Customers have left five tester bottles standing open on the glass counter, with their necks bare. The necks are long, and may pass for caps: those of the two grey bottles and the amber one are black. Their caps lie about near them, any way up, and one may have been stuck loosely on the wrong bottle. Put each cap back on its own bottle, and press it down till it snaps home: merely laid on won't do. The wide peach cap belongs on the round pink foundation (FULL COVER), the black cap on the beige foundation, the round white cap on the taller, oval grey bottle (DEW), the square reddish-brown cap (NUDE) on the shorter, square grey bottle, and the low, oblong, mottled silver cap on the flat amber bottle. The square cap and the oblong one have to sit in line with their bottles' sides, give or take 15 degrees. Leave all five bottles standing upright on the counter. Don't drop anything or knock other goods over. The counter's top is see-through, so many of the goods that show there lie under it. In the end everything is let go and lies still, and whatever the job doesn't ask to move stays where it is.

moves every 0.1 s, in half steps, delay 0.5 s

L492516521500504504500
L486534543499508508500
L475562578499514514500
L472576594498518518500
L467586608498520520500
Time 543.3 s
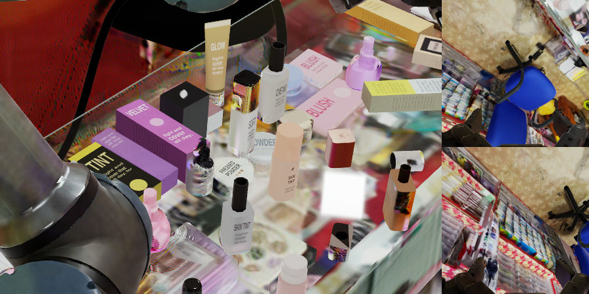C536 R588623268551586505488501599088 L564626448548587507487499599088

L467586608498520520500
L465586607500520520500
L465586609500520520500
L465586609502522520500
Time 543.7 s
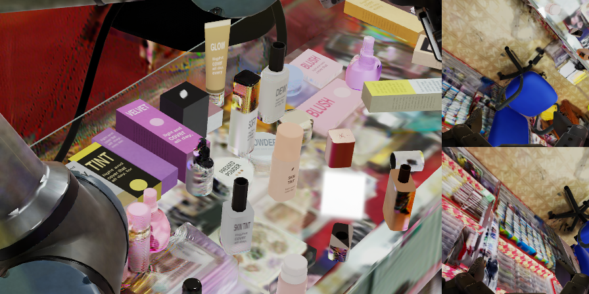C536 R588623268551586505488501599088 L561633457544590504493499600088

L465586609502520520500
L467584610502522520500
L467584610502520520500
L466584612504520520500
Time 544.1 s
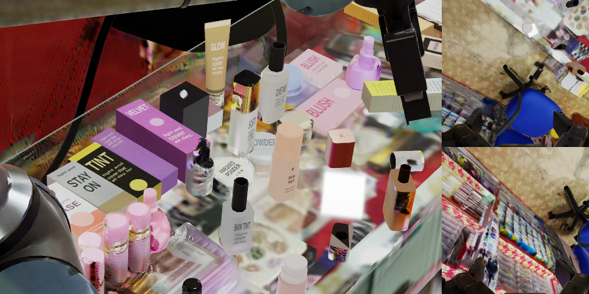C536 R588623268551586505488501599088 L555648477532595498506500600088

L465584609506520521500
L467582610506520519500
L467582608504520518500
L472566588505516514500
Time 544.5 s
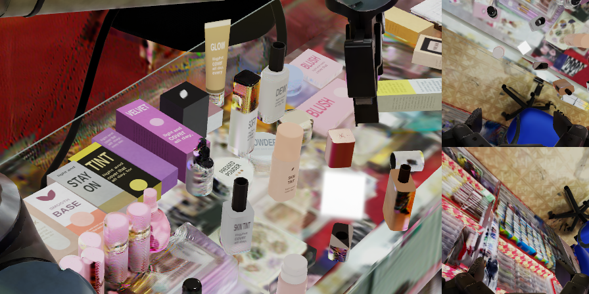C536 R588623268551586505488501599088 L549664496519598496519500598088

L478552568503514510500
L489524533502506504500
L497510516
hold
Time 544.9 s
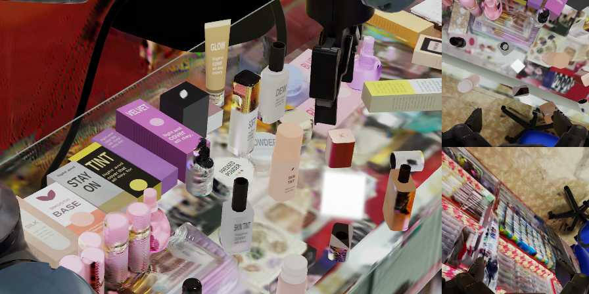C536 R588623268551586505488501599088 L543679516506600498532500595088

hold
hold
hold
L495518516502500500466
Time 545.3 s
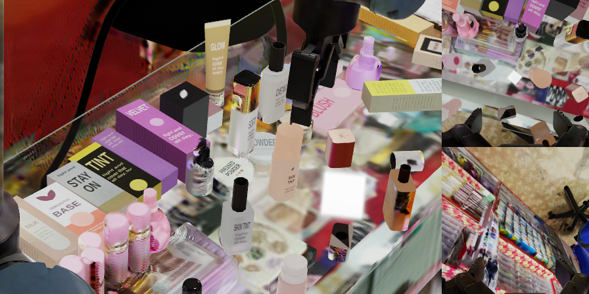C536 R588623268551586505488501599088 L539687527500600499538501592088

L491534533502500500466
L483560557500500500466
L480572569498500500481
L480566565
L486552551
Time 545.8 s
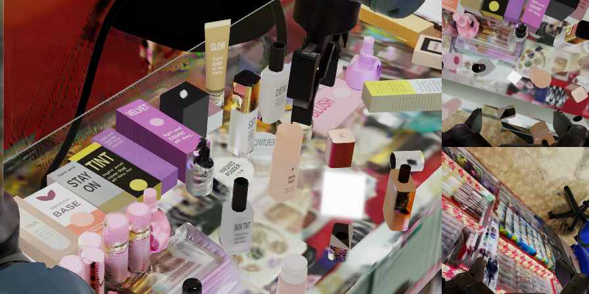C536 R588623268551586505488501599088 L539687527500600499538501592087

L492526525
L497512512
hold
hold
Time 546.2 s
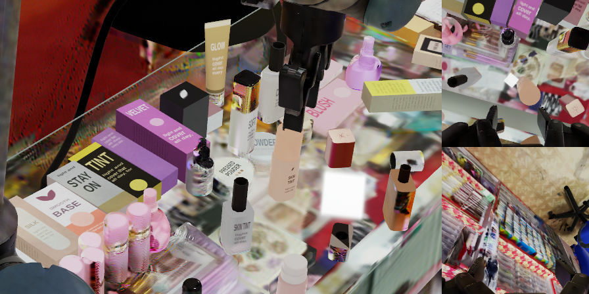C536 R588623268551586505488501599088 L536697537500600499538501592053

L500522500
L500546500
L498556500
L500548500
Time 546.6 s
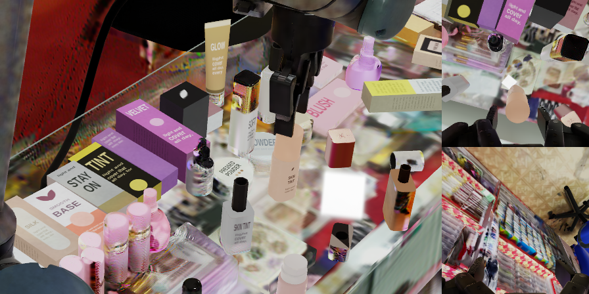C536 R588623268551586505488501599088 L535702542500600499538501592053

L500526500
L498512498
hold
hold
hold
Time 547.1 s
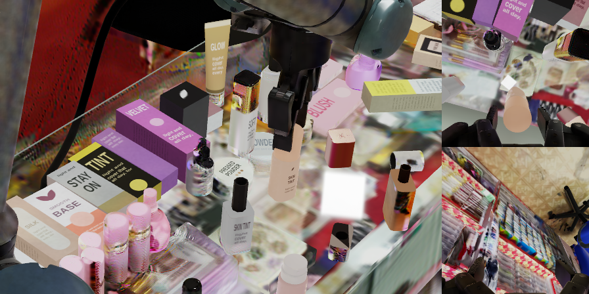C536 R588623268551586505488501599088 L535709542500600499538500592053

hold
L500500500500500500460
L500500500500500500460
L500500500500500500460
L500500500500500500462
L500500500500500500466
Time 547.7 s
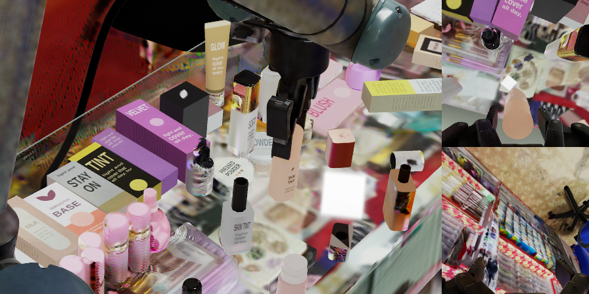C536 R588623268551586505488501599088 L535712542500600499538501592053

L500500500500500500466
L500478500500500500466
L500458500
L502438500
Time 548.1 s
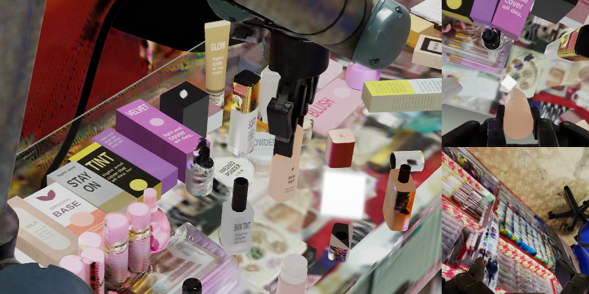C536 R588623268551586505488501599088 L535712542500600499538501592034

L502438502
L502458502
L502480502
hold
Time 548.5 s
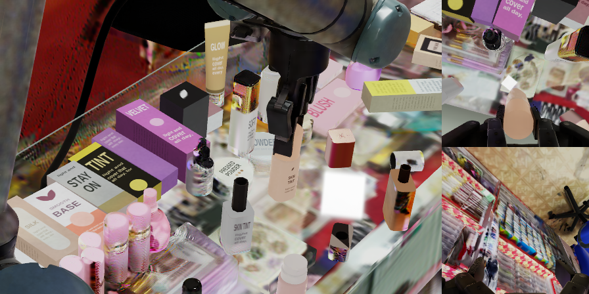C536 R588623268551586505488501599088 L535710542500600499538501592034

hold
L501494466
L500490434
L498484381
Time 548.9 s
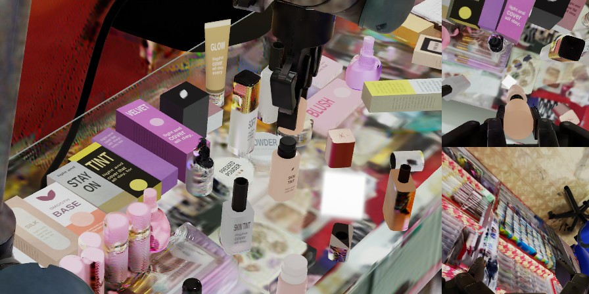C536 R588623268551586505488501599088 L535701542500600499538501592034

L500480359
L500476339
L499476341
L497480347
L498482355
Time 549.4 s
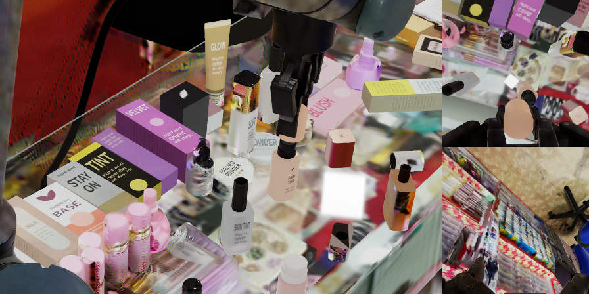C536 R588623268551586505488501599088 L535700534500600499538501592034

L498492387
L499502414
L498524452
L498538472
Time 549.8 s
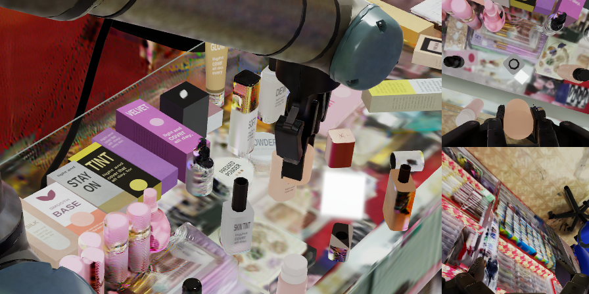C536 R588623268551586505488501599088 L535695506500600499538501592034

L499530492
L500514496
hold
hold
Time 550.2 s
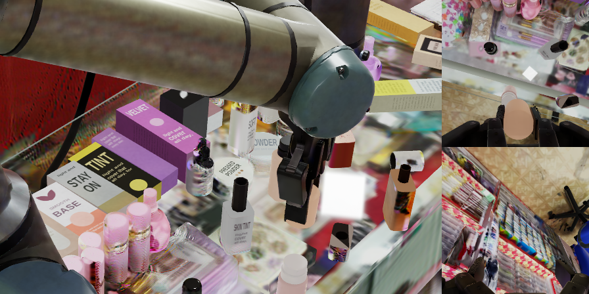C536 R588623268551586505488501599088 L534694487500600499538500592034

L500508500500500498490
L502516500498500496490
L500524500
L500526500
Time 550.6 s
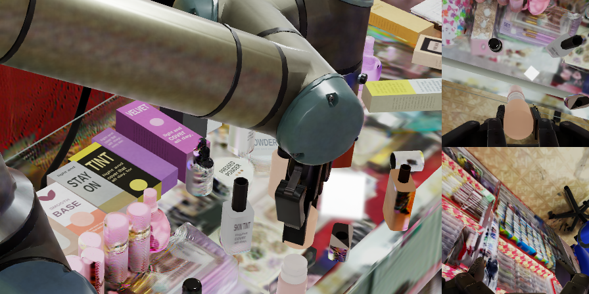C536 R588623268551586505488501599088 L534698484500600499538500592034

L498532500
L500536500
L500538500
L500538500
L500528500
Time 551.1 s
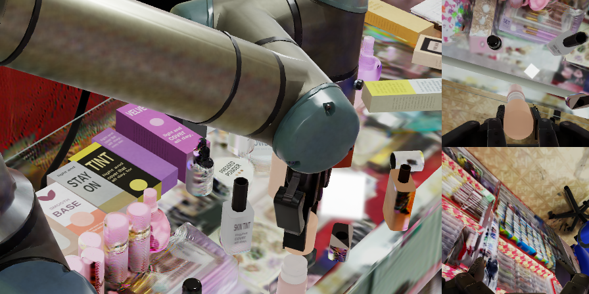C536 R588623268551586505488501599088 L534701484502600499538500592034

L498520500
L500510500
L500512500
L500510500
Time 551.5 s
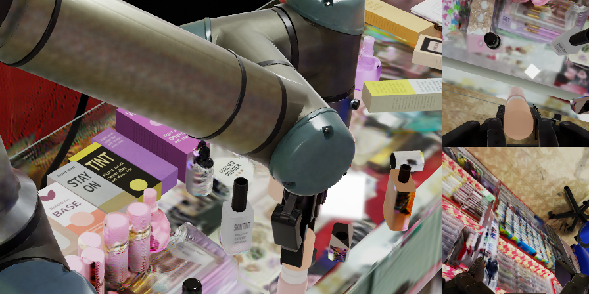C536 R588623268551586505488501599088 L534707484502600499538500592034

L498512500
L498508500
L500504500
L496504498
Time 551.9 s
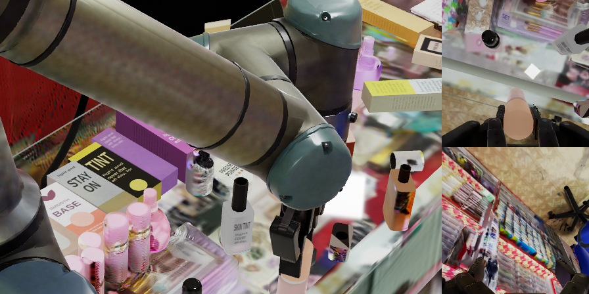C536 R588623268551586505488501599088 L534710484503600499538500592034

L496504498
L496502500
L496502500
L496502500
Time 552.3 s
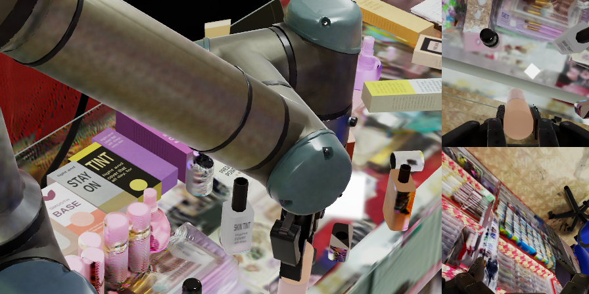C536 R588623268551586505488501599088 L535712485503600499538500592034

L498504500
L498494500
L498484500
L498484500
L502490500
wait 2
L500508500
L500516500
L500516500
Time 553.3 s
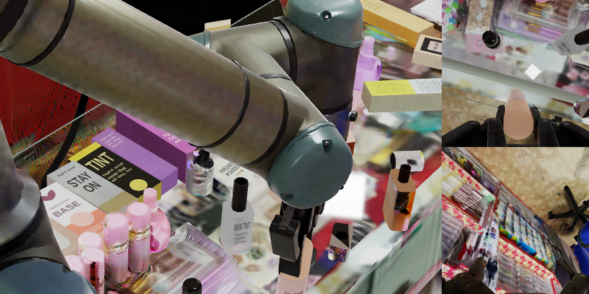C536 R588623268551586505488501599088 L534710484502600498538501592034

L500508500
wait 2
L498500500500500500519
L500500500500500500519
L498476500500500500519
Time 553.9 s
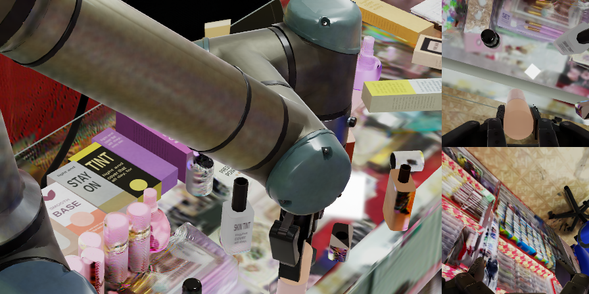C536 R588623268551586505488501599088 L534712484502600499538500592034

L498450500500500500514
L486442501500504496500
L472454502499508492500
L430476502493518483500
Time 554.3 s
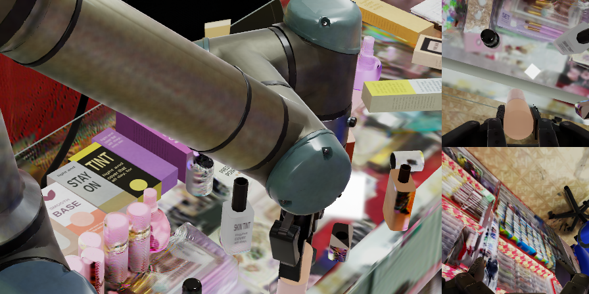C536 R588623268551586505488501599088 L534712484502600499538500592036

L398488501488526479500
L373512501486532475500
L377524502486532477500
L409540502489524483500
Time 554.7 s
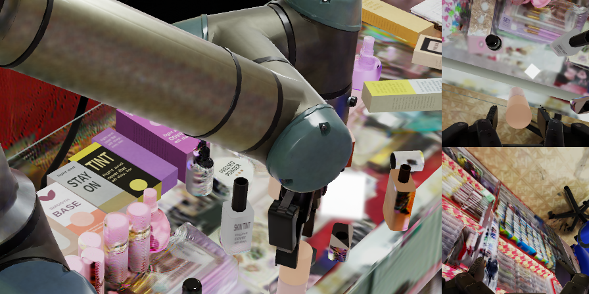C536 R588623268551586505488501599088 L533705484503600498539500592053

L444544501493516489500
L478558500496506496500
L490564499
L500544500
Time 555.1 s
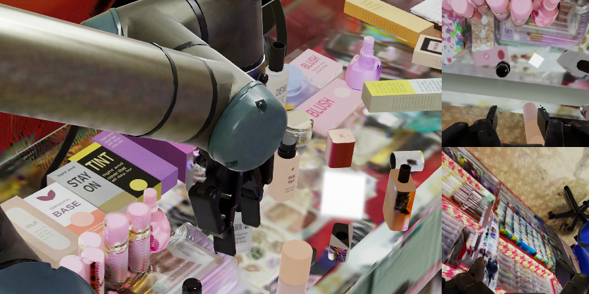C536 R588623268551586505488501599088 L515704484515598490554500584053

L500518500
hold
hold
L504532498500500500495
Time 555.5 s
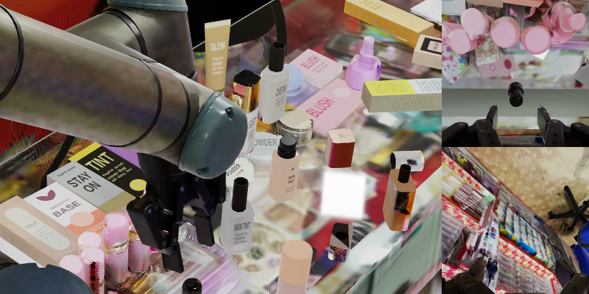C536 R588623268551586505488501599088 L505713485520597484561500579053

L506566495500500500495
L507580493500500500495
L505564492
L502534496
L500516496
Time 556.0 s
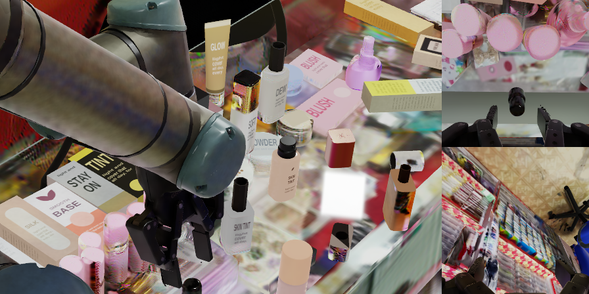C536 R588623268551586505488501599088 L505717485520597484561500579053

hold
hold
L500500500500500500460
L500500500500500500460
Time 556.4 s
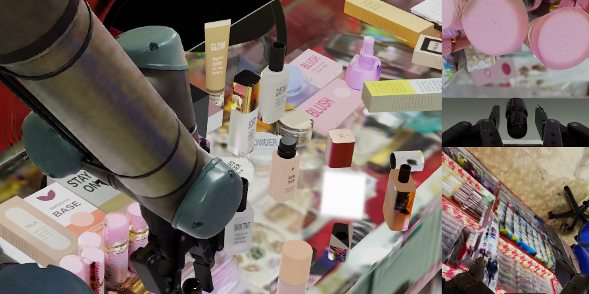C536 R588623268551586505488501599088 L506729484521597484561500579048

L500500500500500500460
L500500500500500500468
L500500500500500500472
L500500500500500500472
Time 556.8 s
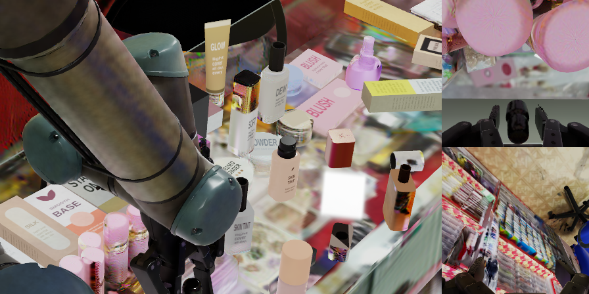C536 R588623268551586505488501599088 L506729484521597484561500579048

L496468504500500500472
L492436505
L487386513
L485362515
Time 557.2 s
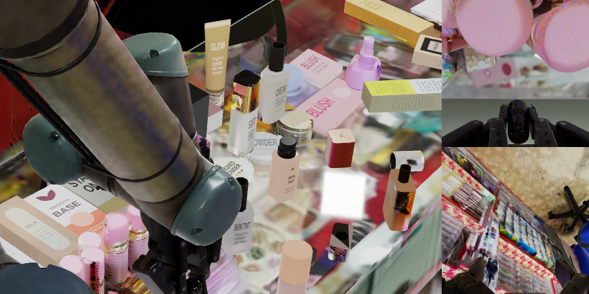C536 R588623268551586505488501599088 L506729484521597484561500579029

L491360529
L501378540
L530426575
L551458603
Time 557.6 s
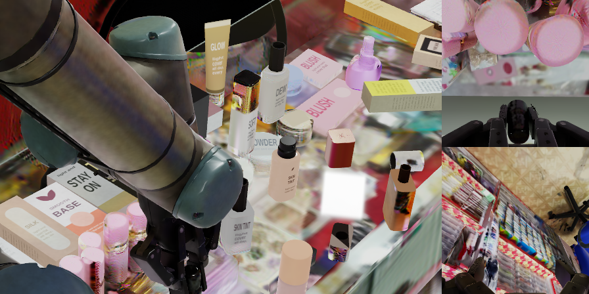C536 R588623268551586505488501599088 L505722484520597484561500579029

L572492627
L575496633
L579502635
L579502637
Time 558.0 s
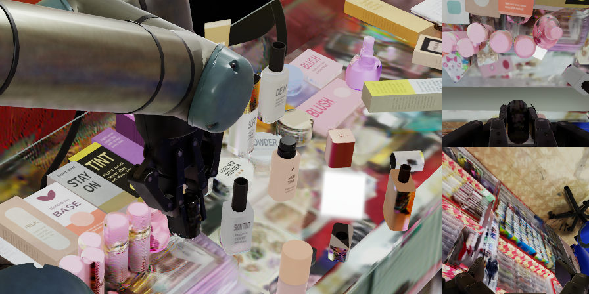C536 R588623268551586505488501599088 L504700490521597484561500579029

L575502629
L570502620
L555508591
L542514572
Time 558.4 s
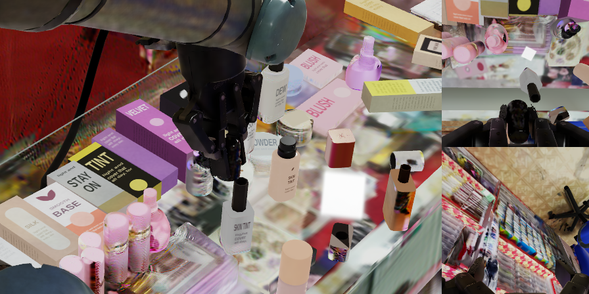C536 R588623268551586505488501599088 L517697512521597484561500579029

L525530538
L516540521
L506530504
L502514500
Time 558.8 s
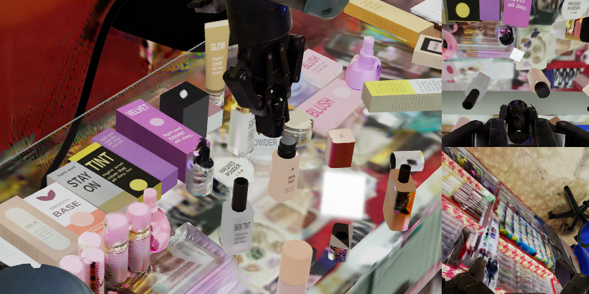C536 R588623268551586505488501599088 L530697534521597484561500579029

hold
hold
L502508498
L502514498
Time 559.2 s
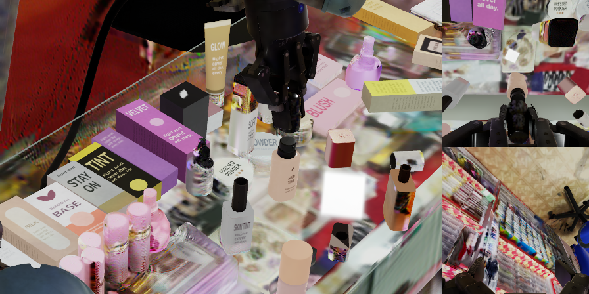C536 R588623268551586505488501599088 L535702541521597484561500579029

L502522498
L500524500
L500528500
L500532500
L500526500
L500518500
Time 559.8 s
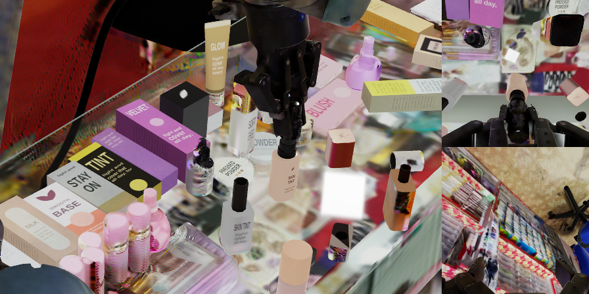C536 R588623268551586505488501599088 L535705541521597484561500579029

L500510500
L500512500
L500512500
L498514498
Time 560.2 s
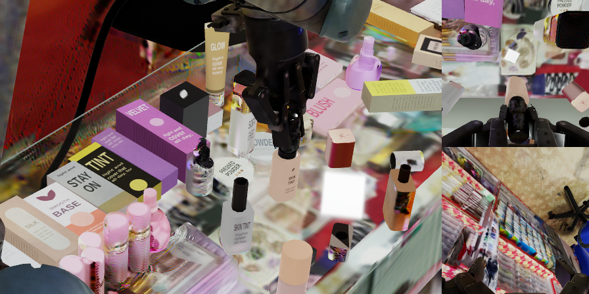C536 R588623268551586505488501599088 L536709541521597484561500579029

L498510498
hold
hold
hold
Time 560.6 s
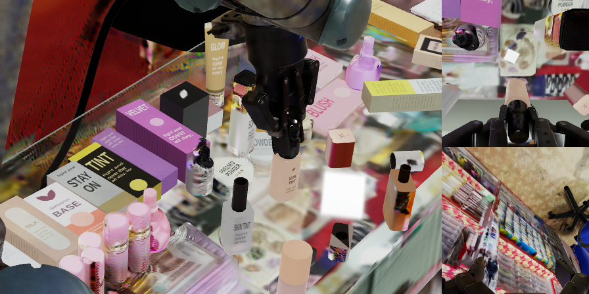C536 R588623268551586505488501599088 L536711541521597484561500579029

hold
hold
hold
hold
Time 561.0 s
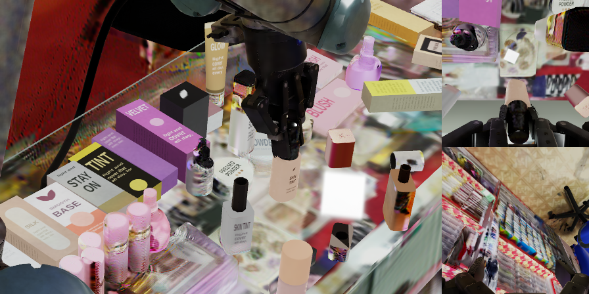C536 R588623268551586505488501599088 L536713541521597484561500579029

L498494498
L498484498
L498484498
L502488502
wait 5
L500508500
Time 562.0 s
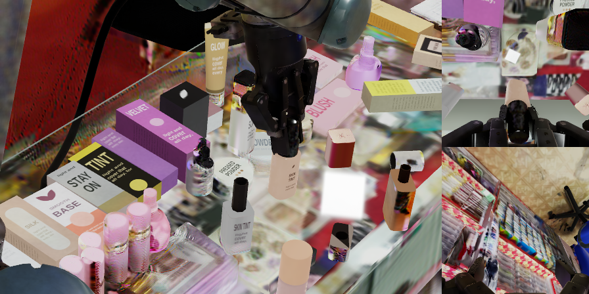C536 R588623268551586505488501599088 L535711541521597484561500579029

L500518500
L500516500
L498512498
L498504500
L498504500
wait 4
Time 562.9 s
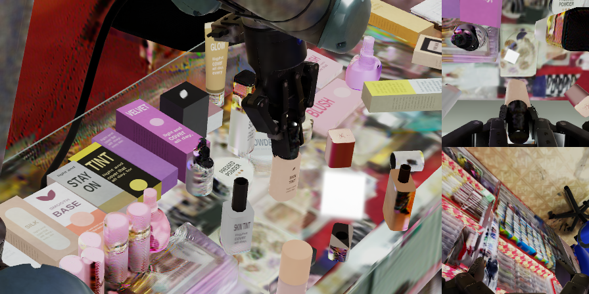C536 R588623268551586505488501599088 L536712541521597484561500579029

hold
L500502500500500502520
L500500500500500502520
L500472500502496504520
L500442498505494506514
L508420505513484517500
L515422507518478526500
L548448522523466538500
L574472530524462544500
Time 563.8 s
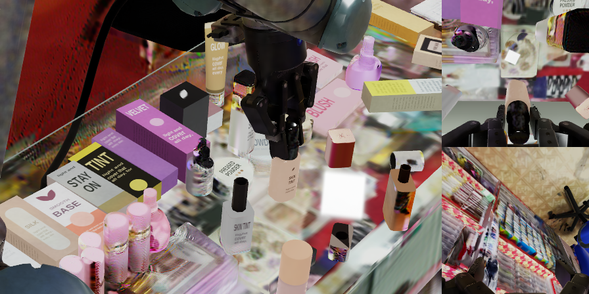C536 R588623268551586505488501599088 L535712541520597484561500579040

L609508543524456554500
L622526549521454558500
L634536554519452562500
L634536552515452561500
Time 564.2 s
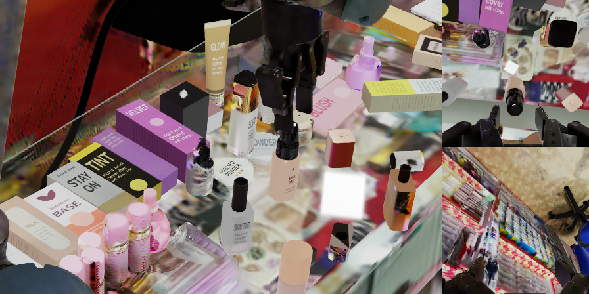C536 R588623268551586505488501599088 L537700542509599493552501585048

L623540547509454561500
L613548542505456559500
L576552529500464546500
L549554516499472536500
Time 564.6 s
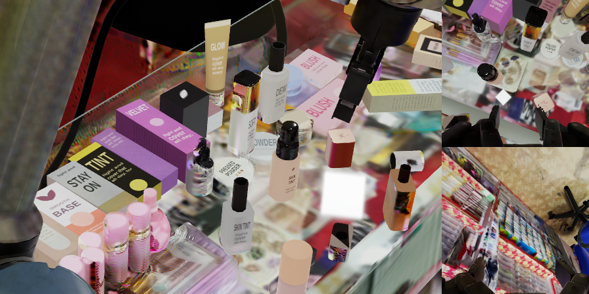C536 R588623268551586505488501599088 L556701550476597505526501596048

L518558504498484522500
L508564503499490516500
L500542498499496508500
L500518500
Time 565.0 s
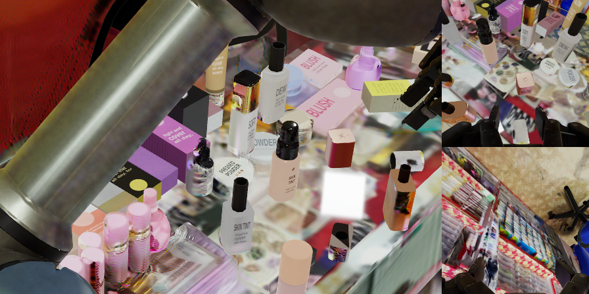C536 R588623268551586505488501599088 L577709559441581498498500600048

hold
hold
hold
L492522497
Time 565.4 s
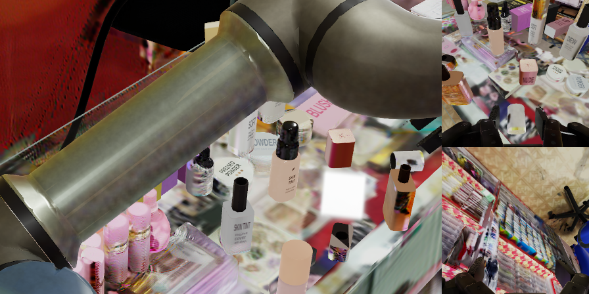C536 R588623268551586505488501599088 L581719560430571490487500599048

L484544497
L480550496
L482536500
L488518499
L494506499
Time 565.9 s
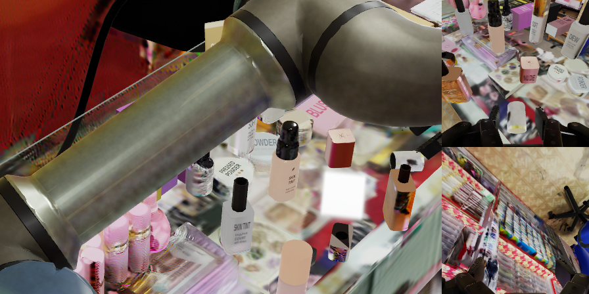C536 R588623268551586505488501599088 L581721560430570490486500599048

L500496500
L502496502
L502496502
hold
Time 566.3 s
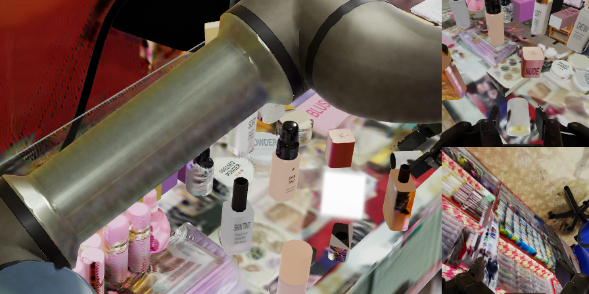C536 R588623268551586505488501599088 L578729559430570490486500599048

hold
hold
L498500500500498500460
L498500500500498500460
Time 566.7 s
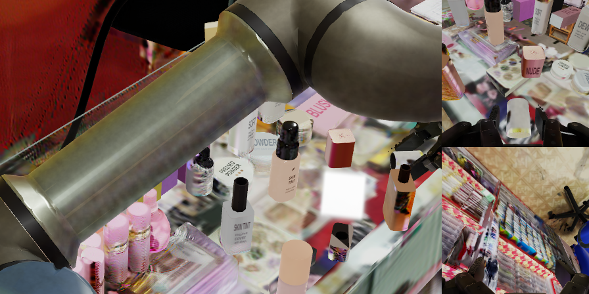C536 R588623268551586505488501599088 L578729559430570490486500599048

L500500500500498500460
L502500500500500500468
L500500500500500500473
L500500498500500500473
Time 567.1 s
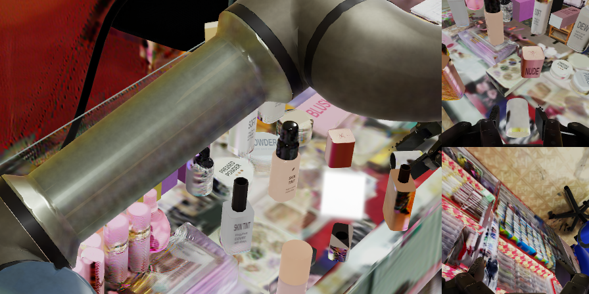C536 R588623268551586505488501599088 L578729559430570490486500599048

L494478503501496492473
L487454507501492486490
L470438518504482472490
L460438525509476465490
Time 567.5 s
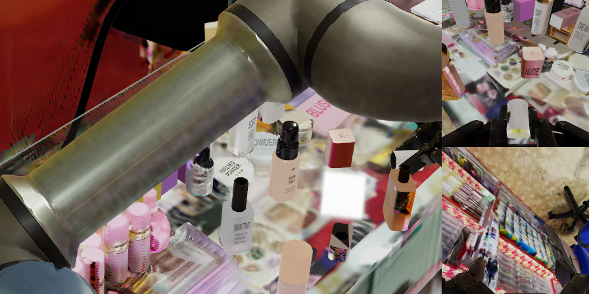C536 R588623268551586505488501599088 L578729559430570490485500599028

L436432539517462445490
L424422548524454434490
L411414555532448426490
L413412557538448429490
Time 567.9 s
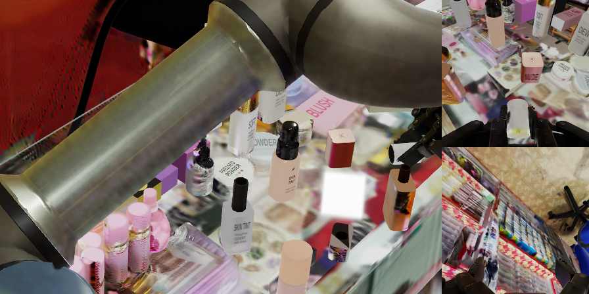C536 R588623268551586505488501599088 L576725560434574488482501598028

L411410557544448431490
L411408559550446434490
L409408558555448440490
L409408560559446445490
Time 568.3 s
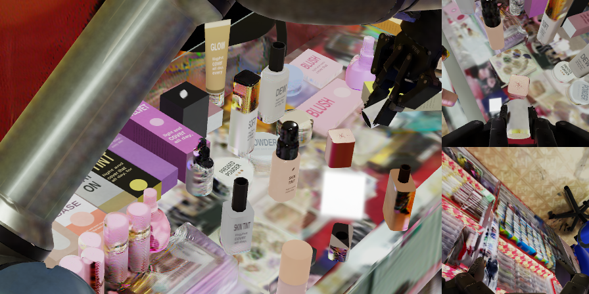C536 R588623268551586505488501599088 L565713567467593485459500591028

L421432552558452455490
L434454543558454461490
L458490527544466474490
L472508518536474481490
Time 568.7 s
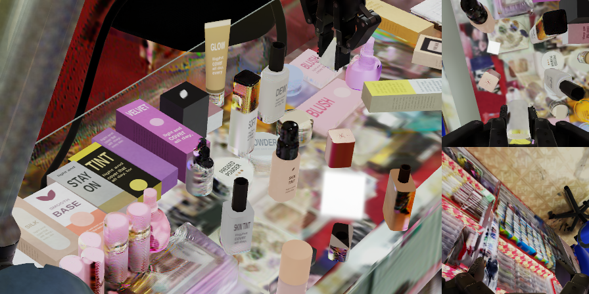C536 R588623268551586505488501599088 L549697578511599510432500573028

L491540507521484490490
L498558502517488491490
L500544500508494497490
L500518500
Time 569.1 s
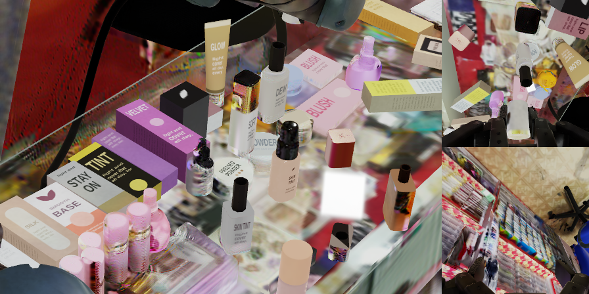C536 R588623268551586505488501599088 L536686587528582550413500549028

hold
hold
hold
hold
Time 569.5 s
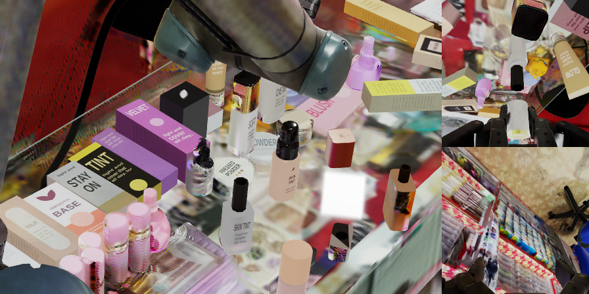C536 R588623268551586505488501599088 L533692588527571564408500539028

L502508500
L500516500
L500524500
L498528498
L500530498
L500530498
L500530500
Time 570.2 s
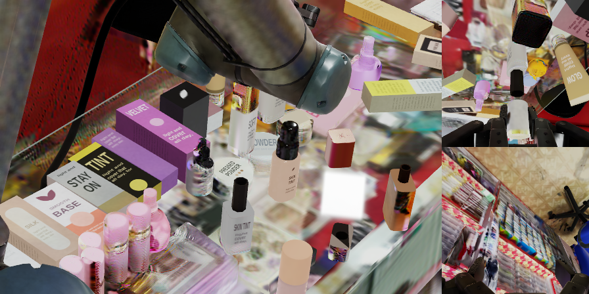C536 R588623268551586505488501599088 L533694588527571565408500539028

L498530500
L498530500
L498530498
L498526498
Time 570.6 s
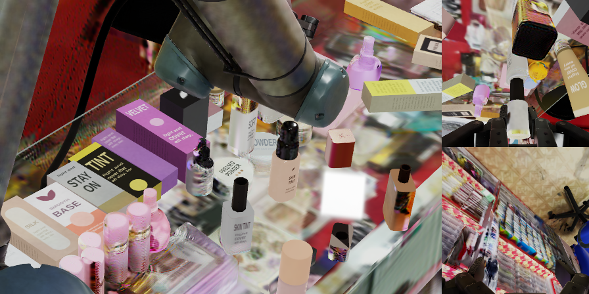C536 R588623268551586505488501599088 L533699588527571565408500539028

L498522498
L498518500
L498518500
L498518500
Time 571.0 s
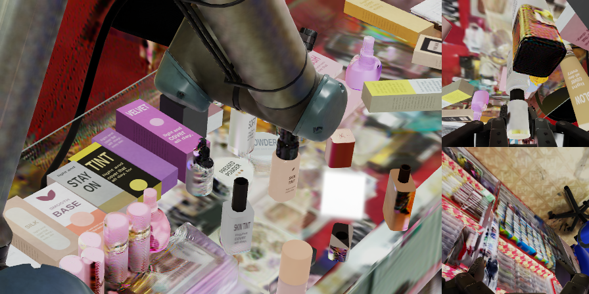C536 R588623268551586505488501599088 L533703588527571565408500539028

L498520498
L498518498
L498512498
L496512496
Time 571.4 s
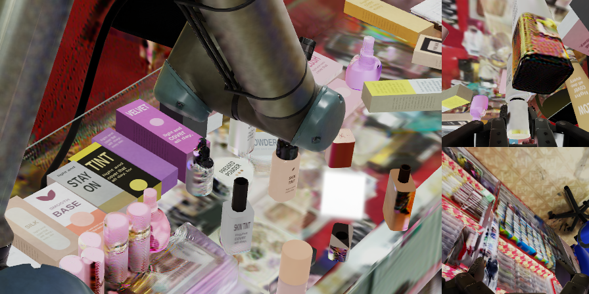C536 R588623268551586505488501599088 L533706588527570566408500539028

L496512496
L496510496
L496510498
L496512498
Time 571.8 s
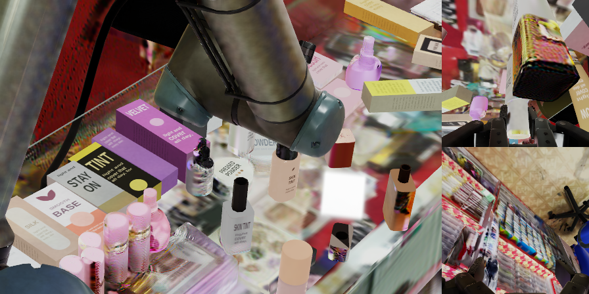C536 R588623268551586505488501599088 L534708589528570566408500539028

L498512496
L498498496
L496484496
L496486498
L500490500
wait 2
L500508500
L500516500
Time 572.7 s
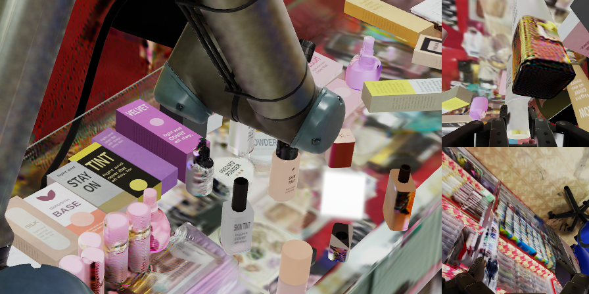C536 R588623268551586505488501599088 L533707588527571565408499539028

L500514500
L498508500
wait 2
L498502500500500500525
L498502500500500500525
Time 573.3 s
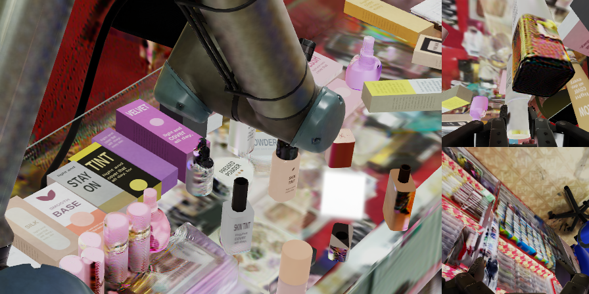C536 R588623268551586505488501599088 L533707588527571565408499539028

L495478488496496500525
L490456477492494501519
L491438465483486507506
L493440463475480510500
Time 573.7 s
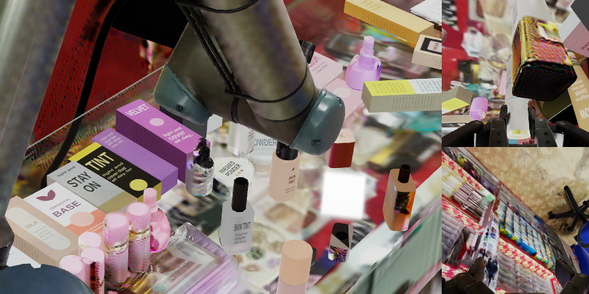C536 R588623268551586505488501599088 L533707588527571565408499539028

L514460455463470511500
L530480450455464510500
L565522441445460509500
L582546437441456507500
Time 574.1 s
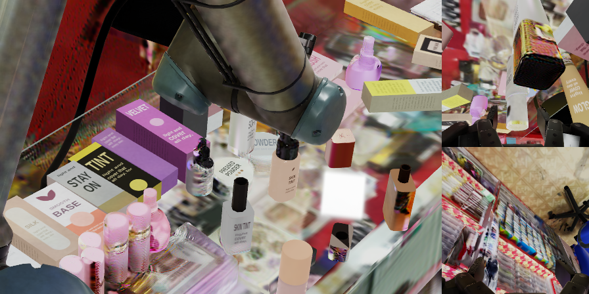C536 R588623268551586505488501599088 L532703586525573563407500536052

L592566438442458503500
L587566441446458499500
L570560454456468496500
L555552463464472497500
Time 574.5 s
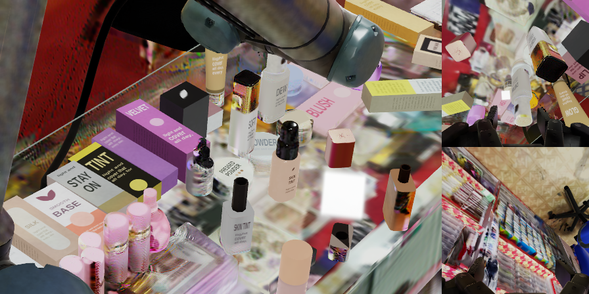C536 R588623268551586505488501599088 L535698577509588547402500518052

L530550478478484498500
L517550489488490499500
L504532496
L500514498
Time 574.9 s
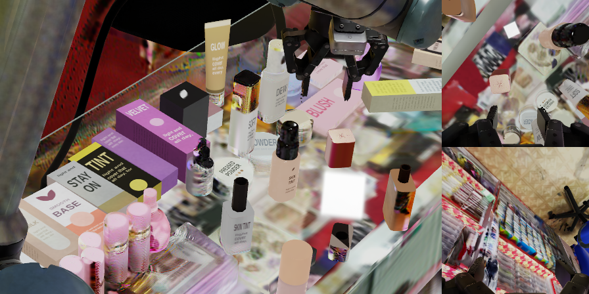C536 R588623268551586505488501599088 L550709566499599514400500492052

L500500500
hold
L500524500
L500548500
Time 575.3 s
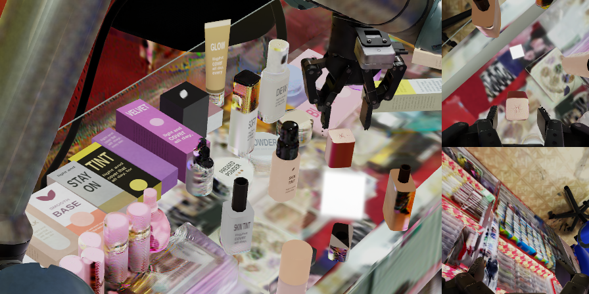C536 R588623268551586505488501599088 L556718562500600500402500482052

L500558500
L500546500
L500526500
L500512500
hold
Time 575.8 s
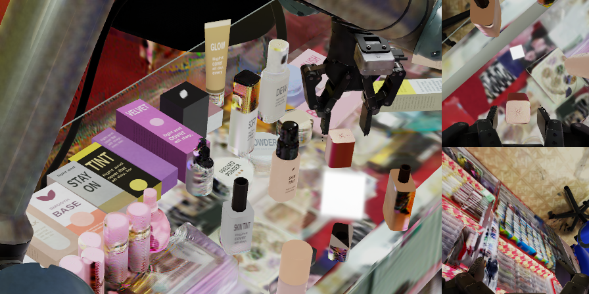C536 R588623268551586505488501599088 L556721562500600500402500481052

hold
hold
L498500500500500500460
L500500500500500500460
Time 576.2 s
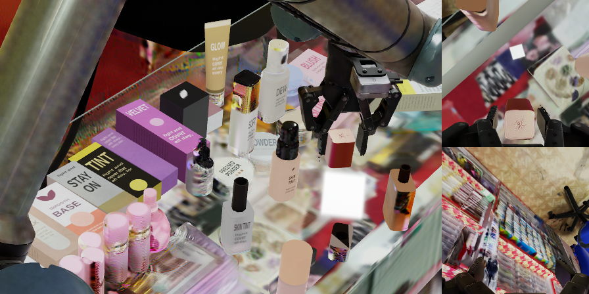C536 R588623268551586505488501599088 L556728562500600500402500481052

L500500500500500500460
L500500500500500500463
L500498500500500500466
L500498500500500500466
L500468500500500500466
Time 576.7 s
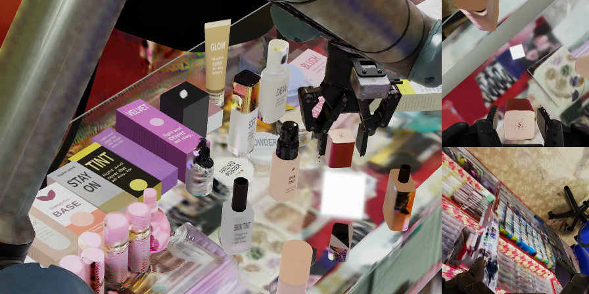C536 R588623268551586505488501599088 L556728562500600500402500481045

L500436500
L502388500
L502364502
L495358492
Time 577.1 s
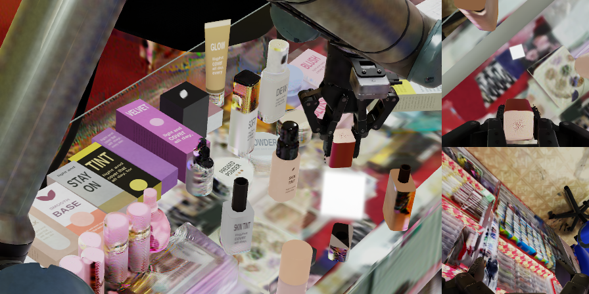C536 R588623268551586505488501599088 L556728562500600500402500481034

L486372481500498498490
L459414444500494498490
L439446419500492498490
L415478390500490500490
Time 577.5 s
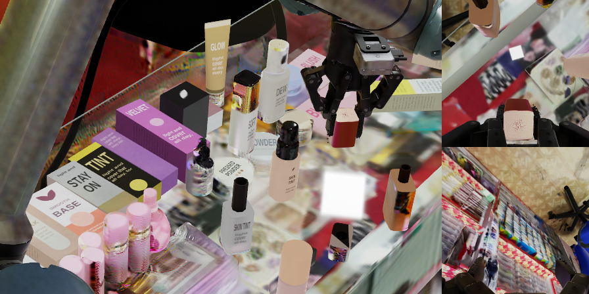C536 R588623268551586505488501599088 L556716562499600500402499481034

L413486384500490500490
L410492380500488500490
L410492380500490500490
L415494388500490500490
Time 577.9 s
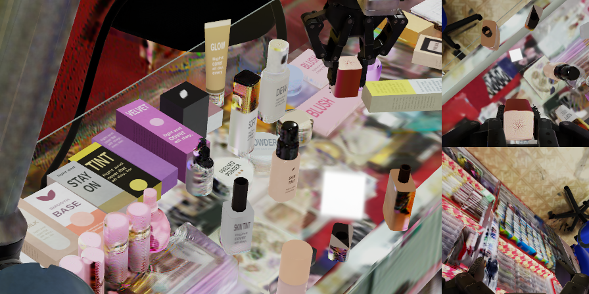C536 R588623268551586505488501599088 L551696556500600500402500479034

L422496397500492500490
L440504421502492500490
L453510438
L475526466
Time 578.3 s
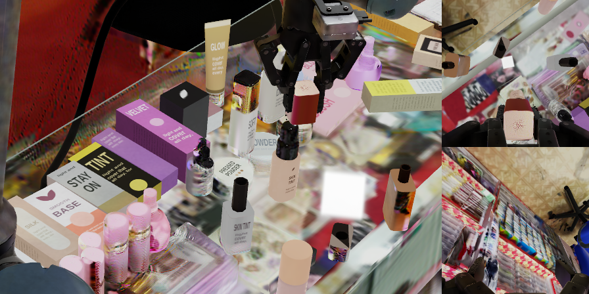C536 R588623268551586505488501599088 L535693535500600499404500473034

L485536483
L496528496
L498514498
hold
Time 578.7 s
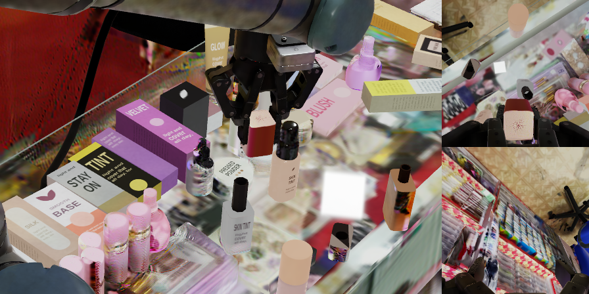C536 R588623268551586505488501599088 L522693518500600500405500468034

hold
L500508500500498500490
L500516498
L500524498
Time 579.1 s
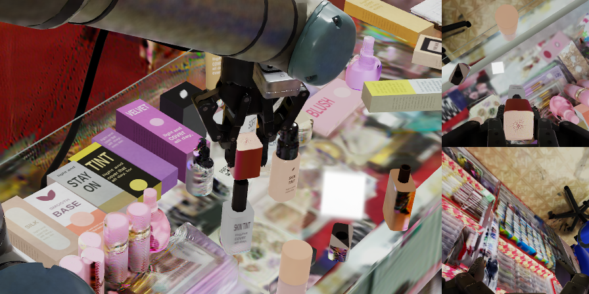C536 R588623268551586505488501599088 L519698515500600500406500467034

L500524498
L500526500
L500528500
L500530500
L500530500
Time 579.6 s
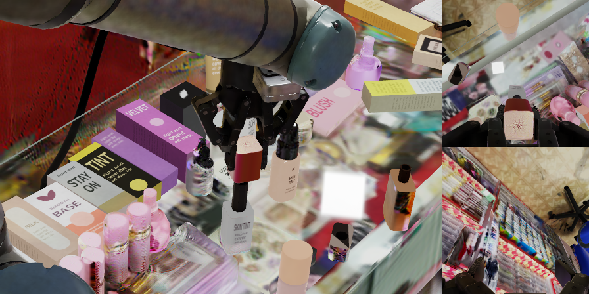C536 R588623268551586505488501599088 L519700515500600500406500466034

L500530500
L500530500
L498522500
L498516500
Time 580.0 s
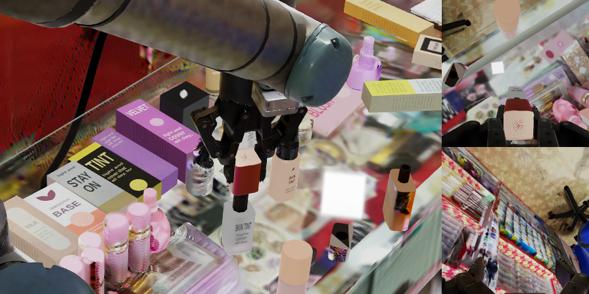C536 R588623268551586505488501599088 L519704515500600500406500466034

L498510500
L500512500
L500510500
L500512500
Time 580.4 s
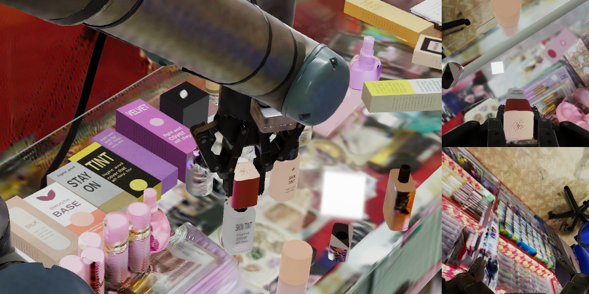C536 R588623268551586505488501599088 L519710515500600500406500466034

L498508498
L498506498
hold
hold
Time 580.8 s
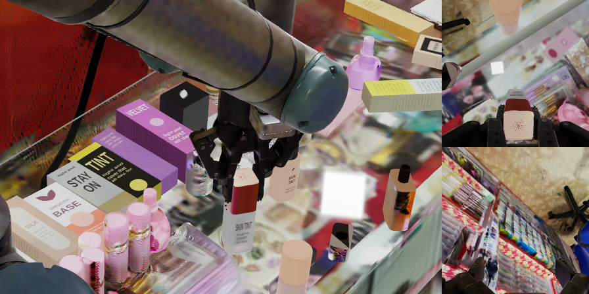C536 R588623268551586505488501599088 L519712515500600500406500466034

L498492498
L498484498
L500484500
L502490502
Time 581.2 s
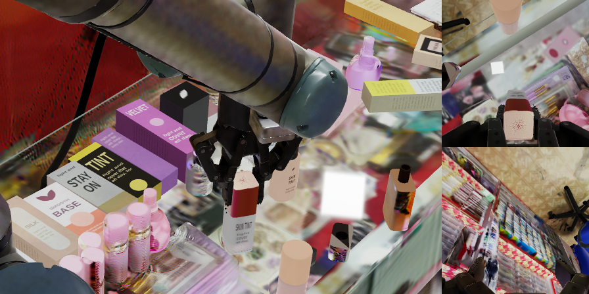C536 R588623268551586505488501599088 L519713515500600500406500466034

hold
hold
hold
L502508500
L502516500
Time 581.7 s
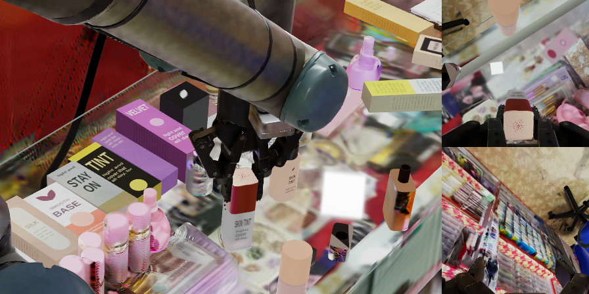C536 R588623268551586505488501599088 L519711515500600500406500466034

L500516500
L498508500
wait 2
L500500500500500500533
L500500500500500500533
L500474500500494500533
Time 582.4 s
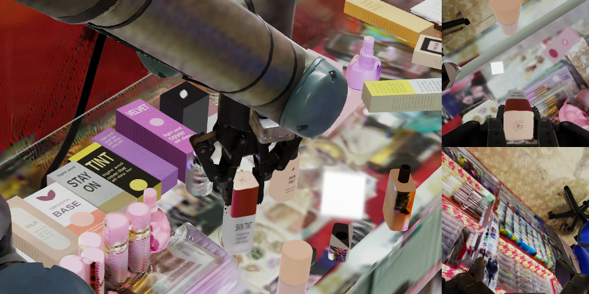C536 R588623268551586505488501599088 L519713515500600500406500466034

L500448498498490500527
L506428501492476495515
L510430499487468493500
L532450503481450488500
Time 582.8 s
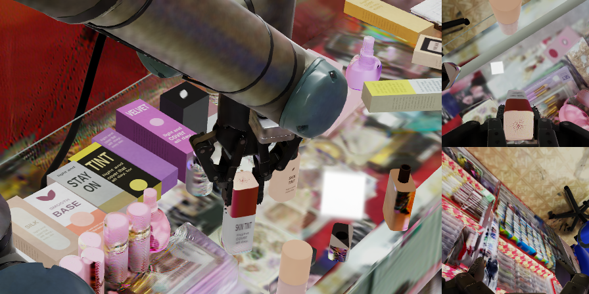C536 R588623268551586505488501599088 L519713515500600500406500466037

L552470502479442486500
L584512505476430480500
L604540507478428476500
L612564507480426474500
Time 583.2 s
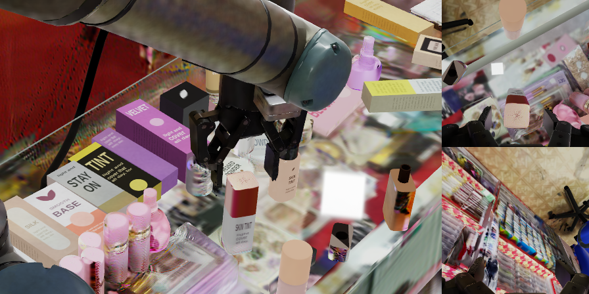C536 R588623268551586505488501599088 L519704514501600497409500458067

L604570505482426474500
L576568500486440477500
L554564499492452479500
L532560497497472488500
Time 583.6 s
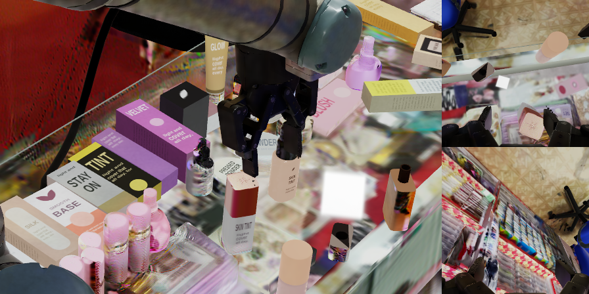C536 R588623268551586505488501599088 L530701515515598487431500427067

L524562496497480492500
L512540497498494498500
L504518498
hold
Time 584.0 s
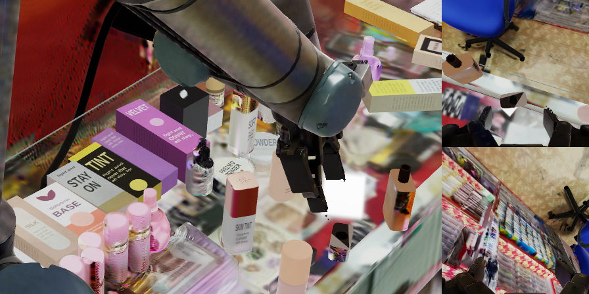C536 R588623268551586505488501599088 L547713516536593488468500405067

hold
hold
hold
hold
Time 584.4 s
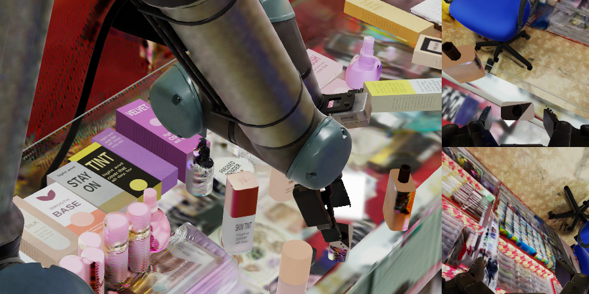C536 R588623268551586505488501599088 L551723516541591490479500402067

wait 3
L504520498
L508538499
L508548497
L506540497
L502524496
L500512498
L498502498
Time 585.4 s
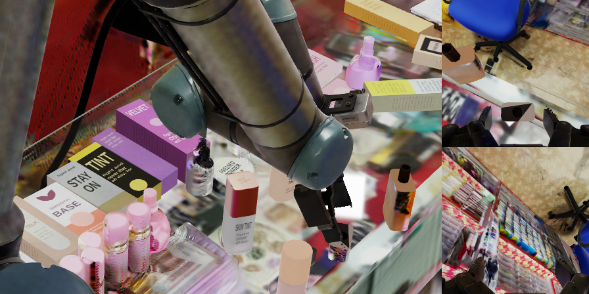C536 R588623268551586505488501599088 L552724516541591491478500402067

hold
hold
hold
hold
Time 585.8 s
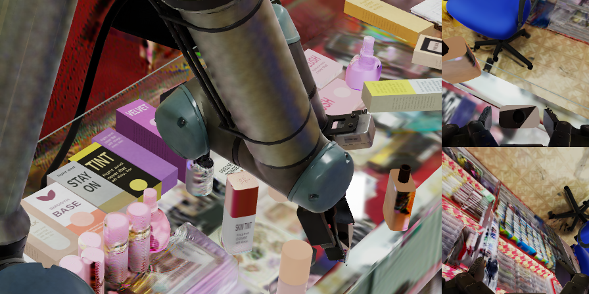C536 R588623268551586505488501599088 L553730515541591491478500402067

hold
L500500500500500500460
L500500500500500500460
L500500500500500500460
L500502500500500500460
L500502500500500500460
L500500500500500500460
L498484500501502506460
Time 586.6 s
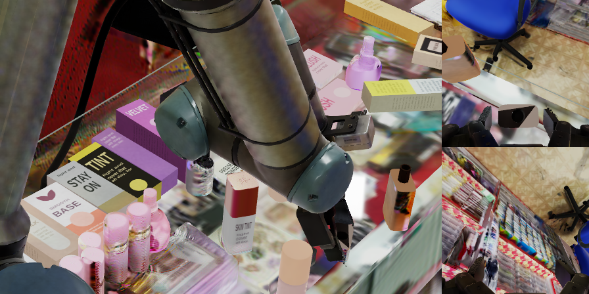C536 R588623268551586505488501599088 L553730515541591491478500402059

L498466500503504510490
L500460500506510523490
L502466500509514531490
L502474500516524550490
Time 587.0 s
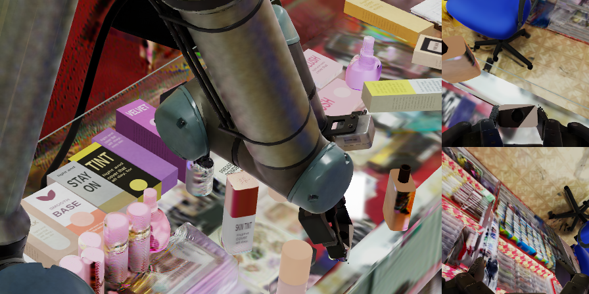C536 R588623268551586505488501599088 L553730515541591491478500402048

L502472500523530562490
L502472500530536573490
L502470500536538573490
L502480502542538572490
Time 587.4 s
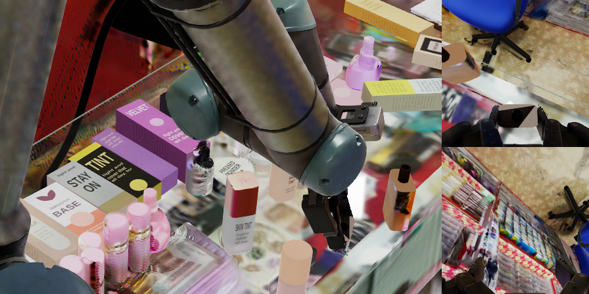C536 R588623268551586505488501599088 L552725515532594491475499403048

L502492504544538572490
L499510506550536569490
L499516506553538567490
L500522504553536557490
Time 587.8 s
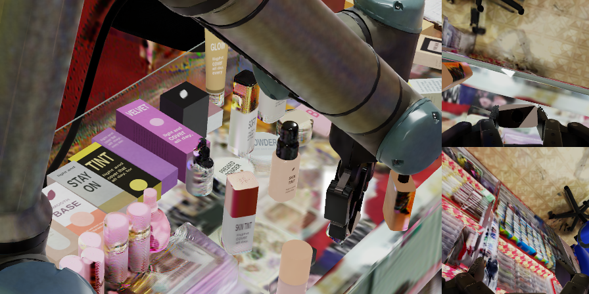C536 R588623268551586505488501599088 L552721515492600503457500410048

L500522504550532550490
L500524504541524538490
L500524502534520529490
L500530502519512516490
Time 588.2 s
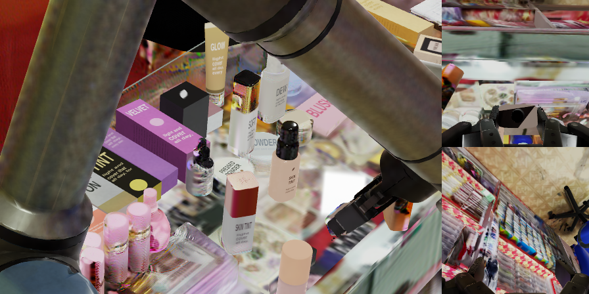C536 R588623268551586505488501599088 L552720515455581537437500423048

L500536500509506509490
L500526502
L500512500
L500500500
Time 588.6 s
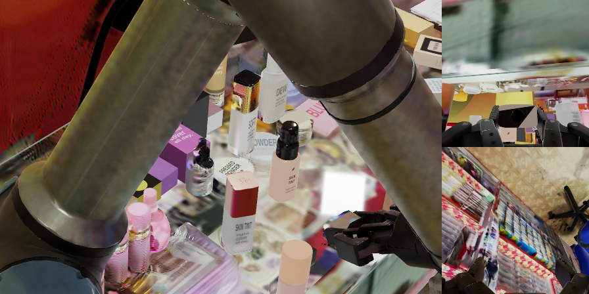C536 R588623268551586505488501599088 L552724516445550567423500436048

L500500500
L500496500
hold
hold
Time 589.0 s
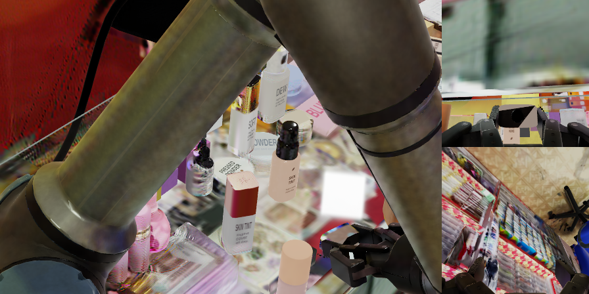C536 R588623268551586505488501599088 L551729516445542572421499439048

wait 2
L500498500500500500520
L500498500500500500520
L500498500487500491520
L500496500474500480515
L498494500453500464500
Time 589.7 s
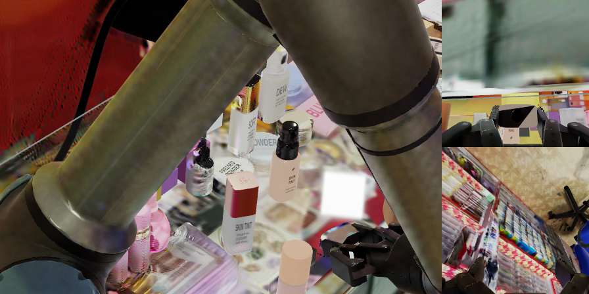C536 R588623268551586505488501599088 L551728516445542572421499439048

L500496500444500455500
L500498500436500450500
L500500500436500450500
L500500500434500450500
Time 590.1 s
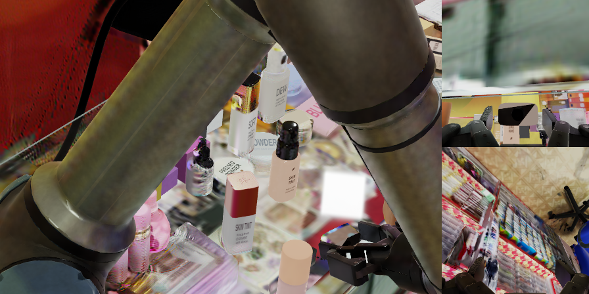C536 R588623268551586505488501599088 L551728516446547570421499439066

L500502498434500450500
L502504498434500450500
L504504498436500448500
L504506500436500448500
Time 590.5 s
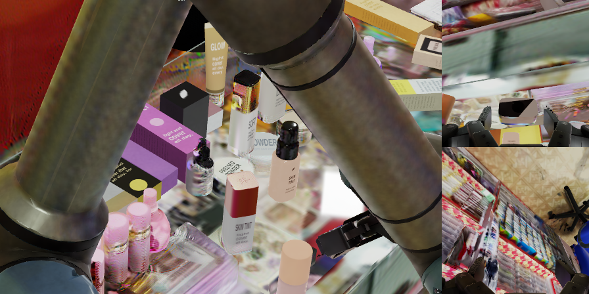C536 R588623268551586505488501599088 L551727516464581547421499439067

L502508498438500451500
L502510500449500462500
L500510500460500471500
L500508500479500484500
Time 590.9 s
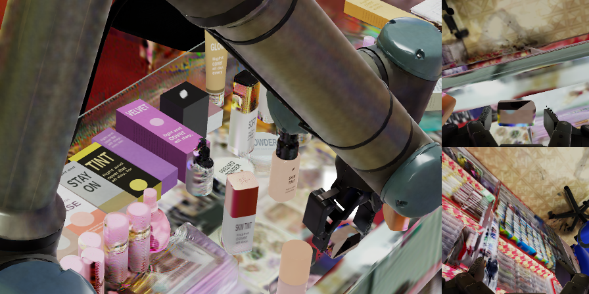C536 R588623268551586505488501599088 L551728516493599508420499439067

L500504500491500493500
hold
hold
hold
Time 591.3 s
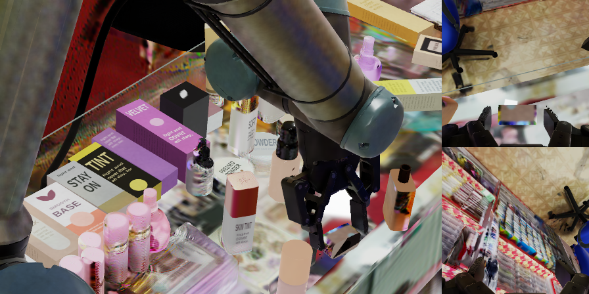C536 R588623268551586505488501599088 L552729516521594472420500440067

hold
hold
hold
hold
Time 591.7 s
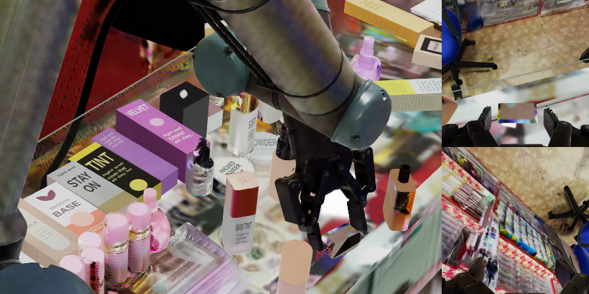C536 R588623268551586505488501599088 L552730516526590466420500439067

L500500500500500500460
L500500500500500500460
L500500500500500500460
L500500500500500500460
L500500500500500500460
L500500500500500500460
L504474504506496504460
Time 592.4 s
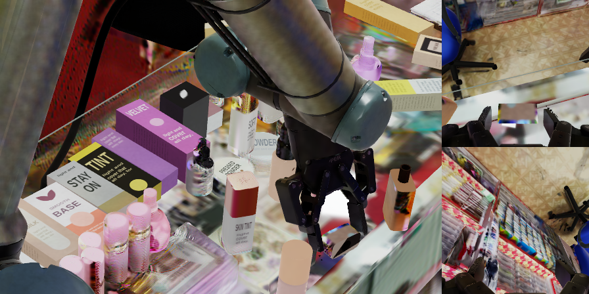C536 R588623268551586505488501599088 L552730516526590466420500440060

L507448507511492509490
L521418518524480520490
L528412524532472527490
L539396533543460542490
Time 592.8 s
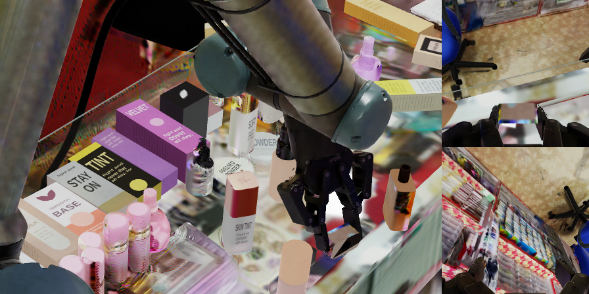C536 R588623268551586505488501599088 L552730516526590466420500440047

L541388536544456550490
L547380538545452558490
L545380538541452560490
L545380538535452563490
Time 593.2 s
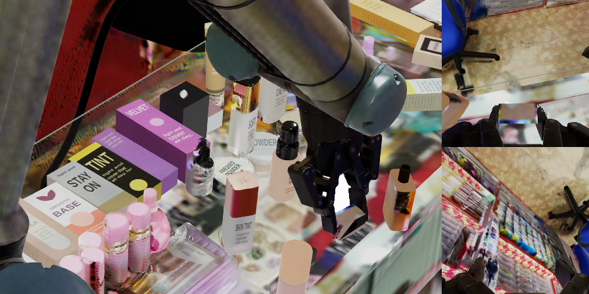C536 R588623268551586505488501599088 L554721517520595476425499434047

L543382538530452567490
L537410531523456564490
L532436525519460562490
L519496514511460559490
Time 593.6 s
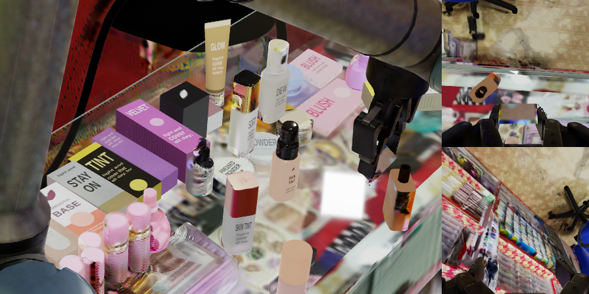C536 R588623268551586505488501599088 L561701524490599505447499415047

L511534509511460561490
L500588502505458565490
L498612500502456566490
L496608498498468548490
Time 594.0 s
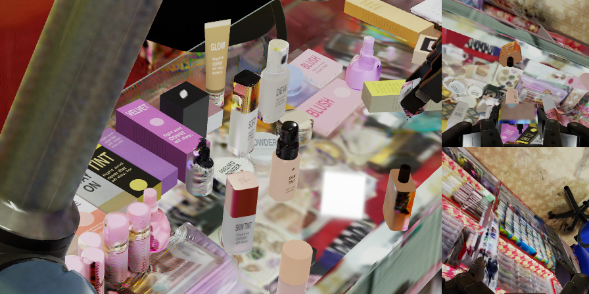C536 R588623268551586505488501599088 L568681530449585513474499403047

L498586498500480528490
L498542500497494508490
L500518502
hold
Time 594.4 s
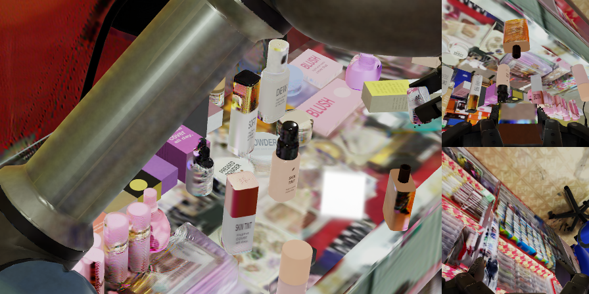C536 R588623268551586505488501599088 L570689531418557500500499400047

hold
hold
hold
hold
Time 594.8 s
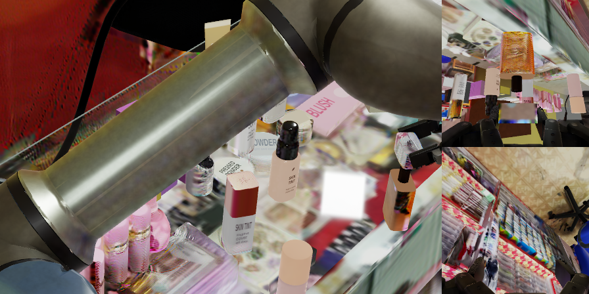C536 R588623268551586505488501599088 L570703531410542489512500401047

hold
L502508500
L504518500
L504526500
L502528498
L500528498
L498532498
L500528498
L500520498
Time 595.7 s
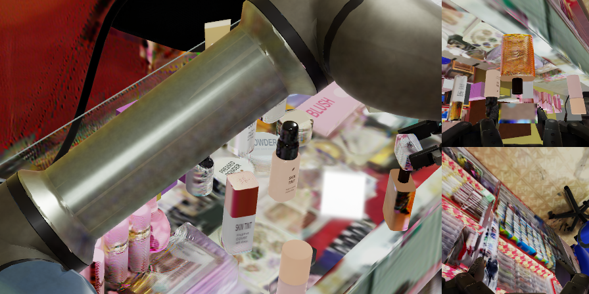C536 R588623268551586505488501599088 L570704531410543489512499401047

L500516498
L500514498
L498516498
L500516498
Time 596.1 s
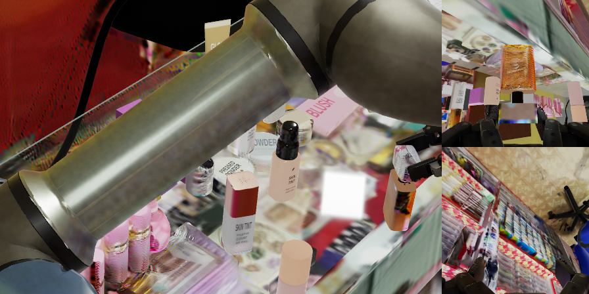C536 R588623268551586505488501599088 L571709531410543489512499401047

L500512498
L500510500
L500504500
L500504500
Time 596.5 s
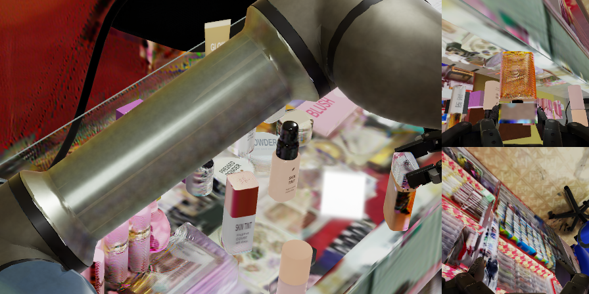C536 R588623268551586505488501599088 L571711531410543489512499401047

L500504498
L500504498
L500504498
L500504500
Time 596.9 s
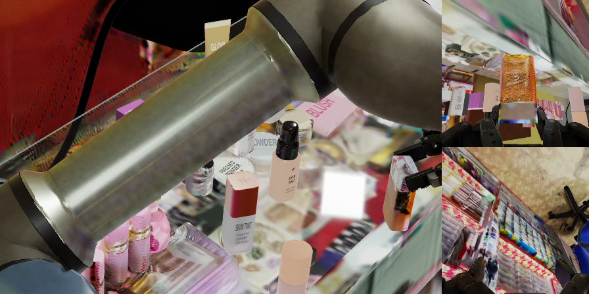C536 R588623268551586505488501599088 L571712531410542489512499401047

L500504500
L500492500
L500482498
L500482498
L500488500
L502496500
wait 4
L500506500
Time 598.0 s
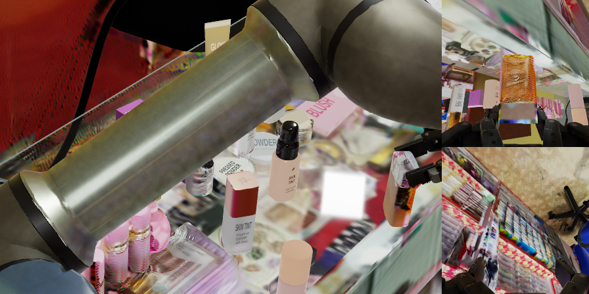C536 R588623268551586505488501599088 L570710531410542489512499401047

L500516500
L500516500
L498512500
L498506500
L498504500
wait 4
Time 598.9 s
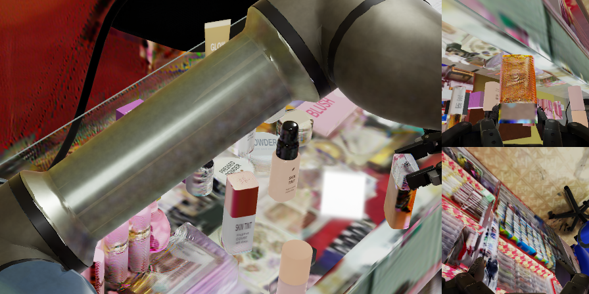C536 R588623268551586505488501599088 L571711531410542489512499401047

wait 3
L500500500500500500520
L500500500500500500520
L522472502500500500520
L546446506500500500515
L564416507
L562408505
L546408504
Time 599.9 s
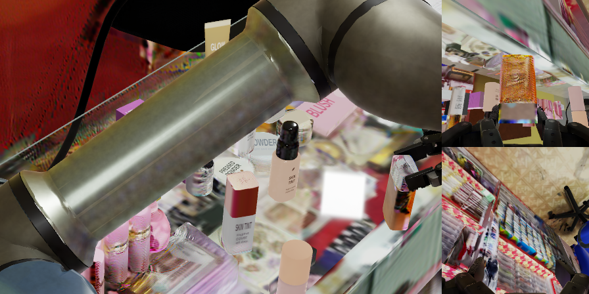C536 R588623268551586505488501599088 L571712531410542489512499401049

L532416503
L514450501
L506478499
hold
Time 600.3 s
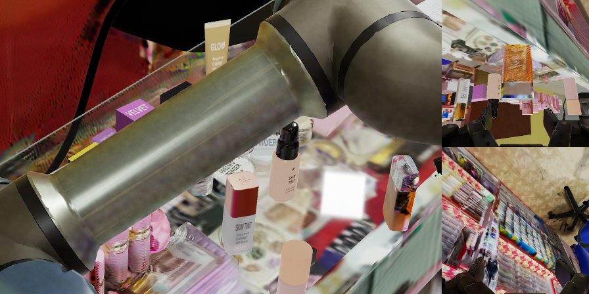C536 R588623268551586505488501599088 L578701532410542489512499401067

hold
hold
hold
hold
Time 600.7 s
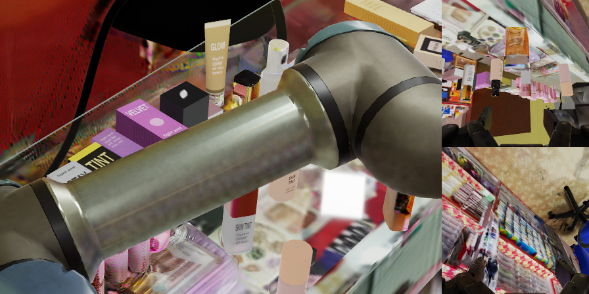C536 R588623268551586505488501599088 L583689533410542489512499401067

hold
hold
hold
hold
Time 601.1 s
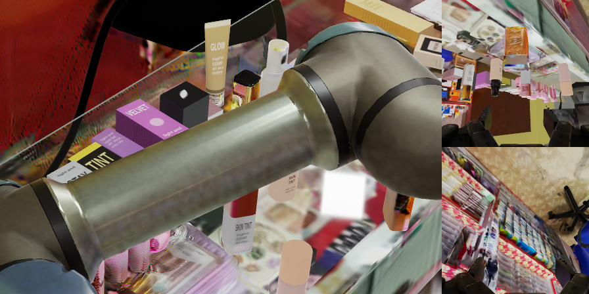C536 R588623268551586505488501599088 L583689533410542489512499401067

hold
hold
hold
hold
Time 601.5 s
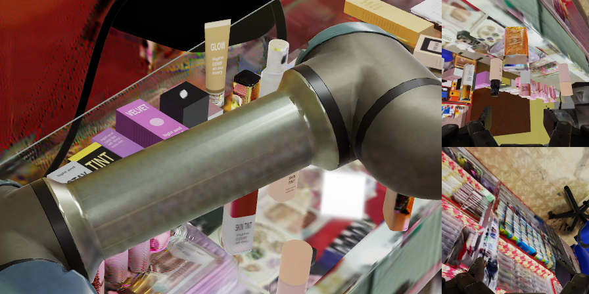C536 R588623268551586505488501599088 L583689533410542489512499401067

done
